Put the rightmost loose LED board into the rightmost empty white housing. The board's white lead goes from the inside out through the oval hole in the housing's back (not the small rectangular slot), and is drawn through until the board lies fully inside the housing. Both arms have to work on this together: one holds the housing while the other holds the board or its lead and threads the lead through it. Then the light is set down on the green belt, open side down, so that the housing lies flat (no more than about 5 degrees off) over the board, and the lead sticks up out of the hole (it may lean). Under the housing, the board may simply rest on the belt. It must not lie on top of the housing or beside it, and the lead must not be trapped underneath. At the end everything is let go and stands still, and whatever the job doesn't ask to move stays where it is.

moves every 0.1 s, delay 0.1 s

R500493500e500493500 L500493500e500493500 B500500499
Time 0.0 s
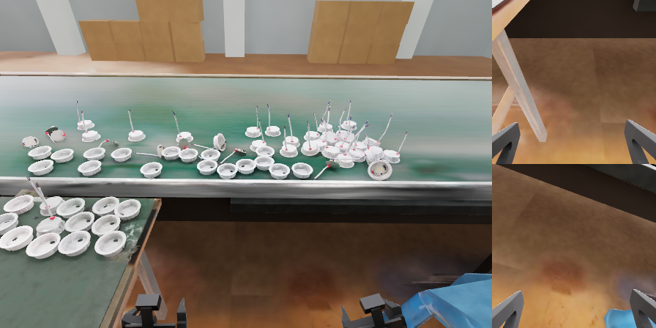C535 R572662328498539592595472514089e587644170 L448657326496536593600502503089e459646167 E500533

R501484500e500486499 L500486500e500486500
R500478500e500480499 L501480500e500481500
R500476500e500478499 L500478500e500479500
R500475500e500478499 L500477501e499478501
R500475500e500477499 L500478501e499478501
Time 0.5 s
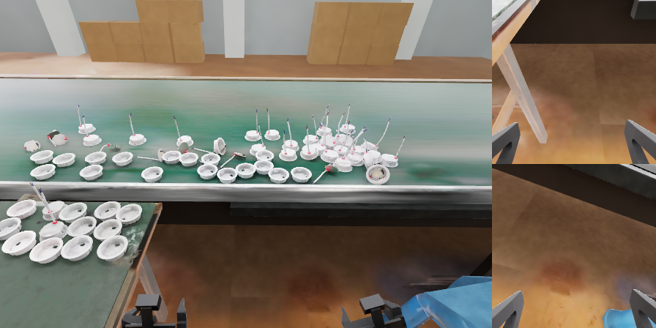C535 R575662330497540592595472515089e593644172 L451657326495536593600502504089e464647168 E500533

R500475500e500477499 L500478500e500478500
R500476500e500477499 L501478500e500478500
R501476500e500478499 L500477500e500478500
R501476500e500478500 L501477500e500478500
R500477500e500478499 L500478500e500478500
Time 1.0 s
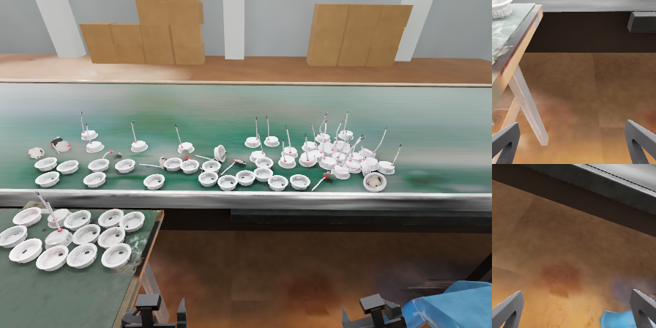C534 R575660326499539592595472513089e589642168 L451655326497536593600502502089e460645167 E500533

R500477500e501477499 L500478500e500478500
R500476500e500477499 L500477500e499478500
R500476500e500478499 L500477500e499478500
R500477500e500478499 L500477501e500478501
R500477500e500478499 L500478501e500478501
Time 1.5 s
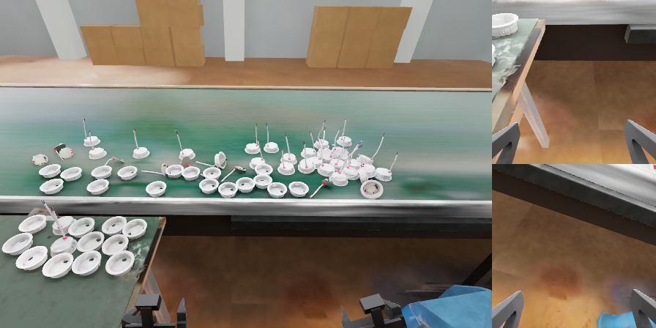C534 R575658328499539592595472513089e589641171 L451654328497536593600502502089e460644169 E500533

R500477500e500477499 L500478500e500478500
R501478500e500479499 L500478500e500479500
R501485500e500486499 L500485500e500486500
R500492500e500492499 L500492500e499493500
R500496500e500497499 L500497500e499497500
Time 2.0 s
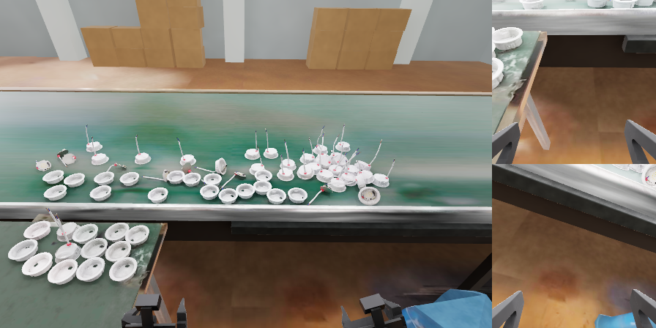C535 R574664325498539592595472514089e590647168 L450660323496536593600502503089e461650165 E500533

R500498500e500498499 Le500498500
Re500498499 Le500499500
R501498500
R501498500
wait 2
B504498499
B509496500
B513494500
B517493500
B518492500
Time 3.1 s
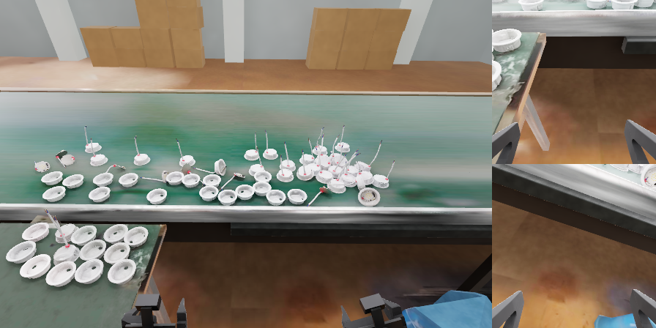C535 R574666328500539592595472512089e587649170 L450661328498536593600502502089e458651169 E500533

B518492500
B518492500
B518492500
B518492500
B518492500
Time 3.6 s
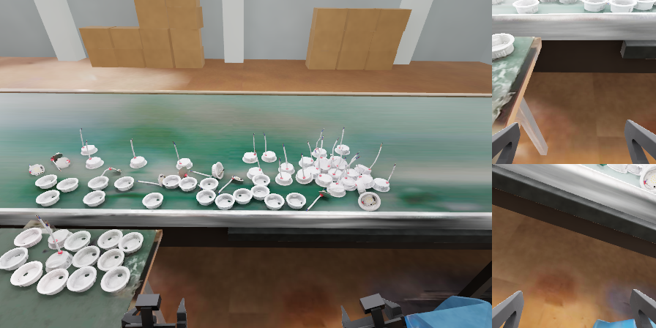C535 R574663328498539592595472514089e591646170 L451659326496536593600502504089e462648167 E500533

B518492500
B518492500
B518491500
B518491500
B518491500
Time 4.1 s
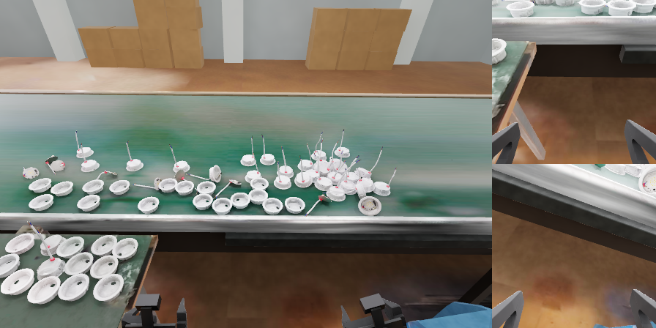C535 R575663329498539592595472514089e590646172 L451659328496536593600502503089e461648169 E500533

B518492500
B518492500
B518492500
B518492500
B518492500
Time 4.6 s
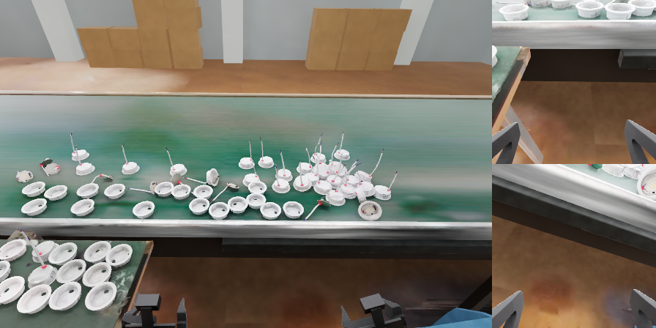C535 R574665329499539592595472514089e589648171 L450660327496536593600502503089e460650169 E500533

B518492500
B518492500
B518492500
B518491500
B518491500
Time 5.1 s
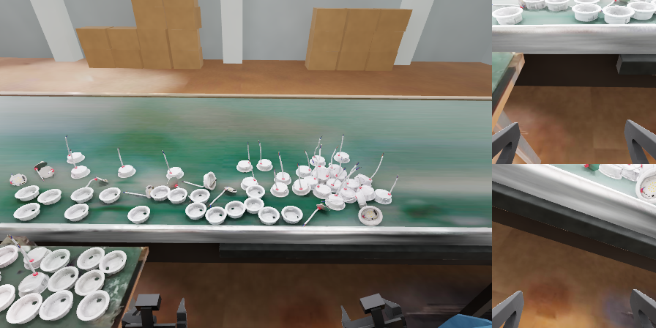C535 R575664327498539592595472514089e591646169 L452659325496536593600502503089e462649166 E500533

B518491500
B518492500
B518492500
B518492500
B518492500
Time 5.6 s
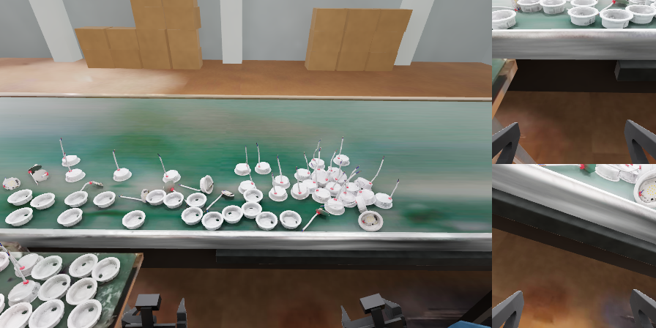C536 R576664328498539592595472514089e592647170 L452660326496536593600502503089e463650167 E500533

B518492500
B518492500
B518492500
B518491500
B518491500
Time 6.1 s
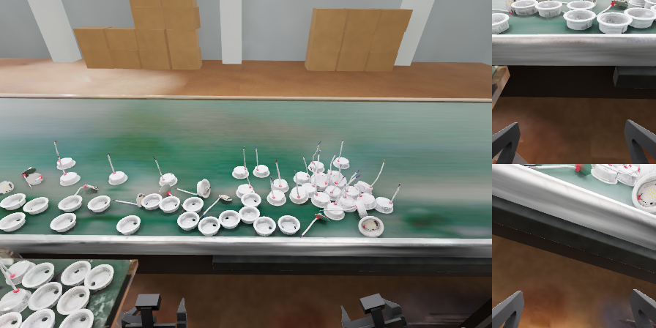C535 R578659327499539592595472514089e593642170 L454655326496536593600502503089e464645167 E500533

B518491500
B518492500
B518492499
B518492500
B518492500
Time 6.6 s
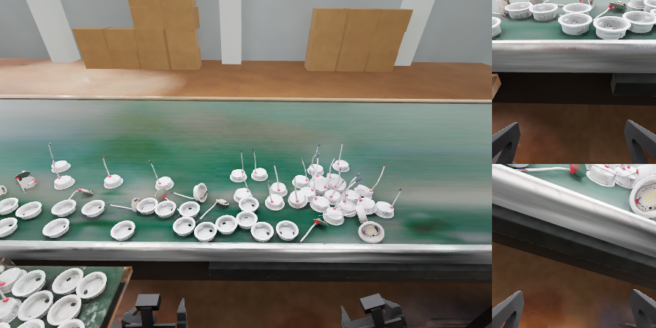C535 R578661329498539592595472514089e594644172 L454656327496536593600502504089e465646168 E500533

B518492500
B518492500
B518492500
B518492500
B518491500
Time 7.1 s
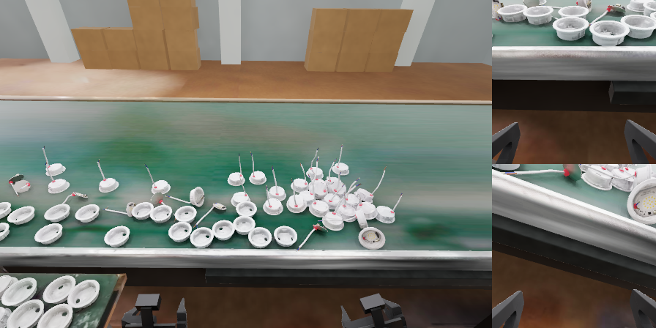C535 R574662329498539592595472514089e591645171 L451658326496536593600502504089e462648168 E500533

B518491500
B518491500
B518492500
B518492500
B518492500
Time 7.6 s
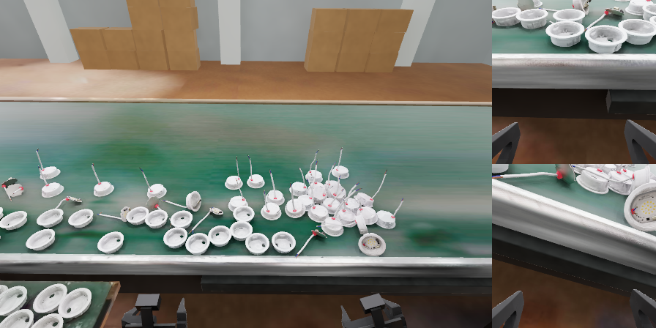C536 R574663328498539592595472514089e590646171 L450659327496536593600502503089e461648168 E500533

B518492500
B518492500
B518492500
B518492500
B518492500
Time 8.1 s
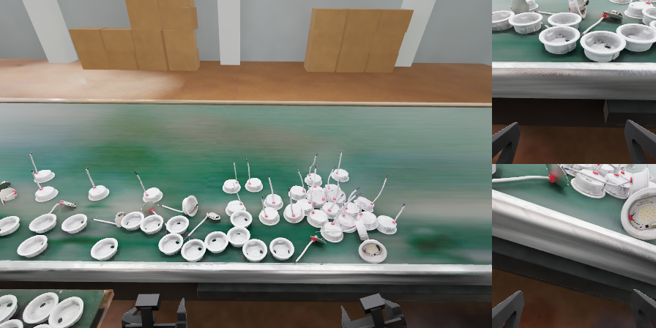C536 R573664326499539592595472513089e588647168 L450659326497536593600502502089e459649167 E500533

B518492500
B518492500
B518491500
B518491500
B518491500
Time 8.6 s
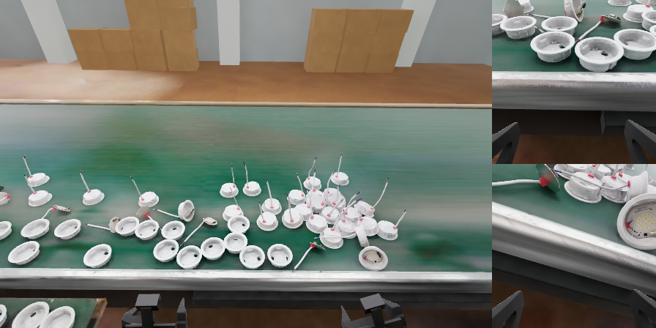C535 R575662326499539592595472513089e589645169 L451657325497536593600502503089e460647167 E500533

B518492500
B518492500
B518492500
B518492500
B518492500
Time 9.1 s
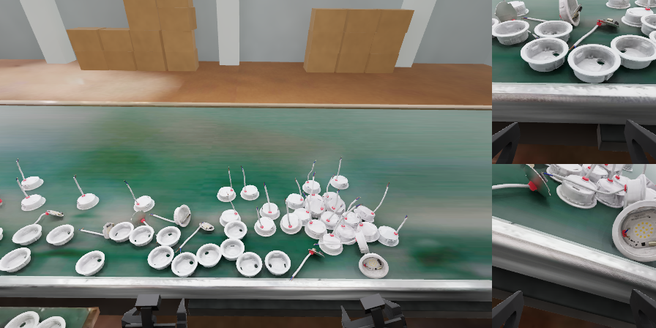C534 R573662329499539592595472513089e588645171 L449658328497536593600502502089e459648169 E500533

B518492500
B518492500
B518491500
B518491500
B518491500
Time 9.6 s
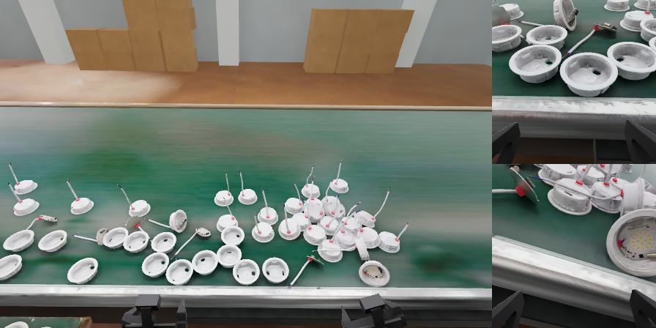C535 R575658328499539592595472514089e590641170 L451654327496536593600502503089e461644168 E500533

B518492500
B518492500
B518492500
B518492500
R501498502 B518492500
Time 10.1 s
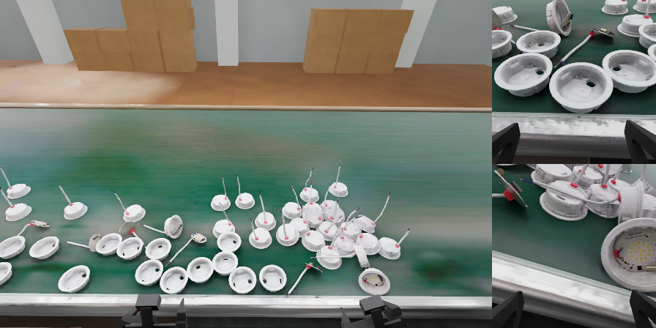C535 R571666325497541591595473515089e587648167 L448662325497536593600502503089e458651166 E500533

R503498505 B518492500
R504497507 B519492501
R507497510502502499500 B521493501
R509497511503503498500 B519496502
R512497512503504497500 B518498502
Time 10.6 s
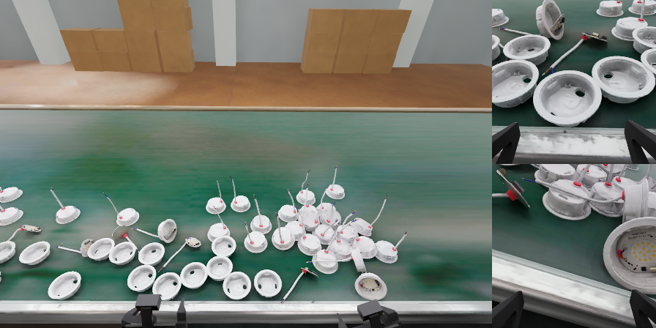C535 R571664323493542590595476519089e590644166 L452659326497536593600502503089e461648167 E500533

R514497513503504497500 B516501503
R517496514503505496500 B515503504
R519496515503506496500 B513505505
R521496515503506495500 B512507505
R523496516504506495500 B510509506
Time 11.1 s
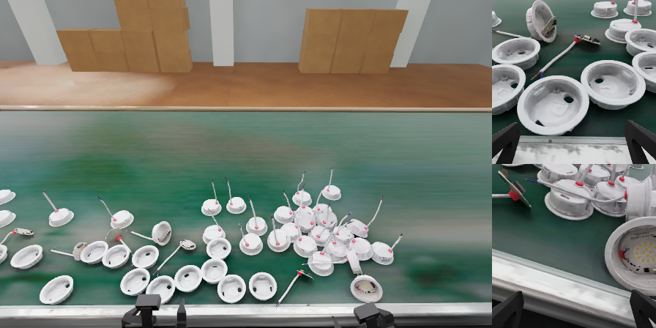C534 R566662324489543590595478523089e590642168 L451656327496536593600502503089e461646169 E500533

R525496517504507495500 B509511507
R527495518504508494500 B507514508
R530495519504509494500 B506516509
R532495519504509493500 B505517511
R534495519504509493500 B504519513
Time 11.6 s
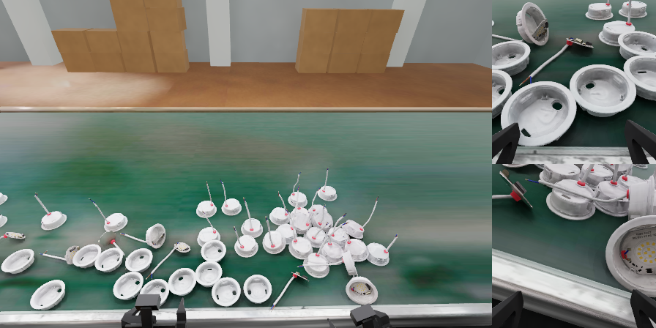C535 R567667322485543589595480525090e594646167 L455661327496536593600503503089e465651168 E500533

R537494519504510492500 B503520516
R539494519504511492500 B502521518
R542494518505512491500 B501522521
R544493518505512491500 B500523524
R546493517505513490500 B500524527
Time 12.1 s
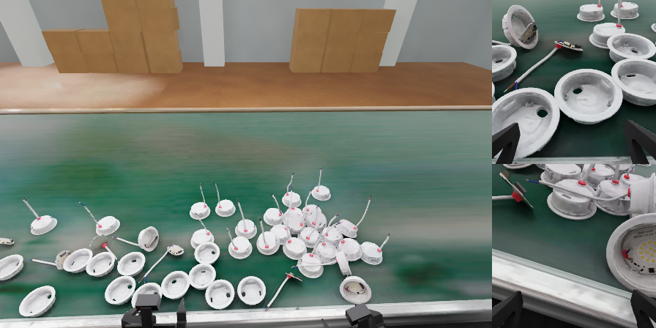C535 R559661320481543588594483528090e588641165 L450655325496536593600503503089e460645166 E500533

R549492517505514489500 B499525529
R551492517505514489500 B498526532
R553492517505515489500 B497527534
R555491518505515488500 B495529535
R557492519505516488500 B494530536
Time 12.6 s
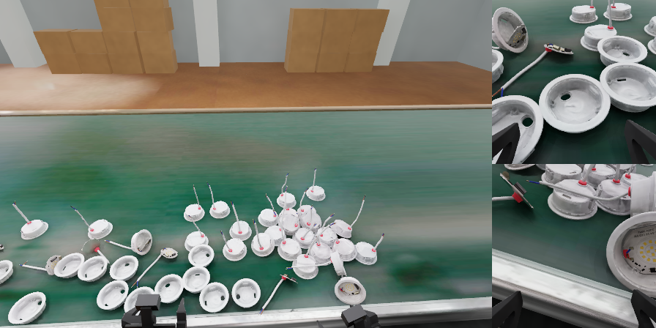C535 R557666321478543588594485531091e589645166 L451660326496536593600503503089e461650167 E500533

R559492521505516488500 B492532536
R561492523506516488500 B490535536
R563492525506516488500 B487537536
R565492527506517488500 B485540535
R583494539507520486500e506512527 B482543534
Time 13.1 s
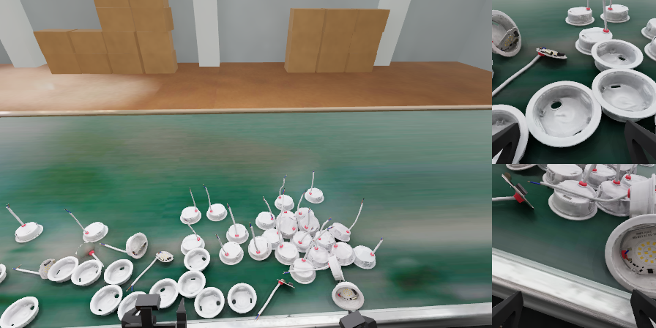C535 R555663317480543588594483530090e587642163 L450658327497536593600503502089e459648167 E500533

R580496540506519487500e507513529 B479545535
R589496546507522485500e506516533 B479545535
R572493539507517488500e505513528 B479545535
R577492541508520486500e505513528 B482543530
R561491534506515489500e504512525 B484539522
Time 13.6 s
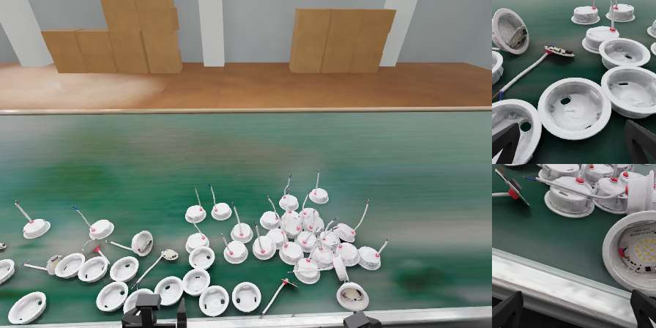C535 R553664316480545587594483531089e585642162 L446658325495536593600502504089e457648166 E500533

R571491540508518487500e504515530 B487534513
R556489532507513490500e503511525 B490527505
R567491539509517488500e503514529 B493520502
R557490533507513490500e500512524 B496513503 E499606
R557491531507515489500e500510521 B498507503 E499606
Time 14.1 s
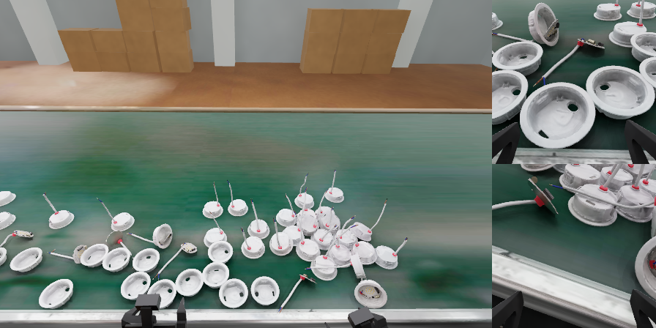C535 R562664322486543589595480525089e590643167 L450658328496536593600502503089e462648170 E500538

R542492524505510493500e501508518 E500561
R554491531507514490500e500511522 E500510
R542491525505510492500e501508518
R556489532508514490500e501511522
R543490525505510492500e501509519
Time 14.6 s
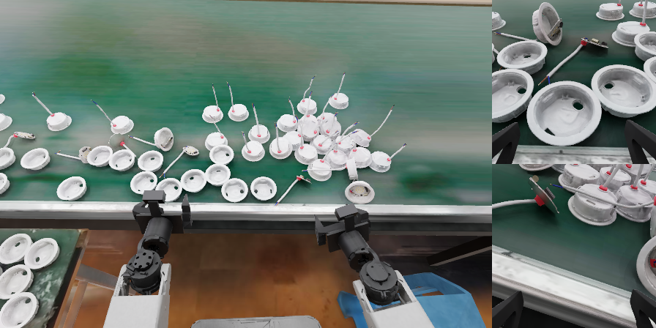C556 R563659317484544588595481526089e589637161 L452653323497536593600502503089e462643165 E500555

R553490529508514490500e501509520
R539490523506510493500
R555489531508515490500e501510521
R541490523506511493500e503507517
R556490529508516489500e503509520
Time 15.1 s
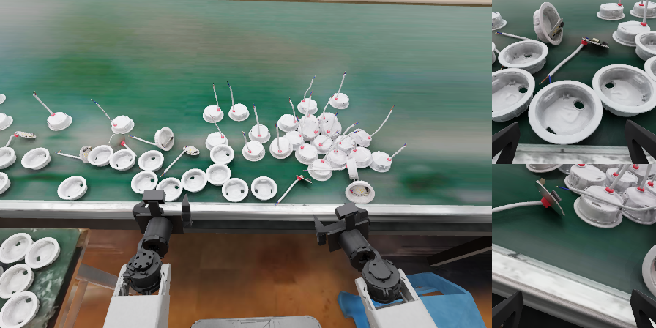C556 R564659317485544589595481526090e589638161 L452653324497536593600502503089e462643165 E500555

R539491522505510493500
R557489531508515488500e504510521
R541491523505510492500e506507517
R555491529507515489500e507509520
R540491522506510492500
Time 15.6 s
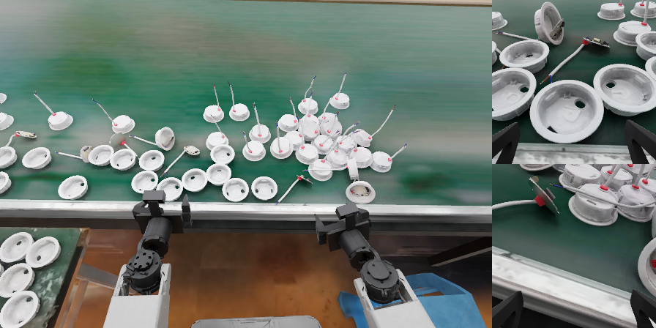C556 R563659316483544588595482527090e588638161 L452653324497536593600502503089e462643165 E500555

R557490531508515488500e507509521
R538490522505510493500e509507517
R557489532508515489500e508510523
R545491526505510492500e507508520
R555491530507513489500e508509521
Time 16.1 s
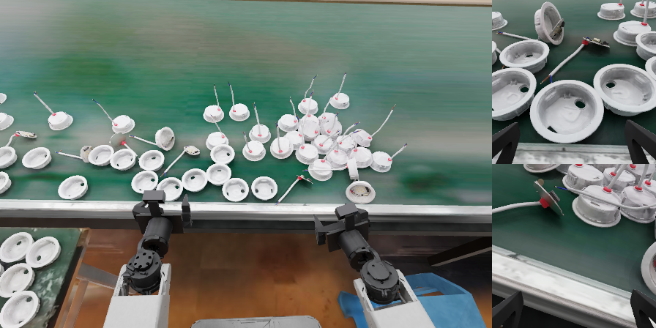C556 R564659317488544589595480523090e588638161 L452653324497536593600502503089e462643165 E500555

R541491524505509492500e506507518
R554490531508513489500e508509522
R542491524505509492500e506508519
R553491530507512489500e507509521
R545490527506510491500e506508520
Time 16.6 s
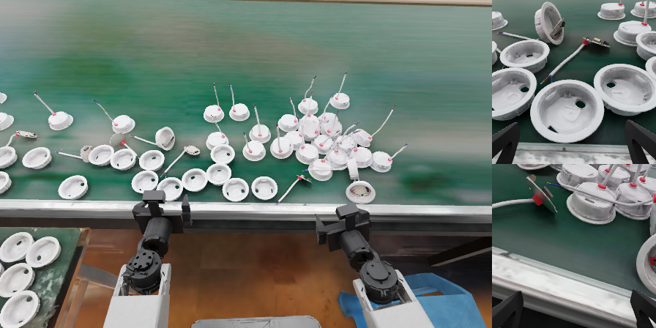C556 R562659315485544588595482525090e588638161 L452653324497536593600502502089e462643165 E500555

R558490533508513488500e508510524
R543490526506509491500e506508519
R551489529508512489500e506508520
R549492528507512490500e505509520
R539491523506509492500e504507517
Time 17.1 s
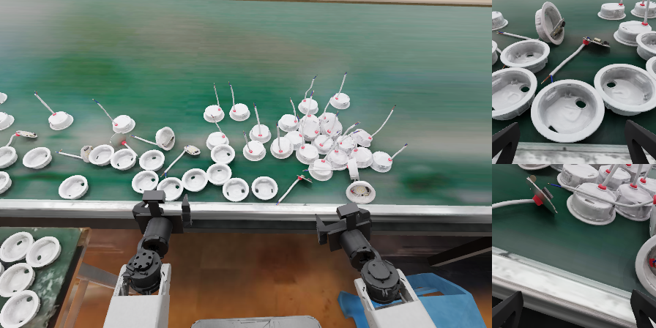C556 R564659316485545588595481526090e589638161 L452653324497536593600502503089e462643165 E500555

R553490531508514489500e505509521
R537490523506508493500
R552490531508513489500e505510522
R555490533508513489500e506511524
R544492527506510492500e504508519
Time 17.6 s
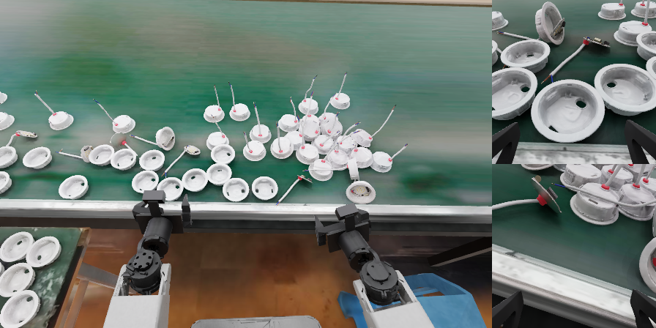C556 R564659317486545588595481525090e588637160 L452653324497536593600502503089e462643165 E500555

R550489530508513489500e504509520
R537491523506509492500
R553490531509513489500e505510522
R537490524506509493500e506507518
R549490530508513490500e505509521
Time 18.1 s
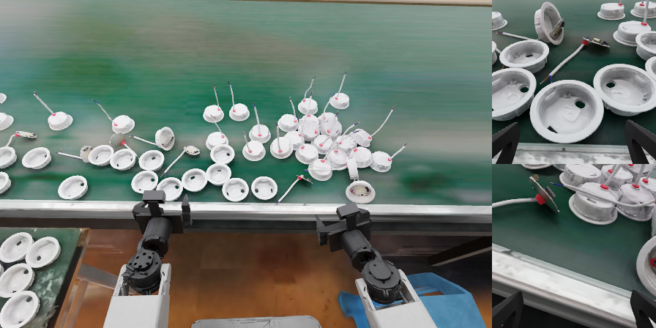C556 R565659317488545589595480523090e588638161 L452653324497536593600502503089e462643165 E500555

R535490523506508493500
R553489533509513489500e505510523
R539490526506510493500e506508519
R547490529508513491500e507509521
R533490523506508493500
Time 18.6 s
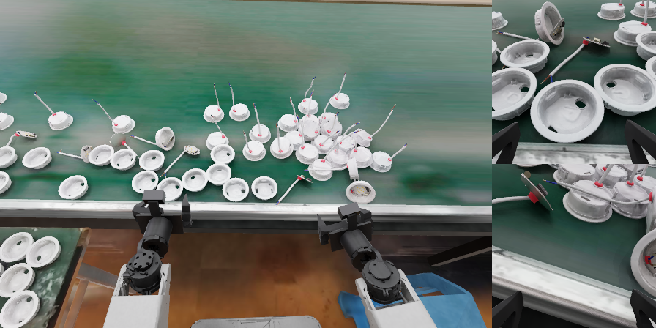C556 R564659316485545588595482526090e588638161 L452653324497536593600503503089e462643165 E500555

R551489533509513489500e507510523
R538491525506509493500e508508520
R546490529508513491500e509509521
R533490523506508494500e506507518
R548489532508513490500e508510523
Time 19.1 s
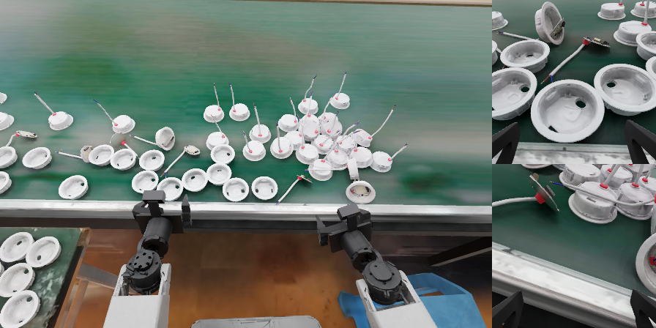C556 R565659316487544589595480524089e588637160 L452653324497536593600503503089e462643165 E500555

R538490527506509493500e507509521
R535492525506508493500e507508519
R546491531508511491500e508510522
R533492525506507493500e506508519
R542489530508510491500e507510522
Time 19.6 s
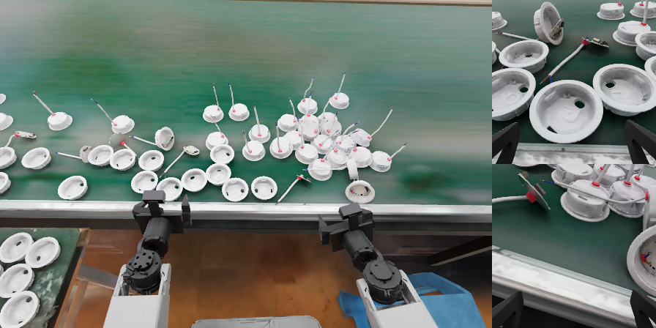C556 R567659317490544589595479521089e588637161 L452653323497536593600503503089e462643165 E500555

R535490527507508493500e505509520
R546489534509511490500e507511525
R534491526506507493500e505509520
R544490531508510490500e506510523
R531489524506507494500e505508519
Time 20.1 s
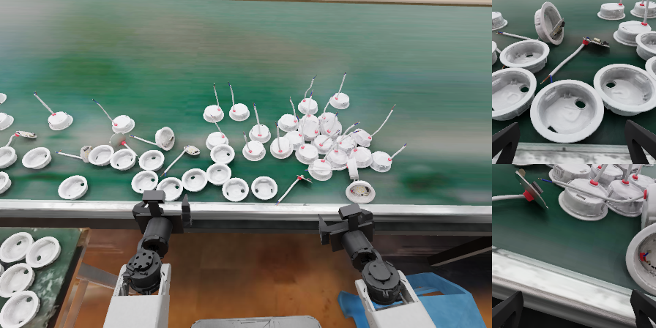C556 R566659316488545589595480523089e589637160 L452653324497536593600503503089e462643165 E500555

R542488531508510491500e505510523
R530489524506506494500e504508519
R542488531508510491500e505510523
R530489524506506494500e504508519
R541489531508510491500e505511523
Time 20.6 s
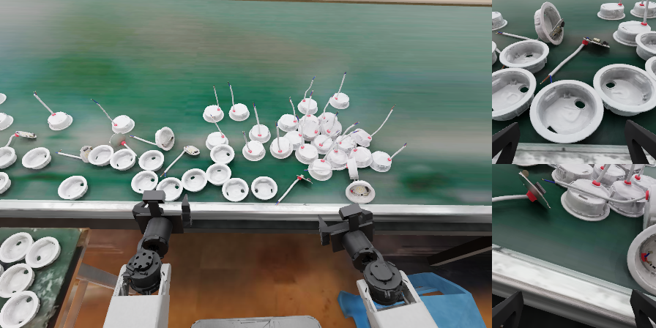C556 R567659317490544589595479521089e589637160 L452653323497536593600503503089e462643165 E500555

R531490525506507493500e504509520
R542489532508510491500e505511524
R532490525505507494500e504509520
R542489531507510491500e504510523
R531489525506507494500e503508519
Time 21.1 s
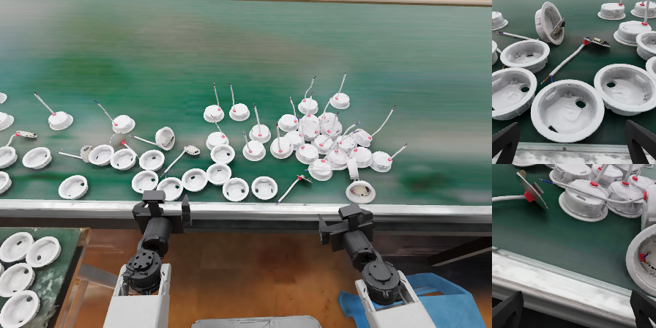C556 R566659316488545589595479523089e589637160 L452653324497536593600503503089e462643165 E500555

R543489531508510491500e504511524
R533490526505507493500e504509520
R543489530507510491500e504510523
R532489525506507494500e503508519
R544490531508510491500e504511523
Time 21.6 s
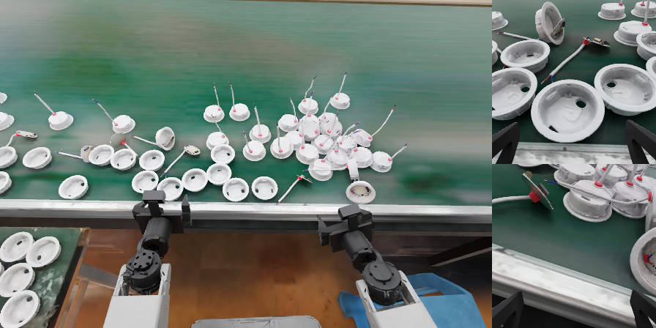C556 R566659316490543590595479521089e589637160 L452653324497536593600503503089e462643165 E500555

R533490525505507493500e504509520
R544490531507511491500e504511523
R536489527506508493500e503509521
R546488533508511491500e505511524
R534490526506508493500e504509520
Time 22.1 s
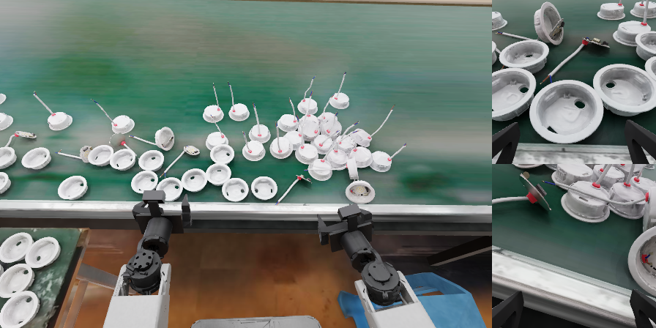C556 R566659316488544589595479523089e589637160 L452653324497536593600503503089e462643165 E500555

R544490529507512491500e496511521
R539492528506510492500e496511521
R547487534508512490500e497513525
R530477530506508494461e499512525 L506489502498508500500
R500500500500500500461 L500500500500500500500 B500500500
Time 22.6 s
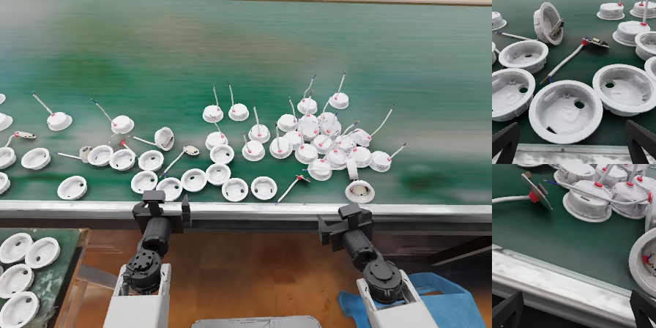C556 R566659316489544589595479523075e589637160 L454653323501538592600501499089e461643165 E500555

R500500500500500500476 L500500500500500500500
R509504500502503501489 L503502498
R509504499501503501500 L506502498498503498500
R509503500500503500500
R508503501499503500500
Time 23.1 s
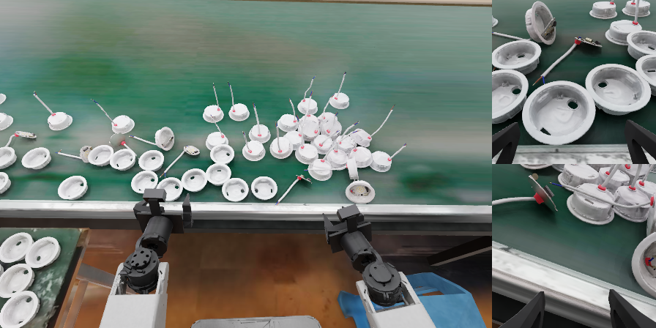C556 R565659316487543589594478525053e588637159 L454652324501537593600501498089e460643165 E500555

R508503500499503500500
R508499495499503500500
R508495490499503500500
R507485490
R499478492
R497472498
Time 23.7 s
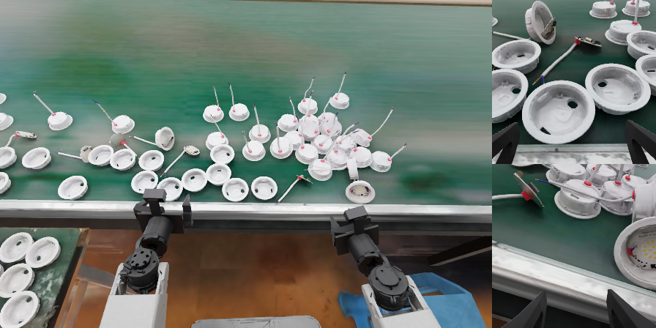C556 R568655313491545589595478521050e588636157 L454652324501537593600501498089e460643165 E500555

R497472501
R498482501
R497492501
R498498501
R498499500
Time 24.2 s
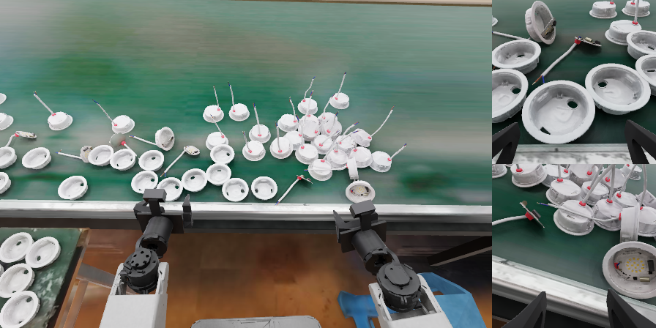C556 R568648313491544589595478521050e588636157 L454652324501537593600501498089e460643165 E500555

R498498500
R498498500
R498498500
R499499500
hold
R496497506500495499480 L506488503498507501500
R492495512499490498480 L512477505497514501500
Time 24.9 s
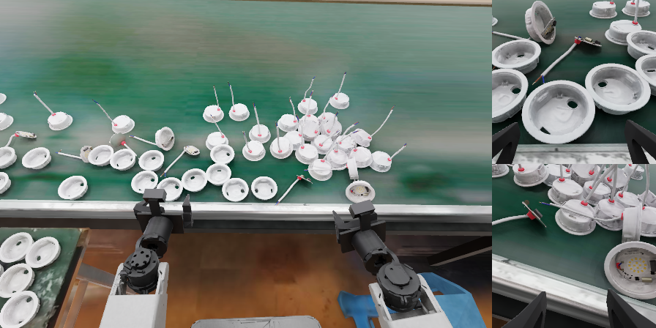C556 R567648313488545589595479524040e591636160 L455653323504540591600500495089e456643167 E500555

R493493516499488497490 L512468508497518502500
R493493517499488497500 L510463510498518502500
R493494516498489497500 L511470510497517502500
R493494516498489497500 L514474509497517502500
R493493516499488497500 L520482509498518503500
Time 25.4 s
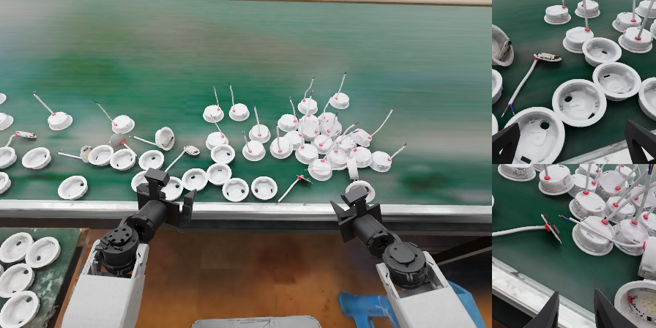C556 R563645321472548583586475544029e605638172 L462640326532547582593498465089e437643177 E500555

R492494516499488497500 L524488509499518504500
R493494516498488497500 L529495507499518503500
R492493516498488497500 L528499508498517503500e461490537
R493493516499488497500 L528500508498517504500e462488541
R493493516499488497500 L527498509499518505500
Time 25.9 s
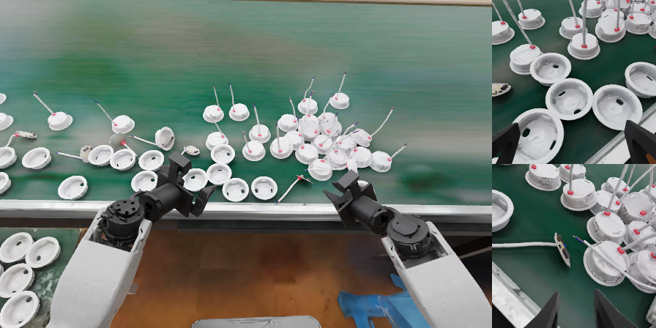C556 R559643328457552573573473562029e618638188 L480637329556550566577499436089e420641193 E500555

R493494516498489497500 L525497511500517504500
R493493517499489497500 L527497510499517503500
R494492516499489498500 L525498510499516503500
R495494513499491498500 L519496511500513503500
R496494511500493498500 L513496510501510503500e487488534
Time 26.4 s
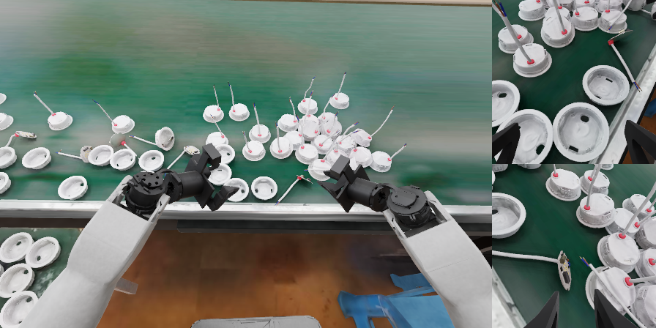C556 R555641334446557562559473576029e627635203 L494638332571554545554499416089e409637212 E500555

R497496506500496499500 L507496507501506502500e489490521
R498497505500496500500 L505498504500505502500
R497498504500496500500 L506498505500505502500
R497499505499496499500 L509500503500505501500
R497497505500497499500 L507497505501504501500
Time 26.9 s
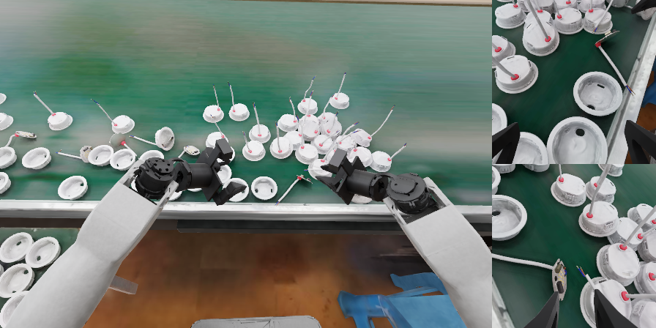C556 R553640337443558557553473580029e631634210 L500638333574556537545500411089e406634222 E500555

R498497505500497500500 L505499504500504501500
R497498503500497500500 L506499503500505501500
R497498503499497500500 L505498504500504501500e494492515
R497498503 L504498504501503501500e493492513
R499498502 L500498504
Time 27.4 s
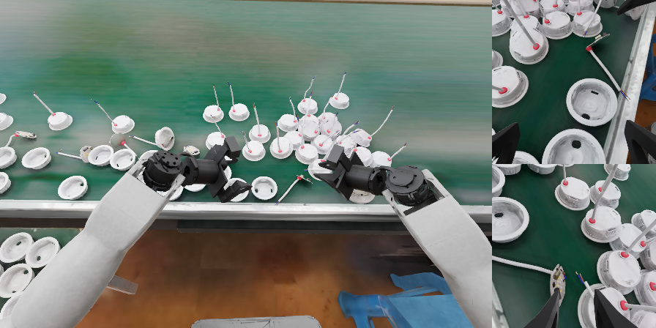C556 R552639338441559555549473583029e632633214 L504638333576557531538499407089e405633227 E500555

L497499504
L498499502
L498499501
L498499501
L499499501
hold
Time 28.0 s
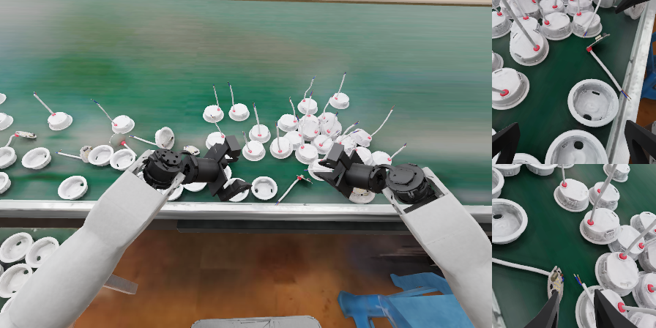C556 R552639339441559554549473583029e632633214 L503638334576557531538500407089e404632228 E500555

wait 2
R502502495500499500500
R504505490
R506507487
R504504491
R503502494
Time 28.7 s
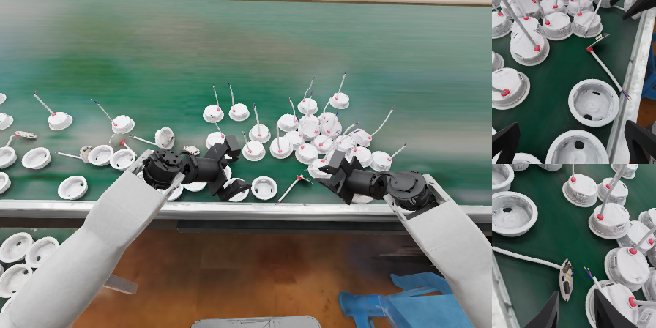C556 R553642334440560553547474584029e633632211 L503638334576557531538501407089e404632228 E500555

R503501495
R504501495501500500500
R504503493
R504503493
R504502494
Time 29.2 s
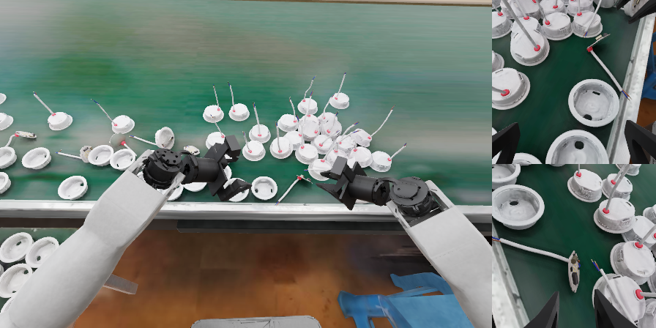C556 R554643332439559553547473584029e634631207 L503638334576557531538501407089e404632228 E500555

R502501497
hold
R501498501
R501498501
R501498501
R501498500
R501498500
hold
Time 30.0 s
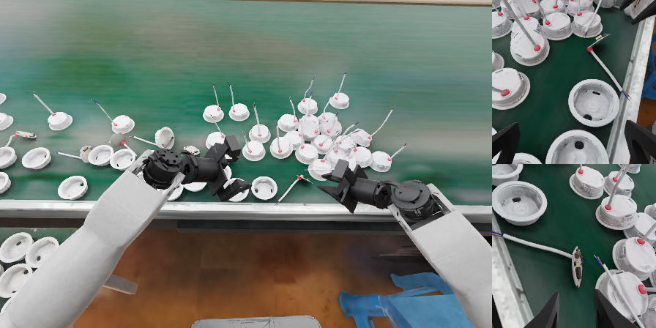C556 R555644331439559553547473584029e634631206 L503638334576557531538501407089e404632228 E500555

hold
hold
R497508506500499500493
R493515510500499500493
R494515511500500499495
R493509510
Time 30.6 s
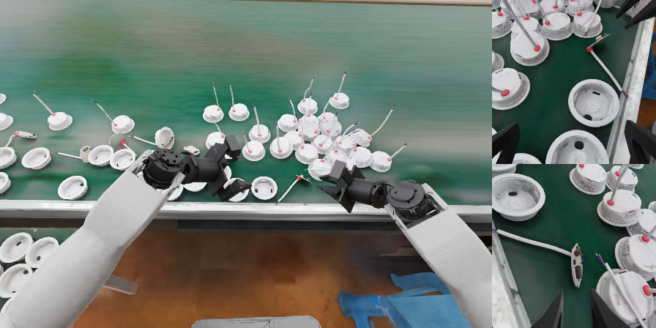C556 R554649333440560553547473584022e634631208 L503638334576557531538501407089e404632228 E500555

R492506509
R492505508
R494503506
R495502506
R495502506
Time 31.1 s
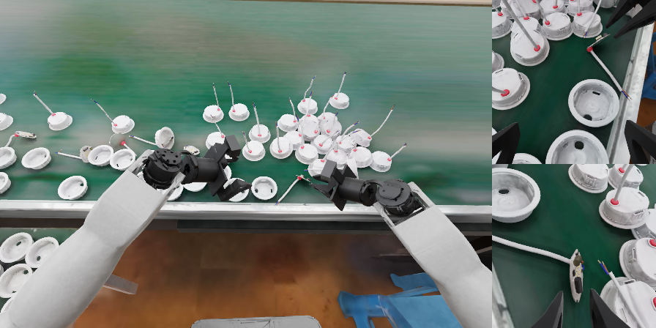C556 R551651336440560553547473584022e631633210 L503638334576557531538501407089e404632228 E500555

R494502506
R493503505
R494502505
R496500504
R498499502
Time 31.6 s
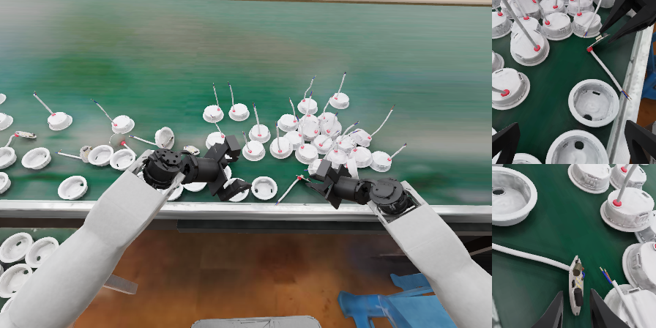C556 R549653338440560553547473584022e629634212 L503638334576557531538501407089e404632228 E500555

R499499502
R499499501
R498499501
R498499501
hold
hold
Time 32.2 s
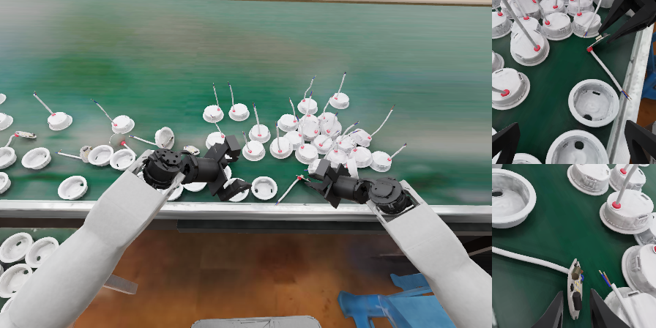C556 R549653338440560553547472584022e629635212 L503638334576557531538501407089e404632228 E500555

hold
hold
R500499500500500500478
R500499500500500500478
R500499500500500500492
R499501498
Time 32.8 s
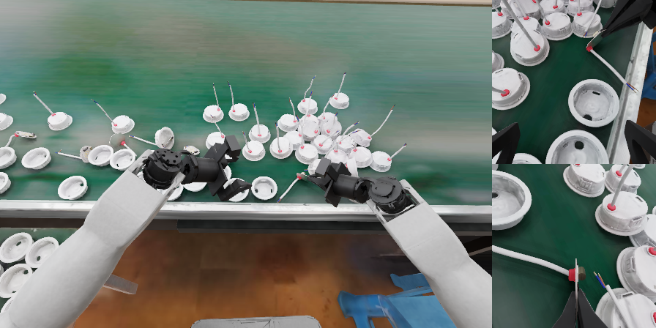C556 R549653338440559554547472584002e629635212 L503638334576557531538501407089e404632228 E500555

hold
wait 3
R502492499
R504485498
R506480496
R509475496
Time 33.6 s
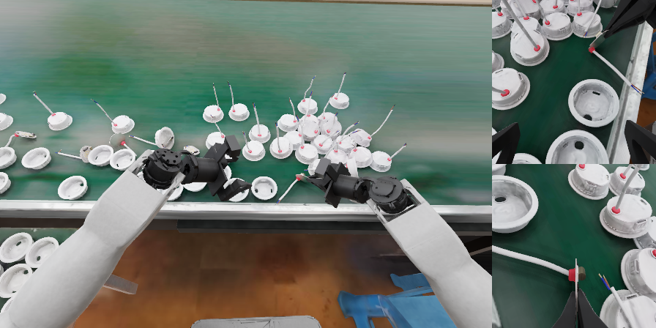C556 R549649337439559553547473584002e630634212 L503638334576557531538501407089e404632228 E500555

R513475496
R512476494
R507486496
R503494498
R502499499
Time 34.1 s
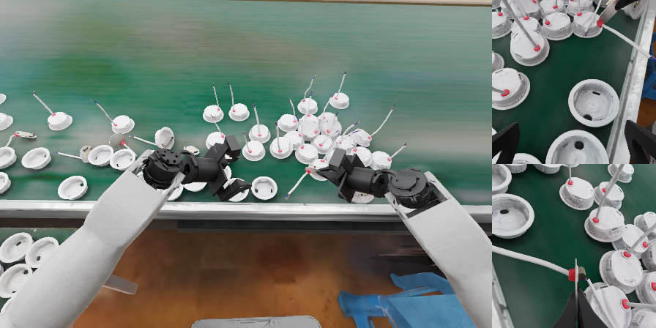C556 R553640336440559554547471584002e633632212 L503638334576557531538501407089e404632228 E500555

hold
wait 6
R499491498506497500499
R497483497513494500499
R497479495517492499499 L509509497
R498480495517492498499 L518518494500501500500
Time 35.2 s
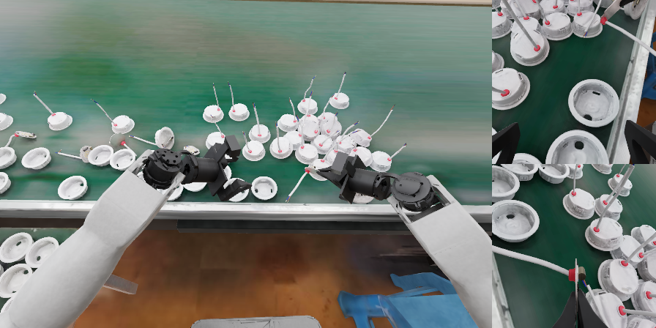C556 R552637335436552556542463583002e635631210 L503638334576557532538501407089e405632228 E500555

R498481495517492498499 L523523491
R498480495517493498499 L524522492499502500500
R498480495517493499499 L521519494e510505501
R498480494516492499499 L517516498
R498481495516492499499 L512512502
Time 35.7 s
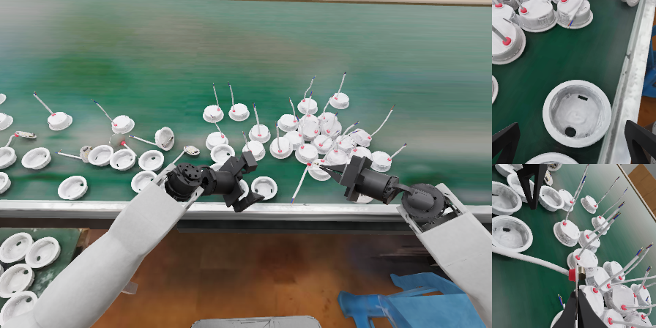C556 R550626332427534560530437572002e639627205 L513650330576559529535500406089e409635228 E500555

R498480495517493498499 L511510505
R497479495517493498499 L510510505
R497479494517492499499 L511511503
R498479495517492499499 L508506501
R498480496516493499499 L504501501
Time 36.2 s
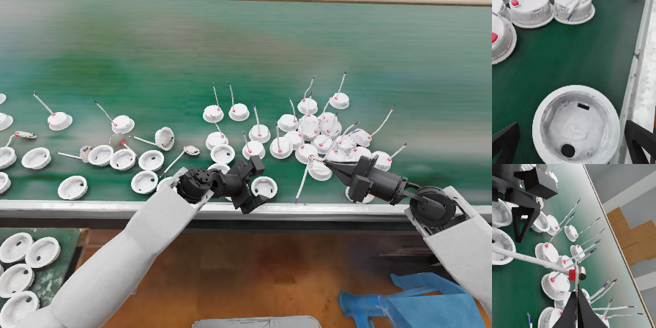C556 R549615329419517557520417553002e642625203 L517655332576558529536500407089e413637229 E500555

R498481495516493499499 L501499501500500500470
R498480496517492499499 L501499501500500500470
R500488498510495499499 L500499501500500500484
R500489499509497499499 L500499500500500500489
R499485498511496499499 L501500500500500500489
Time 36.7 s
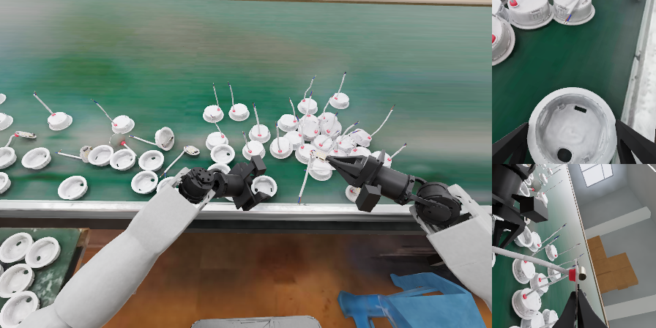C556 R548609327414506551515408536002e642624203 L517655333576558530536501407071e413637229 E500555

R498484498511495499499 L500500500500500500489
R499490500506497500499
R500491501506498500499
R500490500507498500499
R500489499507497500499 Le496496503
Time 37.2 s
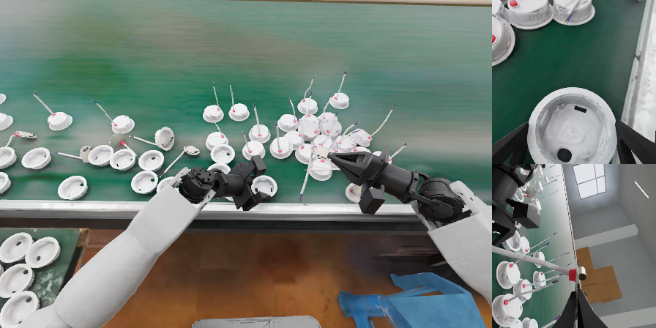C556 R547605326411500546512404524002e642624205 L517655333576558530536501407071e413637229 E500555

R499488499507497500499 Le495496503
R499489500507497500499
R500491500506498500499 L500498500
R500494501503500500499
R500496501e502498502
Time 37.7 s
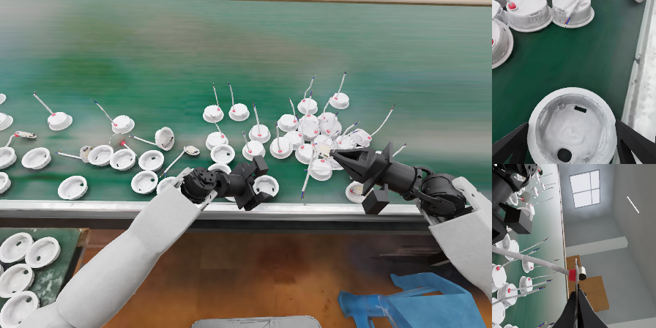C556 R547602325409497542511402516002e642624206 L519655333576558530536501407071e413637230 E500555

R500497501e502497502
R500498501
R500498501
R500497500
R500498500
hold
R498490498507496500499 L501487499
R497482495514493499499 L503474498
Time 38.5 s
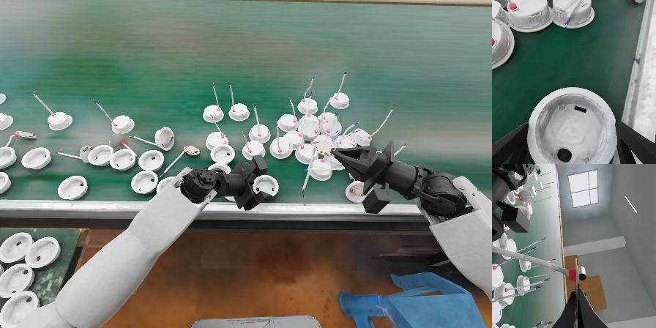C556 R547601325409495541511402514002e642624206 L518654333576558530536501407071e413637230 E500555

R497477495517492499499 L503464496500500499490
R497478495516493500499e506494515 L504458494501500497490
R498479496515493500499e512489516 L502460491502500495490
R498484495513493497499 L503464486503501493490
R499488498510495498499 L502472487502501494490
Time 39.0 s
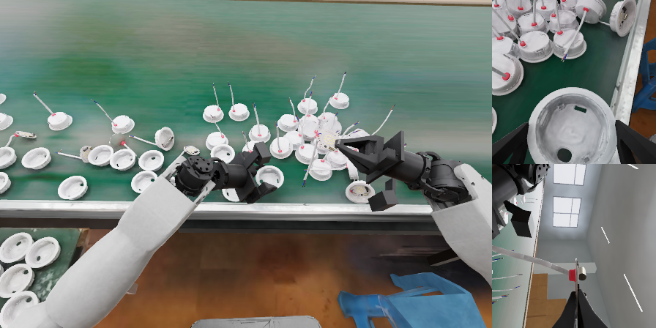C556 R546590323405486527511401487002e643623212 L520637330579553531536501407071e412636231 E500555

R498486497510495500499e512488513 L502475485501501494490
R498485496511495500499e516483515 L501470485502500493490e494498492
R499488496511495497499 L501469486502500493490e493497493
R501484498511495498499 L501470485502501494490
R498484497511494500499e510488516 L501468486503501494490
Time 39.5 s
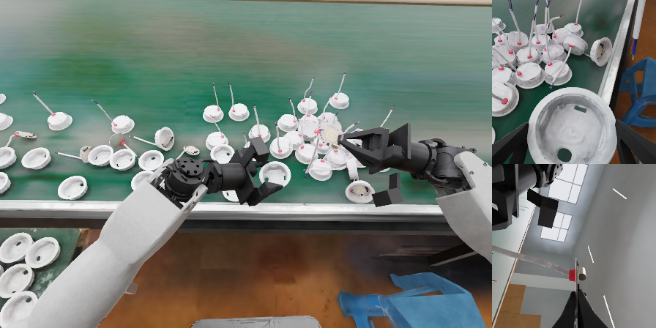C556 R545583320402484514511406468002e647619220 L521621323585542532535500406071e410636227 E500555

R498485497511495500499e515481516 L502469485503501494490
R499486496513494497499 L502483491501500496490
R501479497516494498499 L501495497
R485486499509496500499e505490521 Le493495502
R473496501e508486520 Le491493503
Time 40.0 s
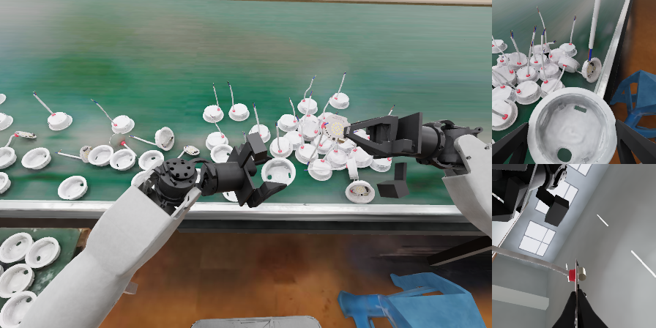C556 R542575319402480501517415450002e649616227 L521613319587536533535500406071e410636225 E500555

R480502500
R487496502 L498499501
R485498502e507487513
R483501500e510483514
R492501499 Le491493505
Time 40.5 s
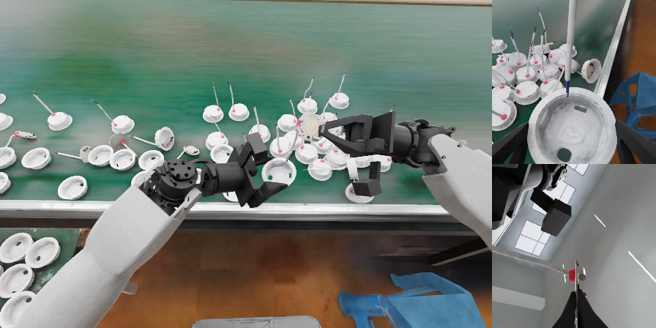C556 R531580317402483500515414452002e650613234 L521613319587536532535500406071e408635225 E500555

R498496503 Le490491505
R494500502e507488508
R493504501e508486508
R497504501
R501499503
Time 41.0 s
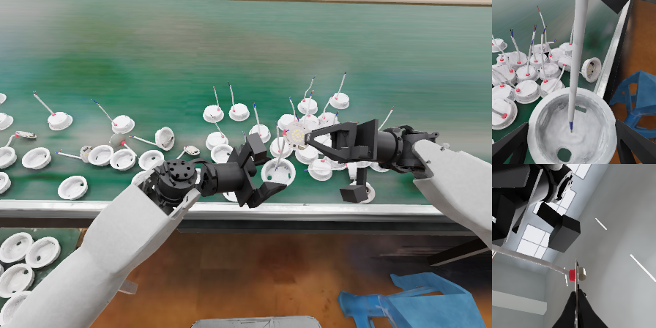C556 R528580318402483500515414451002e653608237 L521613319587537532534500406071e406633226 E500555

R499503501 Le491492505
R498507501e505491503 Le491491506
R499505501e507488504
R501502501
R503496503
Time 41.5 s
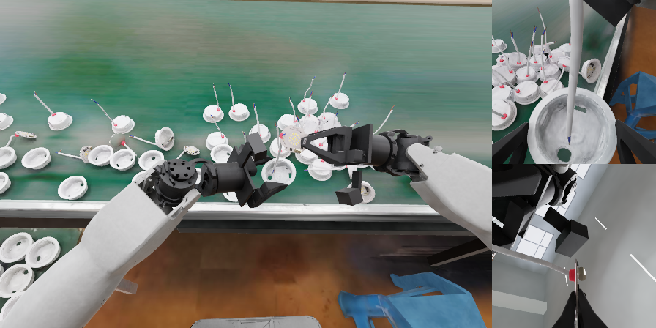C556 R527583317402483500515414451002e654606238 L521613319587536532535500406071e404632227 E500555

R501497501
hold
hold
hold
hold
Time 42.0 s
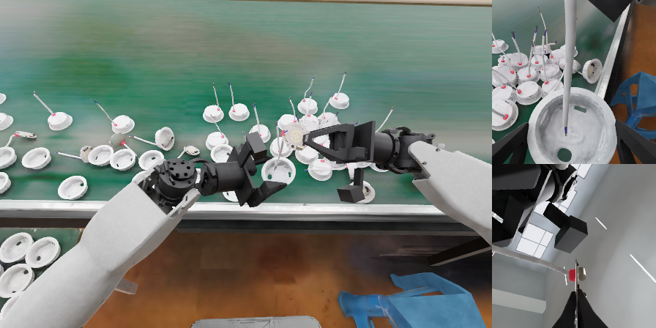C556 R528582318402483500515415450002e654606239 L521613319587536533535500406071e404632228 E500555

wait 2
R498502500
R496504499
R495505498
R497503499
R496505499e502495503
R496507498e502494503
R497506499
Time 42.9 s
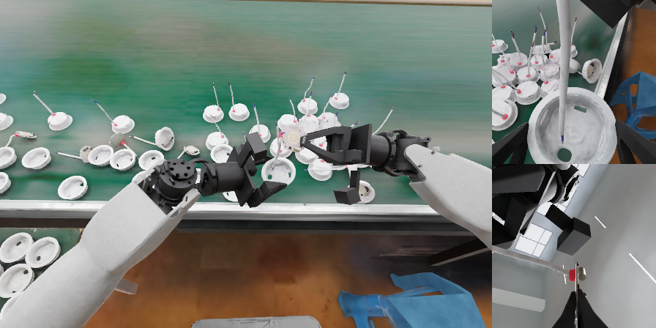C556 R526585317402482500516415451002e654606239 L521613319587536532535500406071e404632228 E500555

hold
hold
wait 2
R499503502
R497506503
R498508502
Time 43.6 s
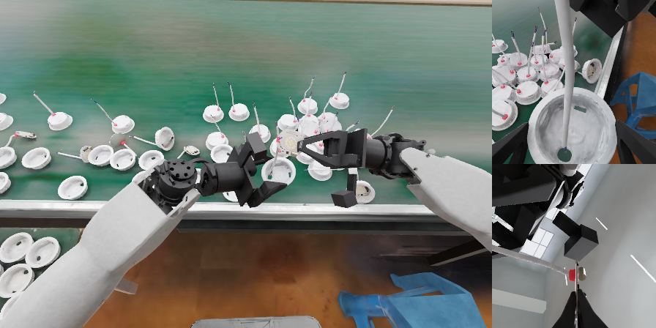C556 R526587318401483500515415450002e654605239 L521613319587536532535500406071e404632228 E500555

R499507501
R500508499
R500509500e501497501
R499507499e502496502
R499508499
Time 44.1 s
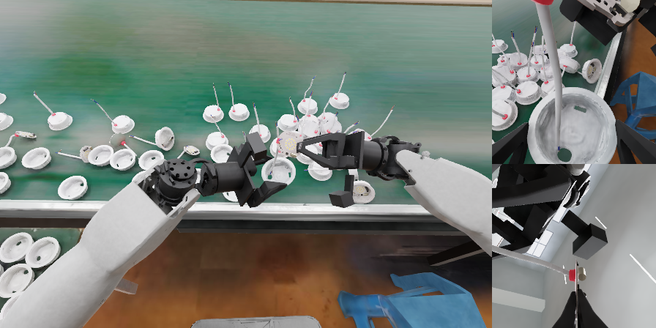C556 R526590318402482500516415450002e654606239 L521613319587536532535500406071e404632228 E500555

R501505501
R501506501
R500505500
R499502499
hold
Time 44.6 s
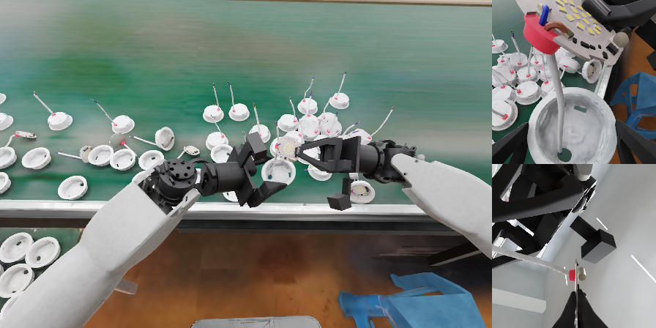C556 R526592319402482500515415449002e654606239 L521613319587536532535500406071e404632228 E500555

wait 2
R499502498
R499502497
R499505497
R499508498
R497512501496501498499 L501500500499500503490e493492509
R496514503493503495499 L501500500498500505490e492489515
R495517503490504493499 L499499502499500507490
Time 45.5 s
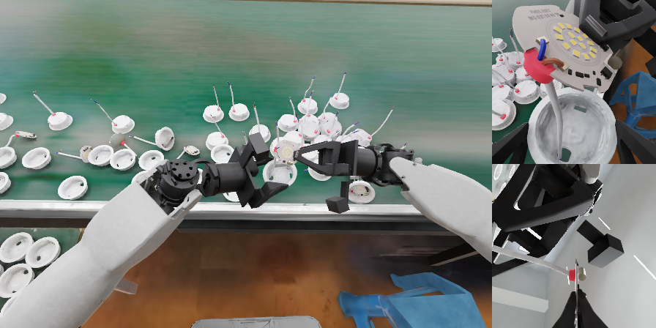C556 R526596319401485503512414451002e654606238 L522614319587538531534499406071e403631229 E500555

R495517502489503493499 L498497504499500506490
R496511499492501496499 L500497502499500504490
R499509498493501496499 L501499501499500503490e494490512
R499510498493502495499e506491500 L502499500499500503490e492488513
R499511497493502494499 L499498501499500504490
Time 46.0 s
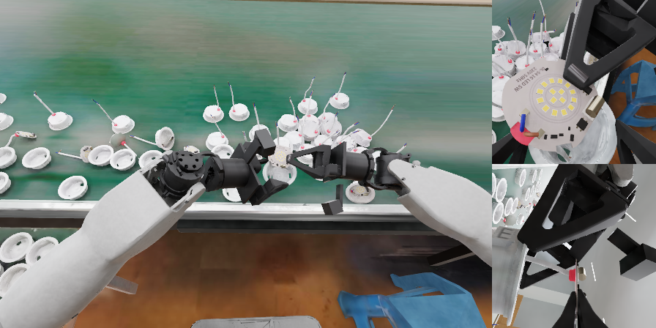C556 R524604320401497510500406466002e655606238 L523615319583547529534498406071e401627236 E500555

R500507498495501496499 L498497503501500503490
R501502500497501498499 L500498501500500503490
R500504500496502497499 L500499500499500503490e492487512
R500506499495502496499 L501498499499500503490e490484514
R500505498495502497499 L498497501500500504490
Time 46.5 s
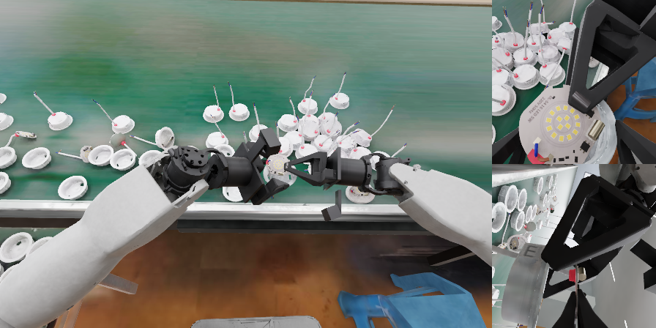C556 R524608320401505513492404474002e656604238 L523615318581552528534497406071e398623240 E500555

R500503498497501498499 L497496504502500503490
R500502498 L500497501
Le496494504
Le496494503
hold
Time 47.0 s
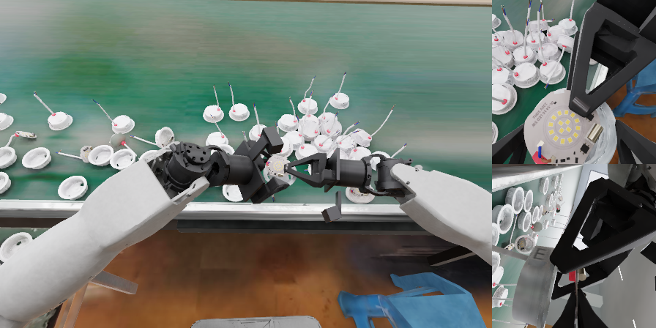C556 R524609320401507514490403476002e657603237 L522615319579554529534500406071e396620243 E500555

L500498501
hold
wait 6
R501500498
R502502497
R503503497
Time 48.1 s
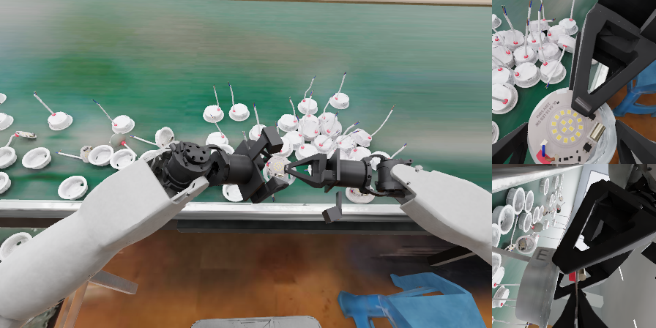C556 R524609319401507514490403476002e657603237 L522614320579554529534500406071e396620244 E500555

R502503497
R500501498500500500514
R500499499500500500508
R500498499500500500505
hold
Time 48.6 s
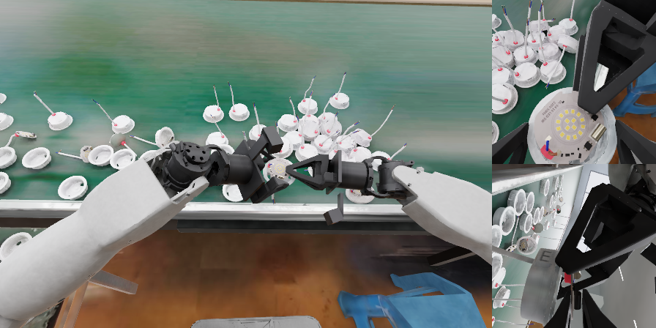C556 R525609319401507514490403477010e658602236 L522614320579554529534500406071e396620244 E500555

R504500499
R508500499
R511502498
R511503498
R512502498
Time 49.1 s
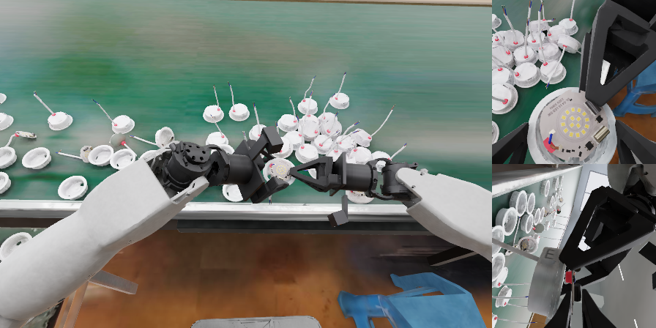C556 R528610318401507514490403477009e660599235 L522614320579554529534500406071e396620244 E500555

R512501498
R509501498
R508501498
R507500498
R508500499
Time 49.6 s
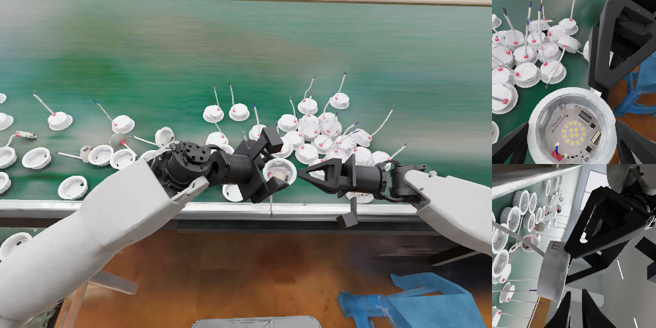C556 R532610317401507514490403477009e662596233 L522614320579554529534500406071e396620244 E500555

R508500499
R508500498
R507500498
R504500499
hold
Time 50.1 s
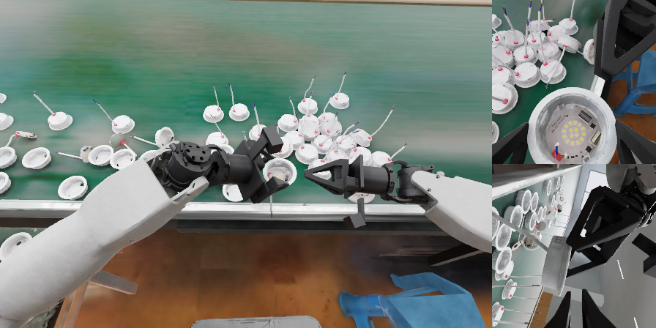C556 R535610317401507514490403477009e664593232 L522614320579554529534500406071e396620244 E500555

hold
hold
R502507499502500500523 L500499500500500498490
R504516499503500500523 L499499500501500496490
R504517500508499500513 L499500499501500496490
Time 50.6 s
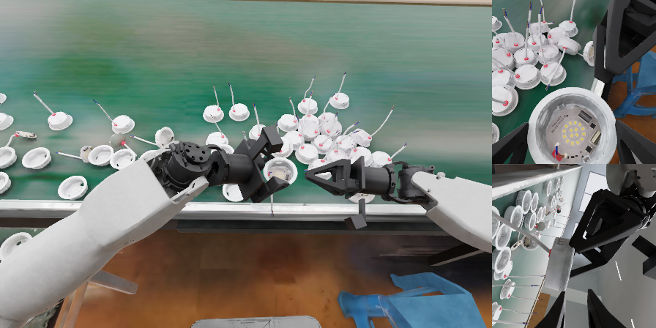C556 R536613316401507513490404474029e664594231 L523613320581551530534501406071e395619243 E500555

R502512502514499501500 L498501499500499496490e488490496
R498508501516498502500 L498500500501499495490e487488498
R497508501516498502500 L496499501502500496490
R497507501517499502500 L497498502502500496490
R497507501517499502500 L499500500501500496490
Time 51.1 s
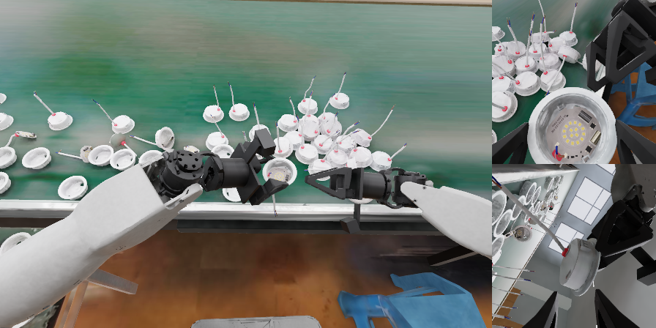C556 R537617317401502511493414450031e662597230 L522613320584545531535500406071e391617241 E500555

R497507500516498501500 L499501499501500496490
R497507501516498501500 L498500500501500496490e494495495
R497506502517498502500 L498500500502500496490e494495495
R497506502517498502500 L497500500502500496490
R496505502517499502500 L498499500501500496490
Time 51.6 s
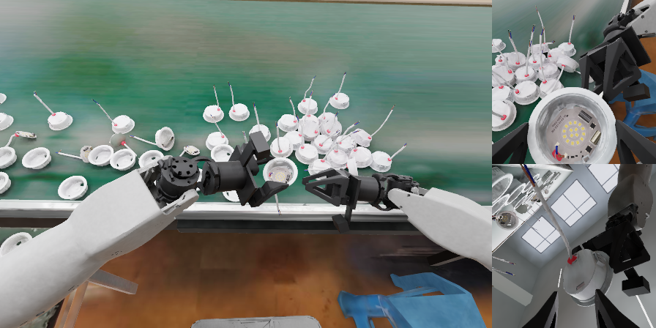C556 R536622316400496506498435424031e659602231 L522612319588536532534501406071e389616238 E500555

R496504502517499502500 L499502499500500496490
R495504502512499502500 L498500501501499496490
R494504502507499501500 L498500501
R493503501505499501500 L499501500500500498490
R493502501505499501500 L499499501
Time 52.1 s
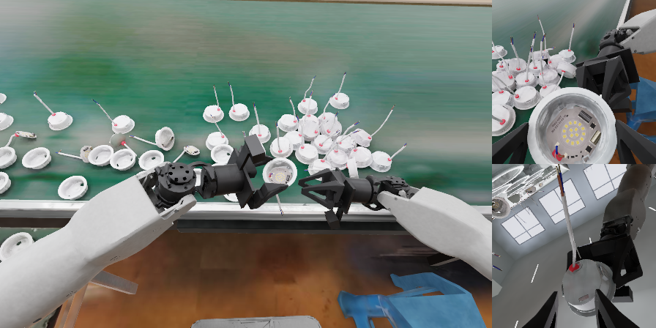C556 R535624316400493502501451413031e656606232 L522612318589531532534500406071e389617235 E500555

R493503502505500501500 L499500501501500498490
R495501501503500501500
R497499501e501496506
R498498501e502494506
R500497502
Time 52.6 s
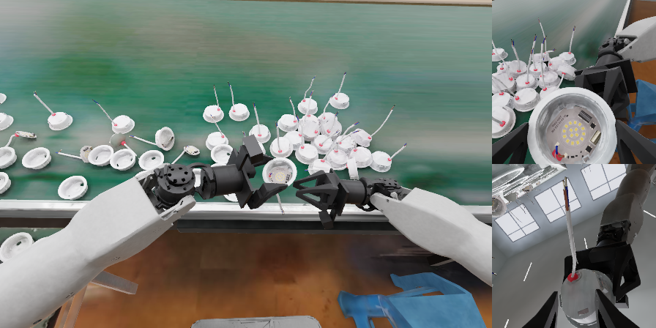C556 R532626316400492501503454411031e654608234 L522613319590530533534500406071e389617235 E500555

R502496504
R502496503
R500498501
hold
hold
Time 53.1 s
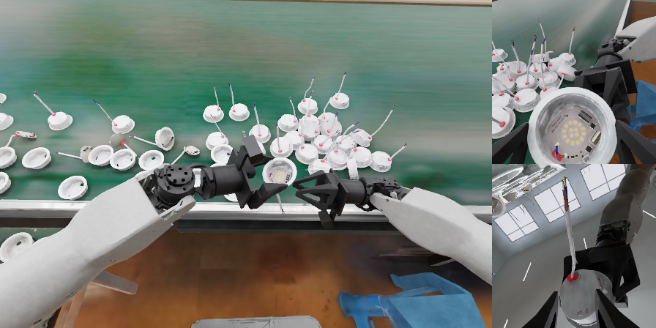C556 R532625316400491501503455411031e654608235 L522612319590529533534500406071e389617235 E500555

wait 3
R490498502
R481498503
R482497502
R482499498500499500493
R484500498500499500493
R486499500
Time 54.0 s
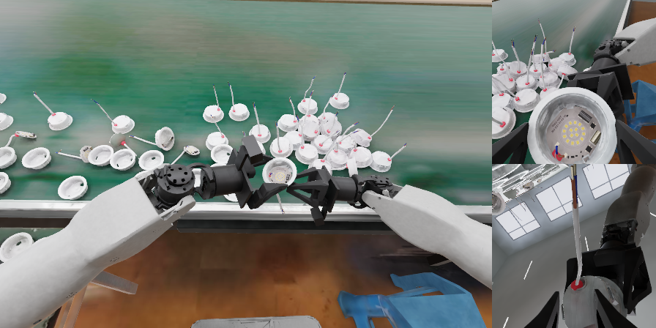C556 R527625318400491502502455411026e652610237 L522612319590529533534500406071e389617235 E500555

R490498500e498498509
R491499499e500496508
R492498500
R494497502
R492497501
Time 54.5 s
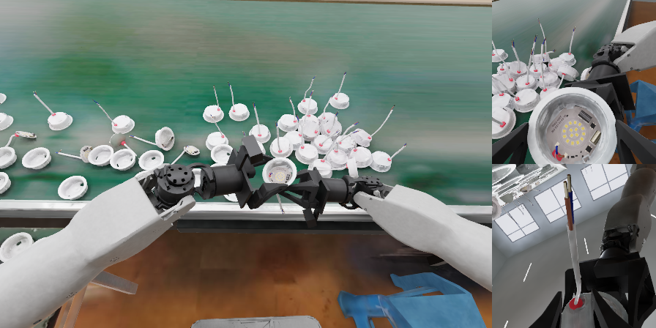C556 R522625317400492502502455411024e650611239 L522612319590529533534500406071e389617235 E500555

R494498499
R495498499
R497499499500500500476
R498500499500500500476
R498500498500499500490
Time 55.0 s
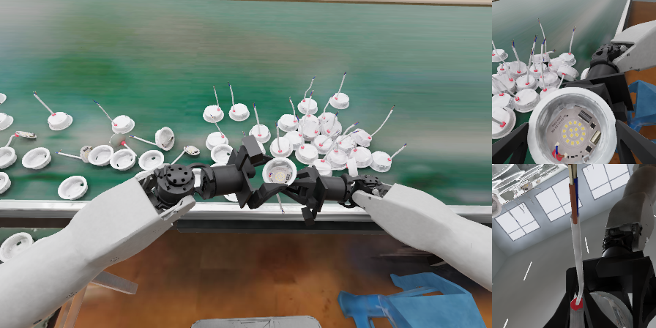C556 R521625318400492502502455411003e650611240 L522612319590529533534500406071e389617235 E500555

R498500498
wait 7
R501500499
R501501499
R501502499e504494502
R501501499e504493503
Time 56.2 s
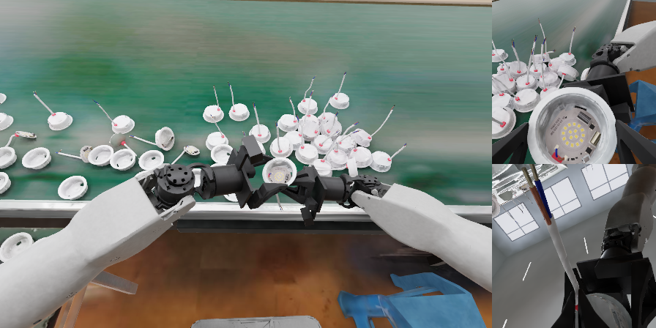C556 R520625317400491501503455411003e649611240 L522612319590529532534500406071e389617235 E500555

hold
R503499502
R502500501
hold
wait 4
L500499500500500500517
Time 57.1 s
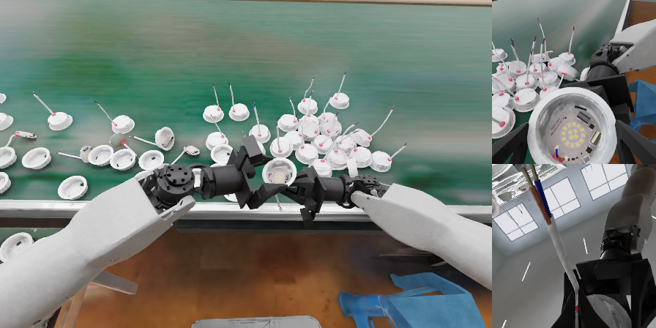C556 R520625317400491501503455411003e650610241 L521613318590529532534500406071e389617235 E500555

L500499500500500500517
L500499500500500500512
hold
hold
hold
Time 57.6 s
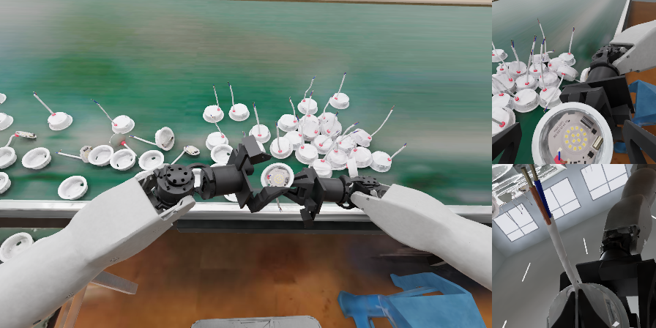C556 R520625317400491501503455411002e650610241 L521612318590529532534500406086e387615233 E500555

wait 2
L489494496
L478488493
R501500500495501500498 L468490491
R502499501490502500498 L469492487
R503500501482504500498 L469501486498497504500
R503499500476504500498 L467506486497495506500
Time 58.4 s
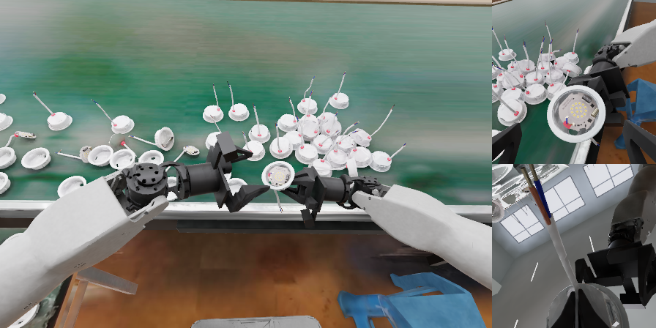C556 R521625318401492506500443418002e651609240 L508608316589530535536501407086e378606227 E500555

R504500500470505500498 L466510485496494507500
R506499502467506500498 L465513485496493508500e475463474
R506498501467505501498 L465514484496493508500e476459474
R505499500467505501498 L466515481496494508500
R505498500466506501498 L479512486497497506500
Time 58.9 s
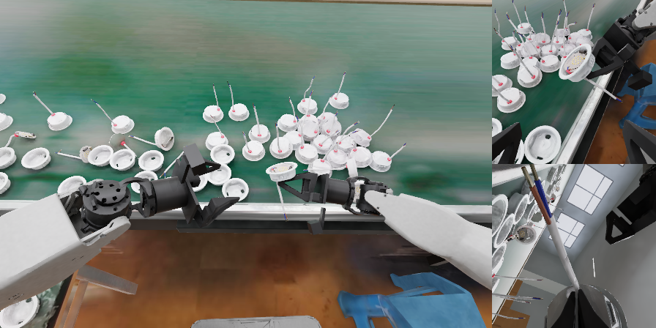C556 R523625321402501520492407465002e654606236 L492612309580542543547500412086e367591216 E500555

R505497500466506501498 L490507494498499503500
R505497500467505501498 L498501499
R504497502467505501498
R502498507468508504498 L501498499
R500497512469511507498 L501499499
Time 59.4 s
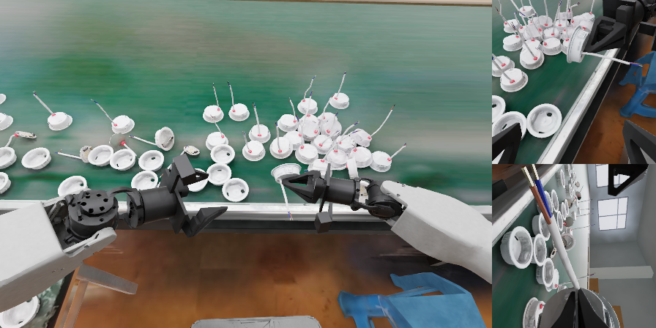C556 R526626322405515527493405529002e657603235 L489614308578546543548501412086e363583214 E500555

R497501514470513508498 L501499500
R495503515470513508498
R493501515470513509498e488517501
R493500515471513509498e486519501
R493500515471514510498
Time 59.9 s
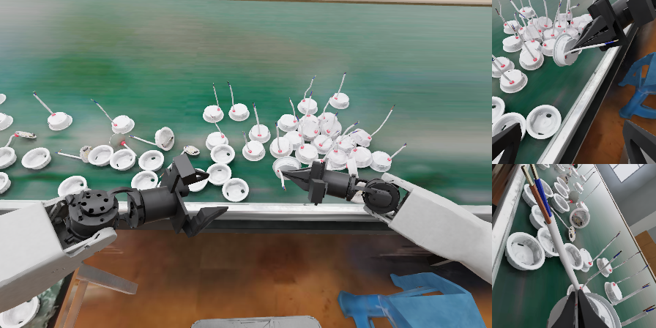C556 R526626332412522541518435574002e654607237 L489614308578545543548500412086e364583214 E500555

R492506512469513509498
R492505513469513509498
R493502516470513509498
R494504515471514510498
R493508512471516510498e471530497
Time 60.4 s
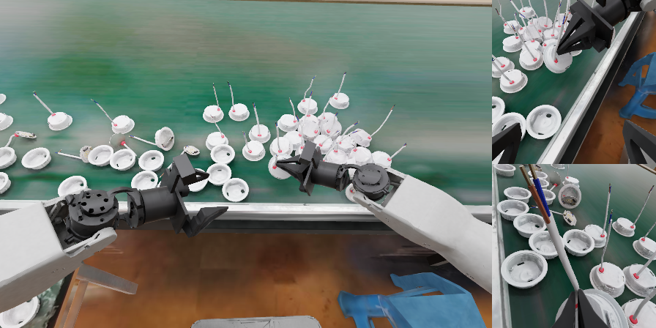C556 R523630339419536546545488589002e645616237 L489614308578545543548500412086e364583214 E500555

R492513508472517511498e465536489
R488519503473518513498
R488520500475516513498
R489518499478514512498
R492512500483511509498
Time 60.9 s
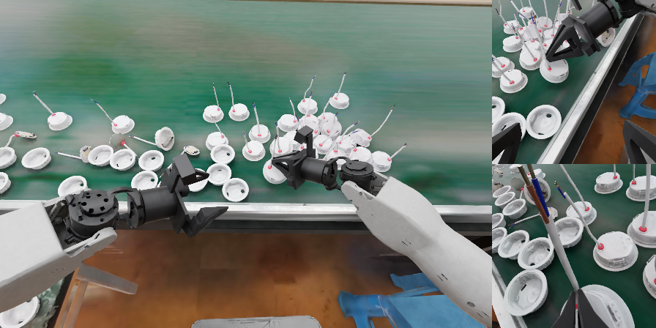C556 R522637342426544551566532568002e632630233 L489614308578545543548500412086e364583214 E500555

R494508501487509507498e481512495
R494505500491506505498e492504501
R498503502494505503498
R498499502497503502498
R498498501e500499502
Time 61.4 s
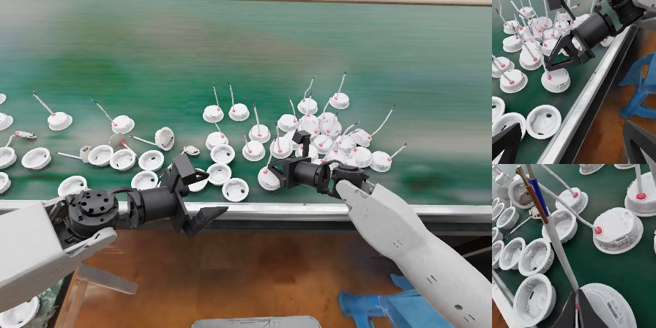C556 R520642343430548552571549551002e624636230 L489614308578545543548500412086e364583214 E500555

R498498500e503497503
hold
R501498502
R500497501
R499498501
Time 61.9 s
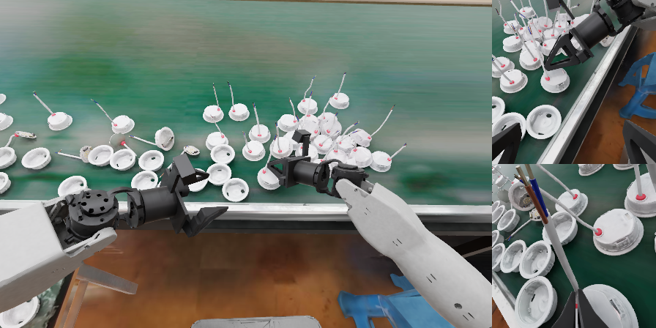C556 R520641343429548552571550550000e624636231 L489614308578545543548500412086e364583214 E500555

hold
hold
hold
hold
R503501499499502499524
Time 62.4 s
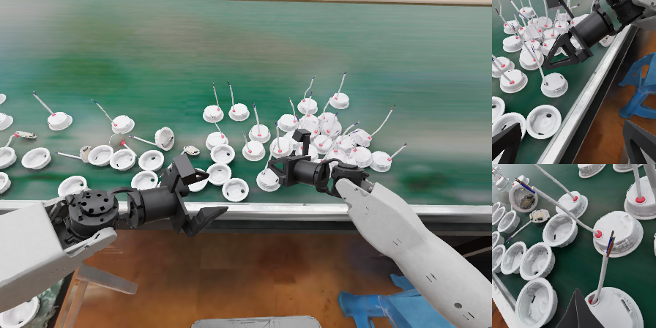C556 R520641343429548552571550550000e624636231 L489614308578545543548500412086e364583214 E500555

R507504499499504498524
R504503498499502499518e509494501
R504504498498503499500e511492502
R508505499498504497500
R507502501499503497500
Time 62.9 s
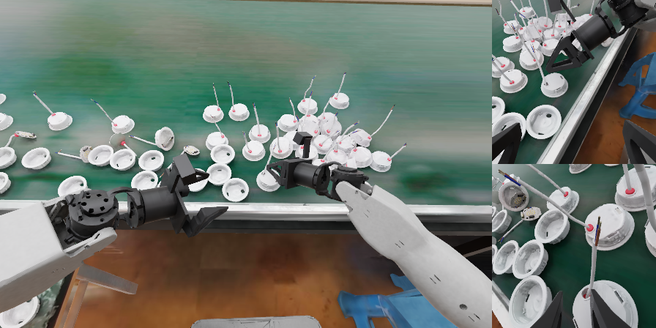C556 R522644343434552555575549544023e626634231 L489614308578545543548500412086e364583214 E500555

R505502499499503498500
R505503499499504498500e506495500
R505503498499503499500e508493501
R504502498
R503500500
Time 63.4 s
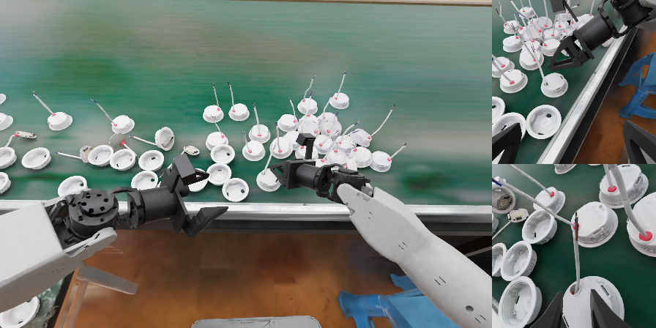C556 R524645343438554558579547540023e628633231 L489614308578545543548500412086e364583214 E500555

hold
hold
R496502505
R492506509
R491506510
R491504506
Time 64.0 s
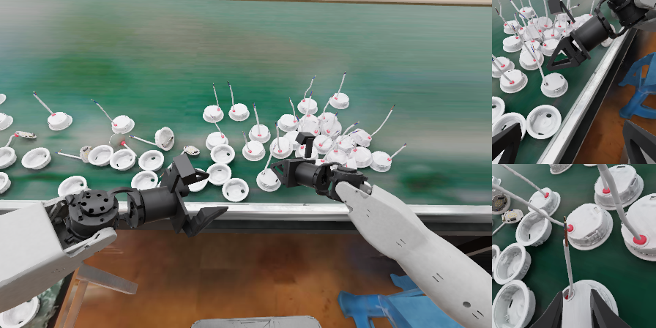C556 R524647346439554558579547539023e627633233 L489614308578545543548500412086e364583214 E500555

R492503505500500500495e498498509
R494503505500500500495e500497509
R496503506
R496503505
R495503505
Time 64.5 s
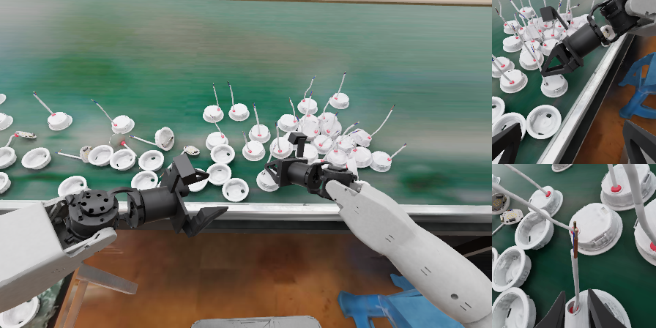C556 R521649348439554558579547539018e625634236 L489614308578545543548500412086e364583214 E500555

R495502505
R496501502500500500481
R497500500500500500481
R499500500500500500495
hold
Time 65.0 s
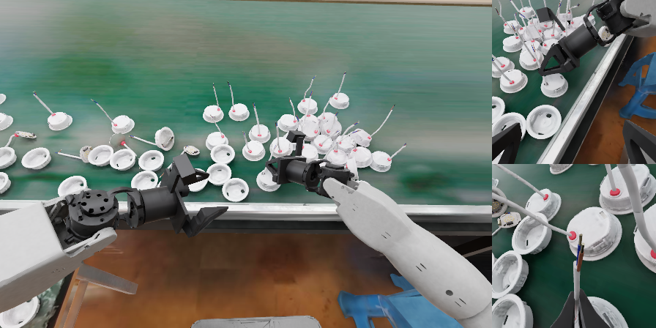C556 R519649349439554558579547539003e624634237 L489614308578545543548500412086e364583214 E500555

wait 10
R500497500
R501494501
R501491502
R501489501
R500487501
R500485501e507493507
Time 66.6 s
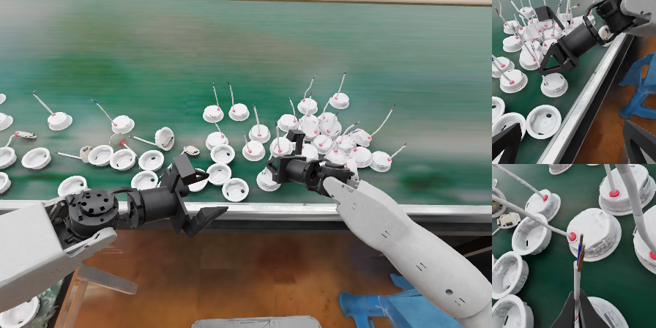C556 R520647349440555558580547539003e624634238 L489614308578545543548500412086e364583214 E500555

R500484500e508492508
R500482501
R501484500
R499485499
R499488499
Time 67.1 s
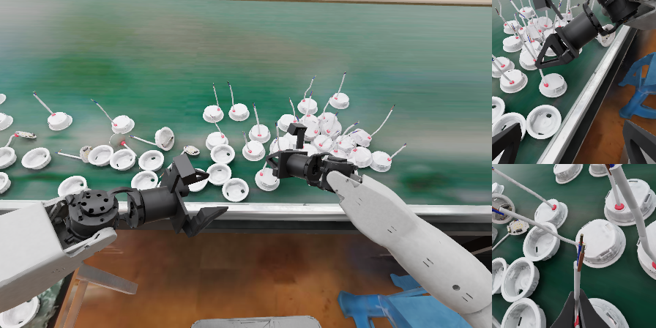C556 R519642349439555558579547539003e625633240 L489614308578545543548500412086e364583214 E500555

R500492501e505495504
R500495500e505495503
R502495501
R501497500
R500497499
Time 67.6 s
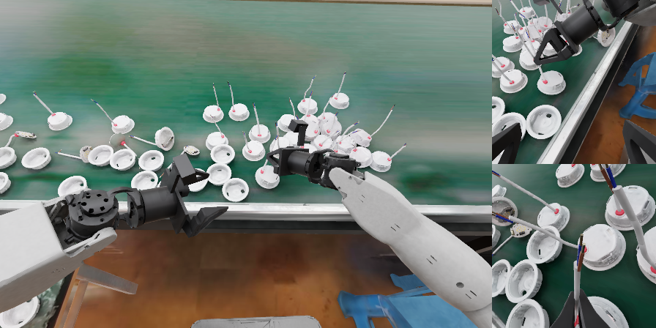C556 R519640349439554558579547539003e626632241 L489614308578545543548500412086e364583214 E500555

R500497499
R501498500
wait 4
R499505500
R499511499
R499510498
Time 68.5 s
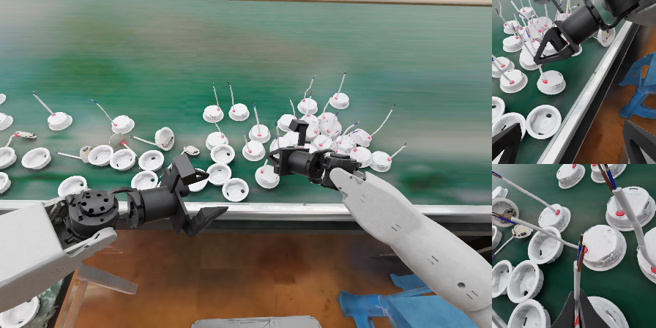C556 R519640350439553558579547539003e626632241 L489614308578545543548500412086e364583214 E500555

R500509499
R500509499
R499507498
R499508498
R499508498e503497500
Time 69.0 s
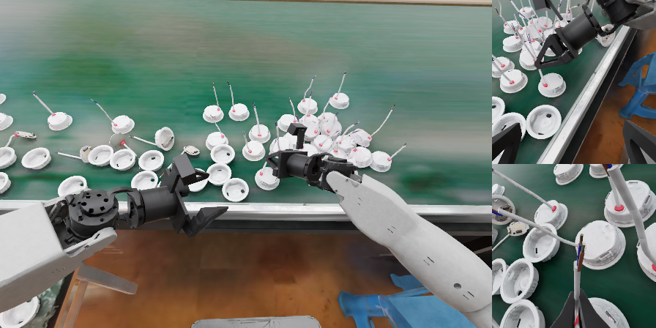C556 R519643350439553558579547539003e626632240 L489614308578545543548500412086e364583214 E500555

R500508498e503497500
R500509498
R500507500
R500506500
R500503500
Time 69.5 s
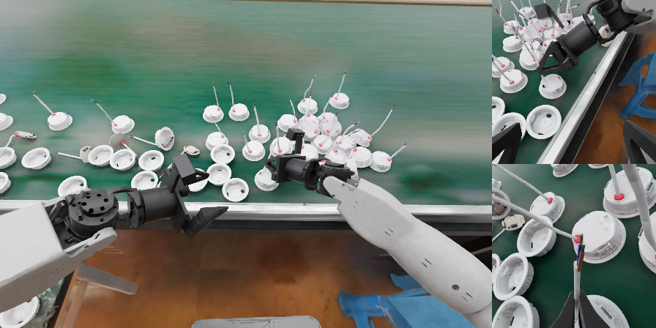C556 R519647349439554558579547539003e627631240 L489614308578545543548500412086e364583214 E500555

hold
R500501499500499500521
R500501499500499500521
R500501500500500500516
hold
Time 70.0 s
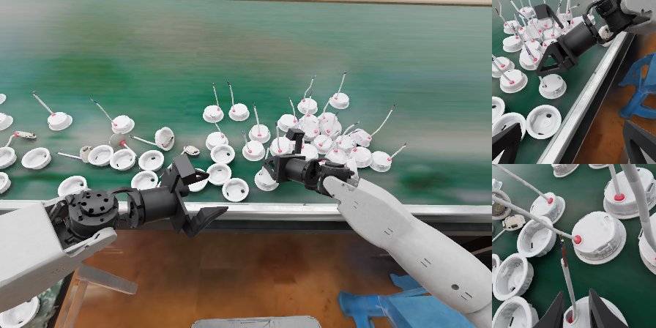C556 R519647349438553558579548540022e627631240 L489614308578545543548500412086e364583214 E500555

hold
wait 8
R507494493500500500505
R513488487500500500505
R518486481500500499511
R523486481500500499509
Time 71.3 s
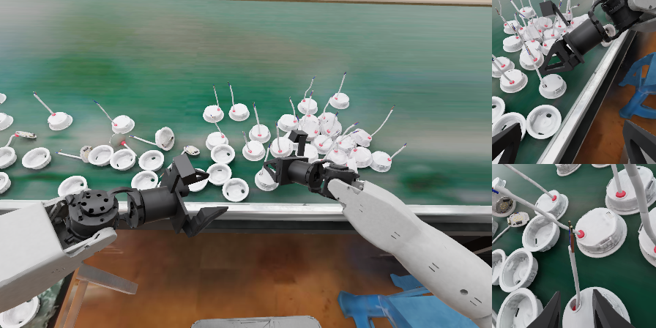C556 R521645346438553558578548540028e630629237 L489614308578545543548500412086e364583214 E500555

R524485478506495497505
R526486477512492494500
R521493485508495494500
R520494486507496495500
R517489485509494496500
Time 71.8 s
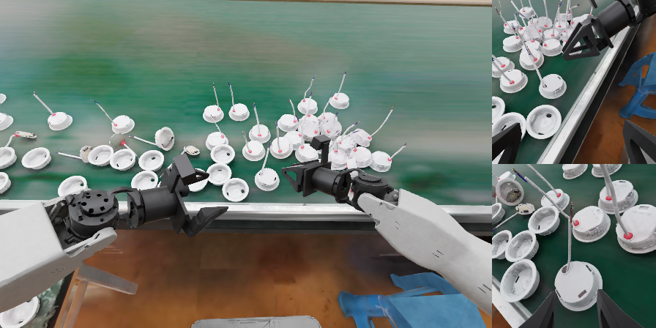C556 R532638338437548560577536552034e646618230 L489614308578545543548500412086e364583214 E500555

R518490482508494496500
R516496491504497496500e515484489
R512496493504498497500
R507495490504497498500
R507496489504497498500
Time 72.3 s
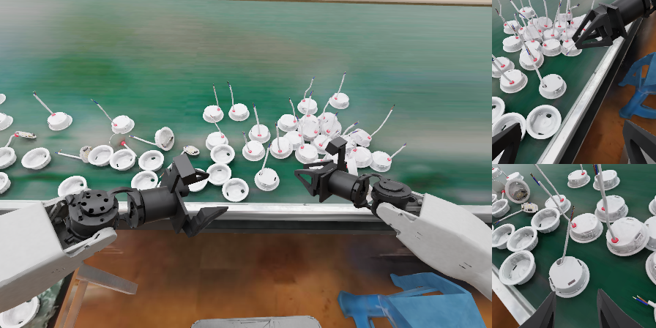C556 R539633333434544561574526561034e654610226 L489614308578545543548500412086e364583214 E500555

R510497493503498498500
R507497494503498498500
R506496494503498498500
R506495495503498499500
R506495495502498499500
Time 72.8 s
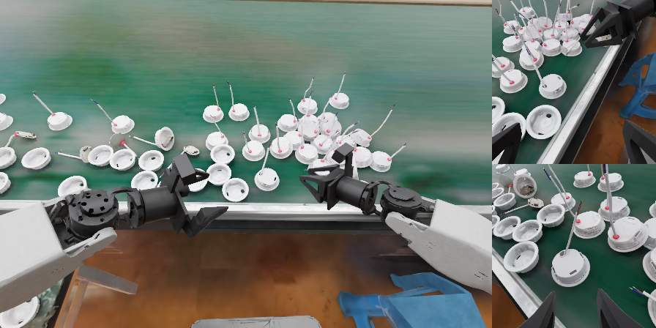C556 R542632330433543561573521566034e658605223 L489614308578545543548500412086e364583214 E500555

R505497495502499498500
R503497497
R501499499
hold
hold
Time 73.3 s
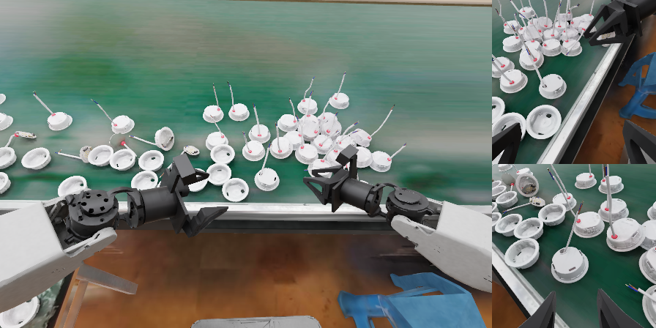C556 R543632328433542561572519567034e660602223 L489614308578545543548500412086e364583214 E500555

hold
hold
hold
hold
hold
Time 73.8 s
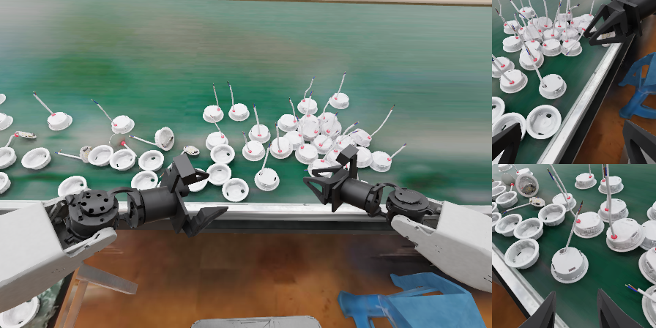C556 R543632329433542561572518567034e660602223 L489614308578545543548500412086e364583214 E500555

hold
hold
hold
hold
hold
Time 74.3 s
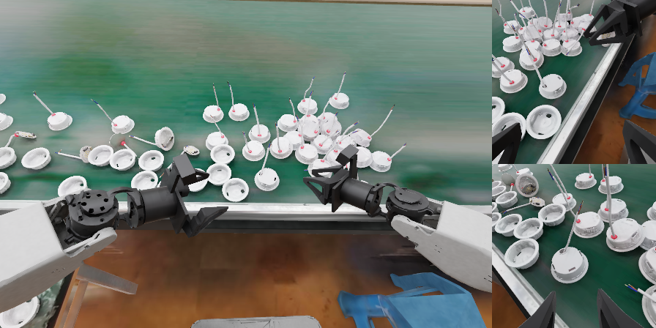C556 R543632329433542561572518567034e660602223 L489614308578545543548500412086e364583214 E500555

done
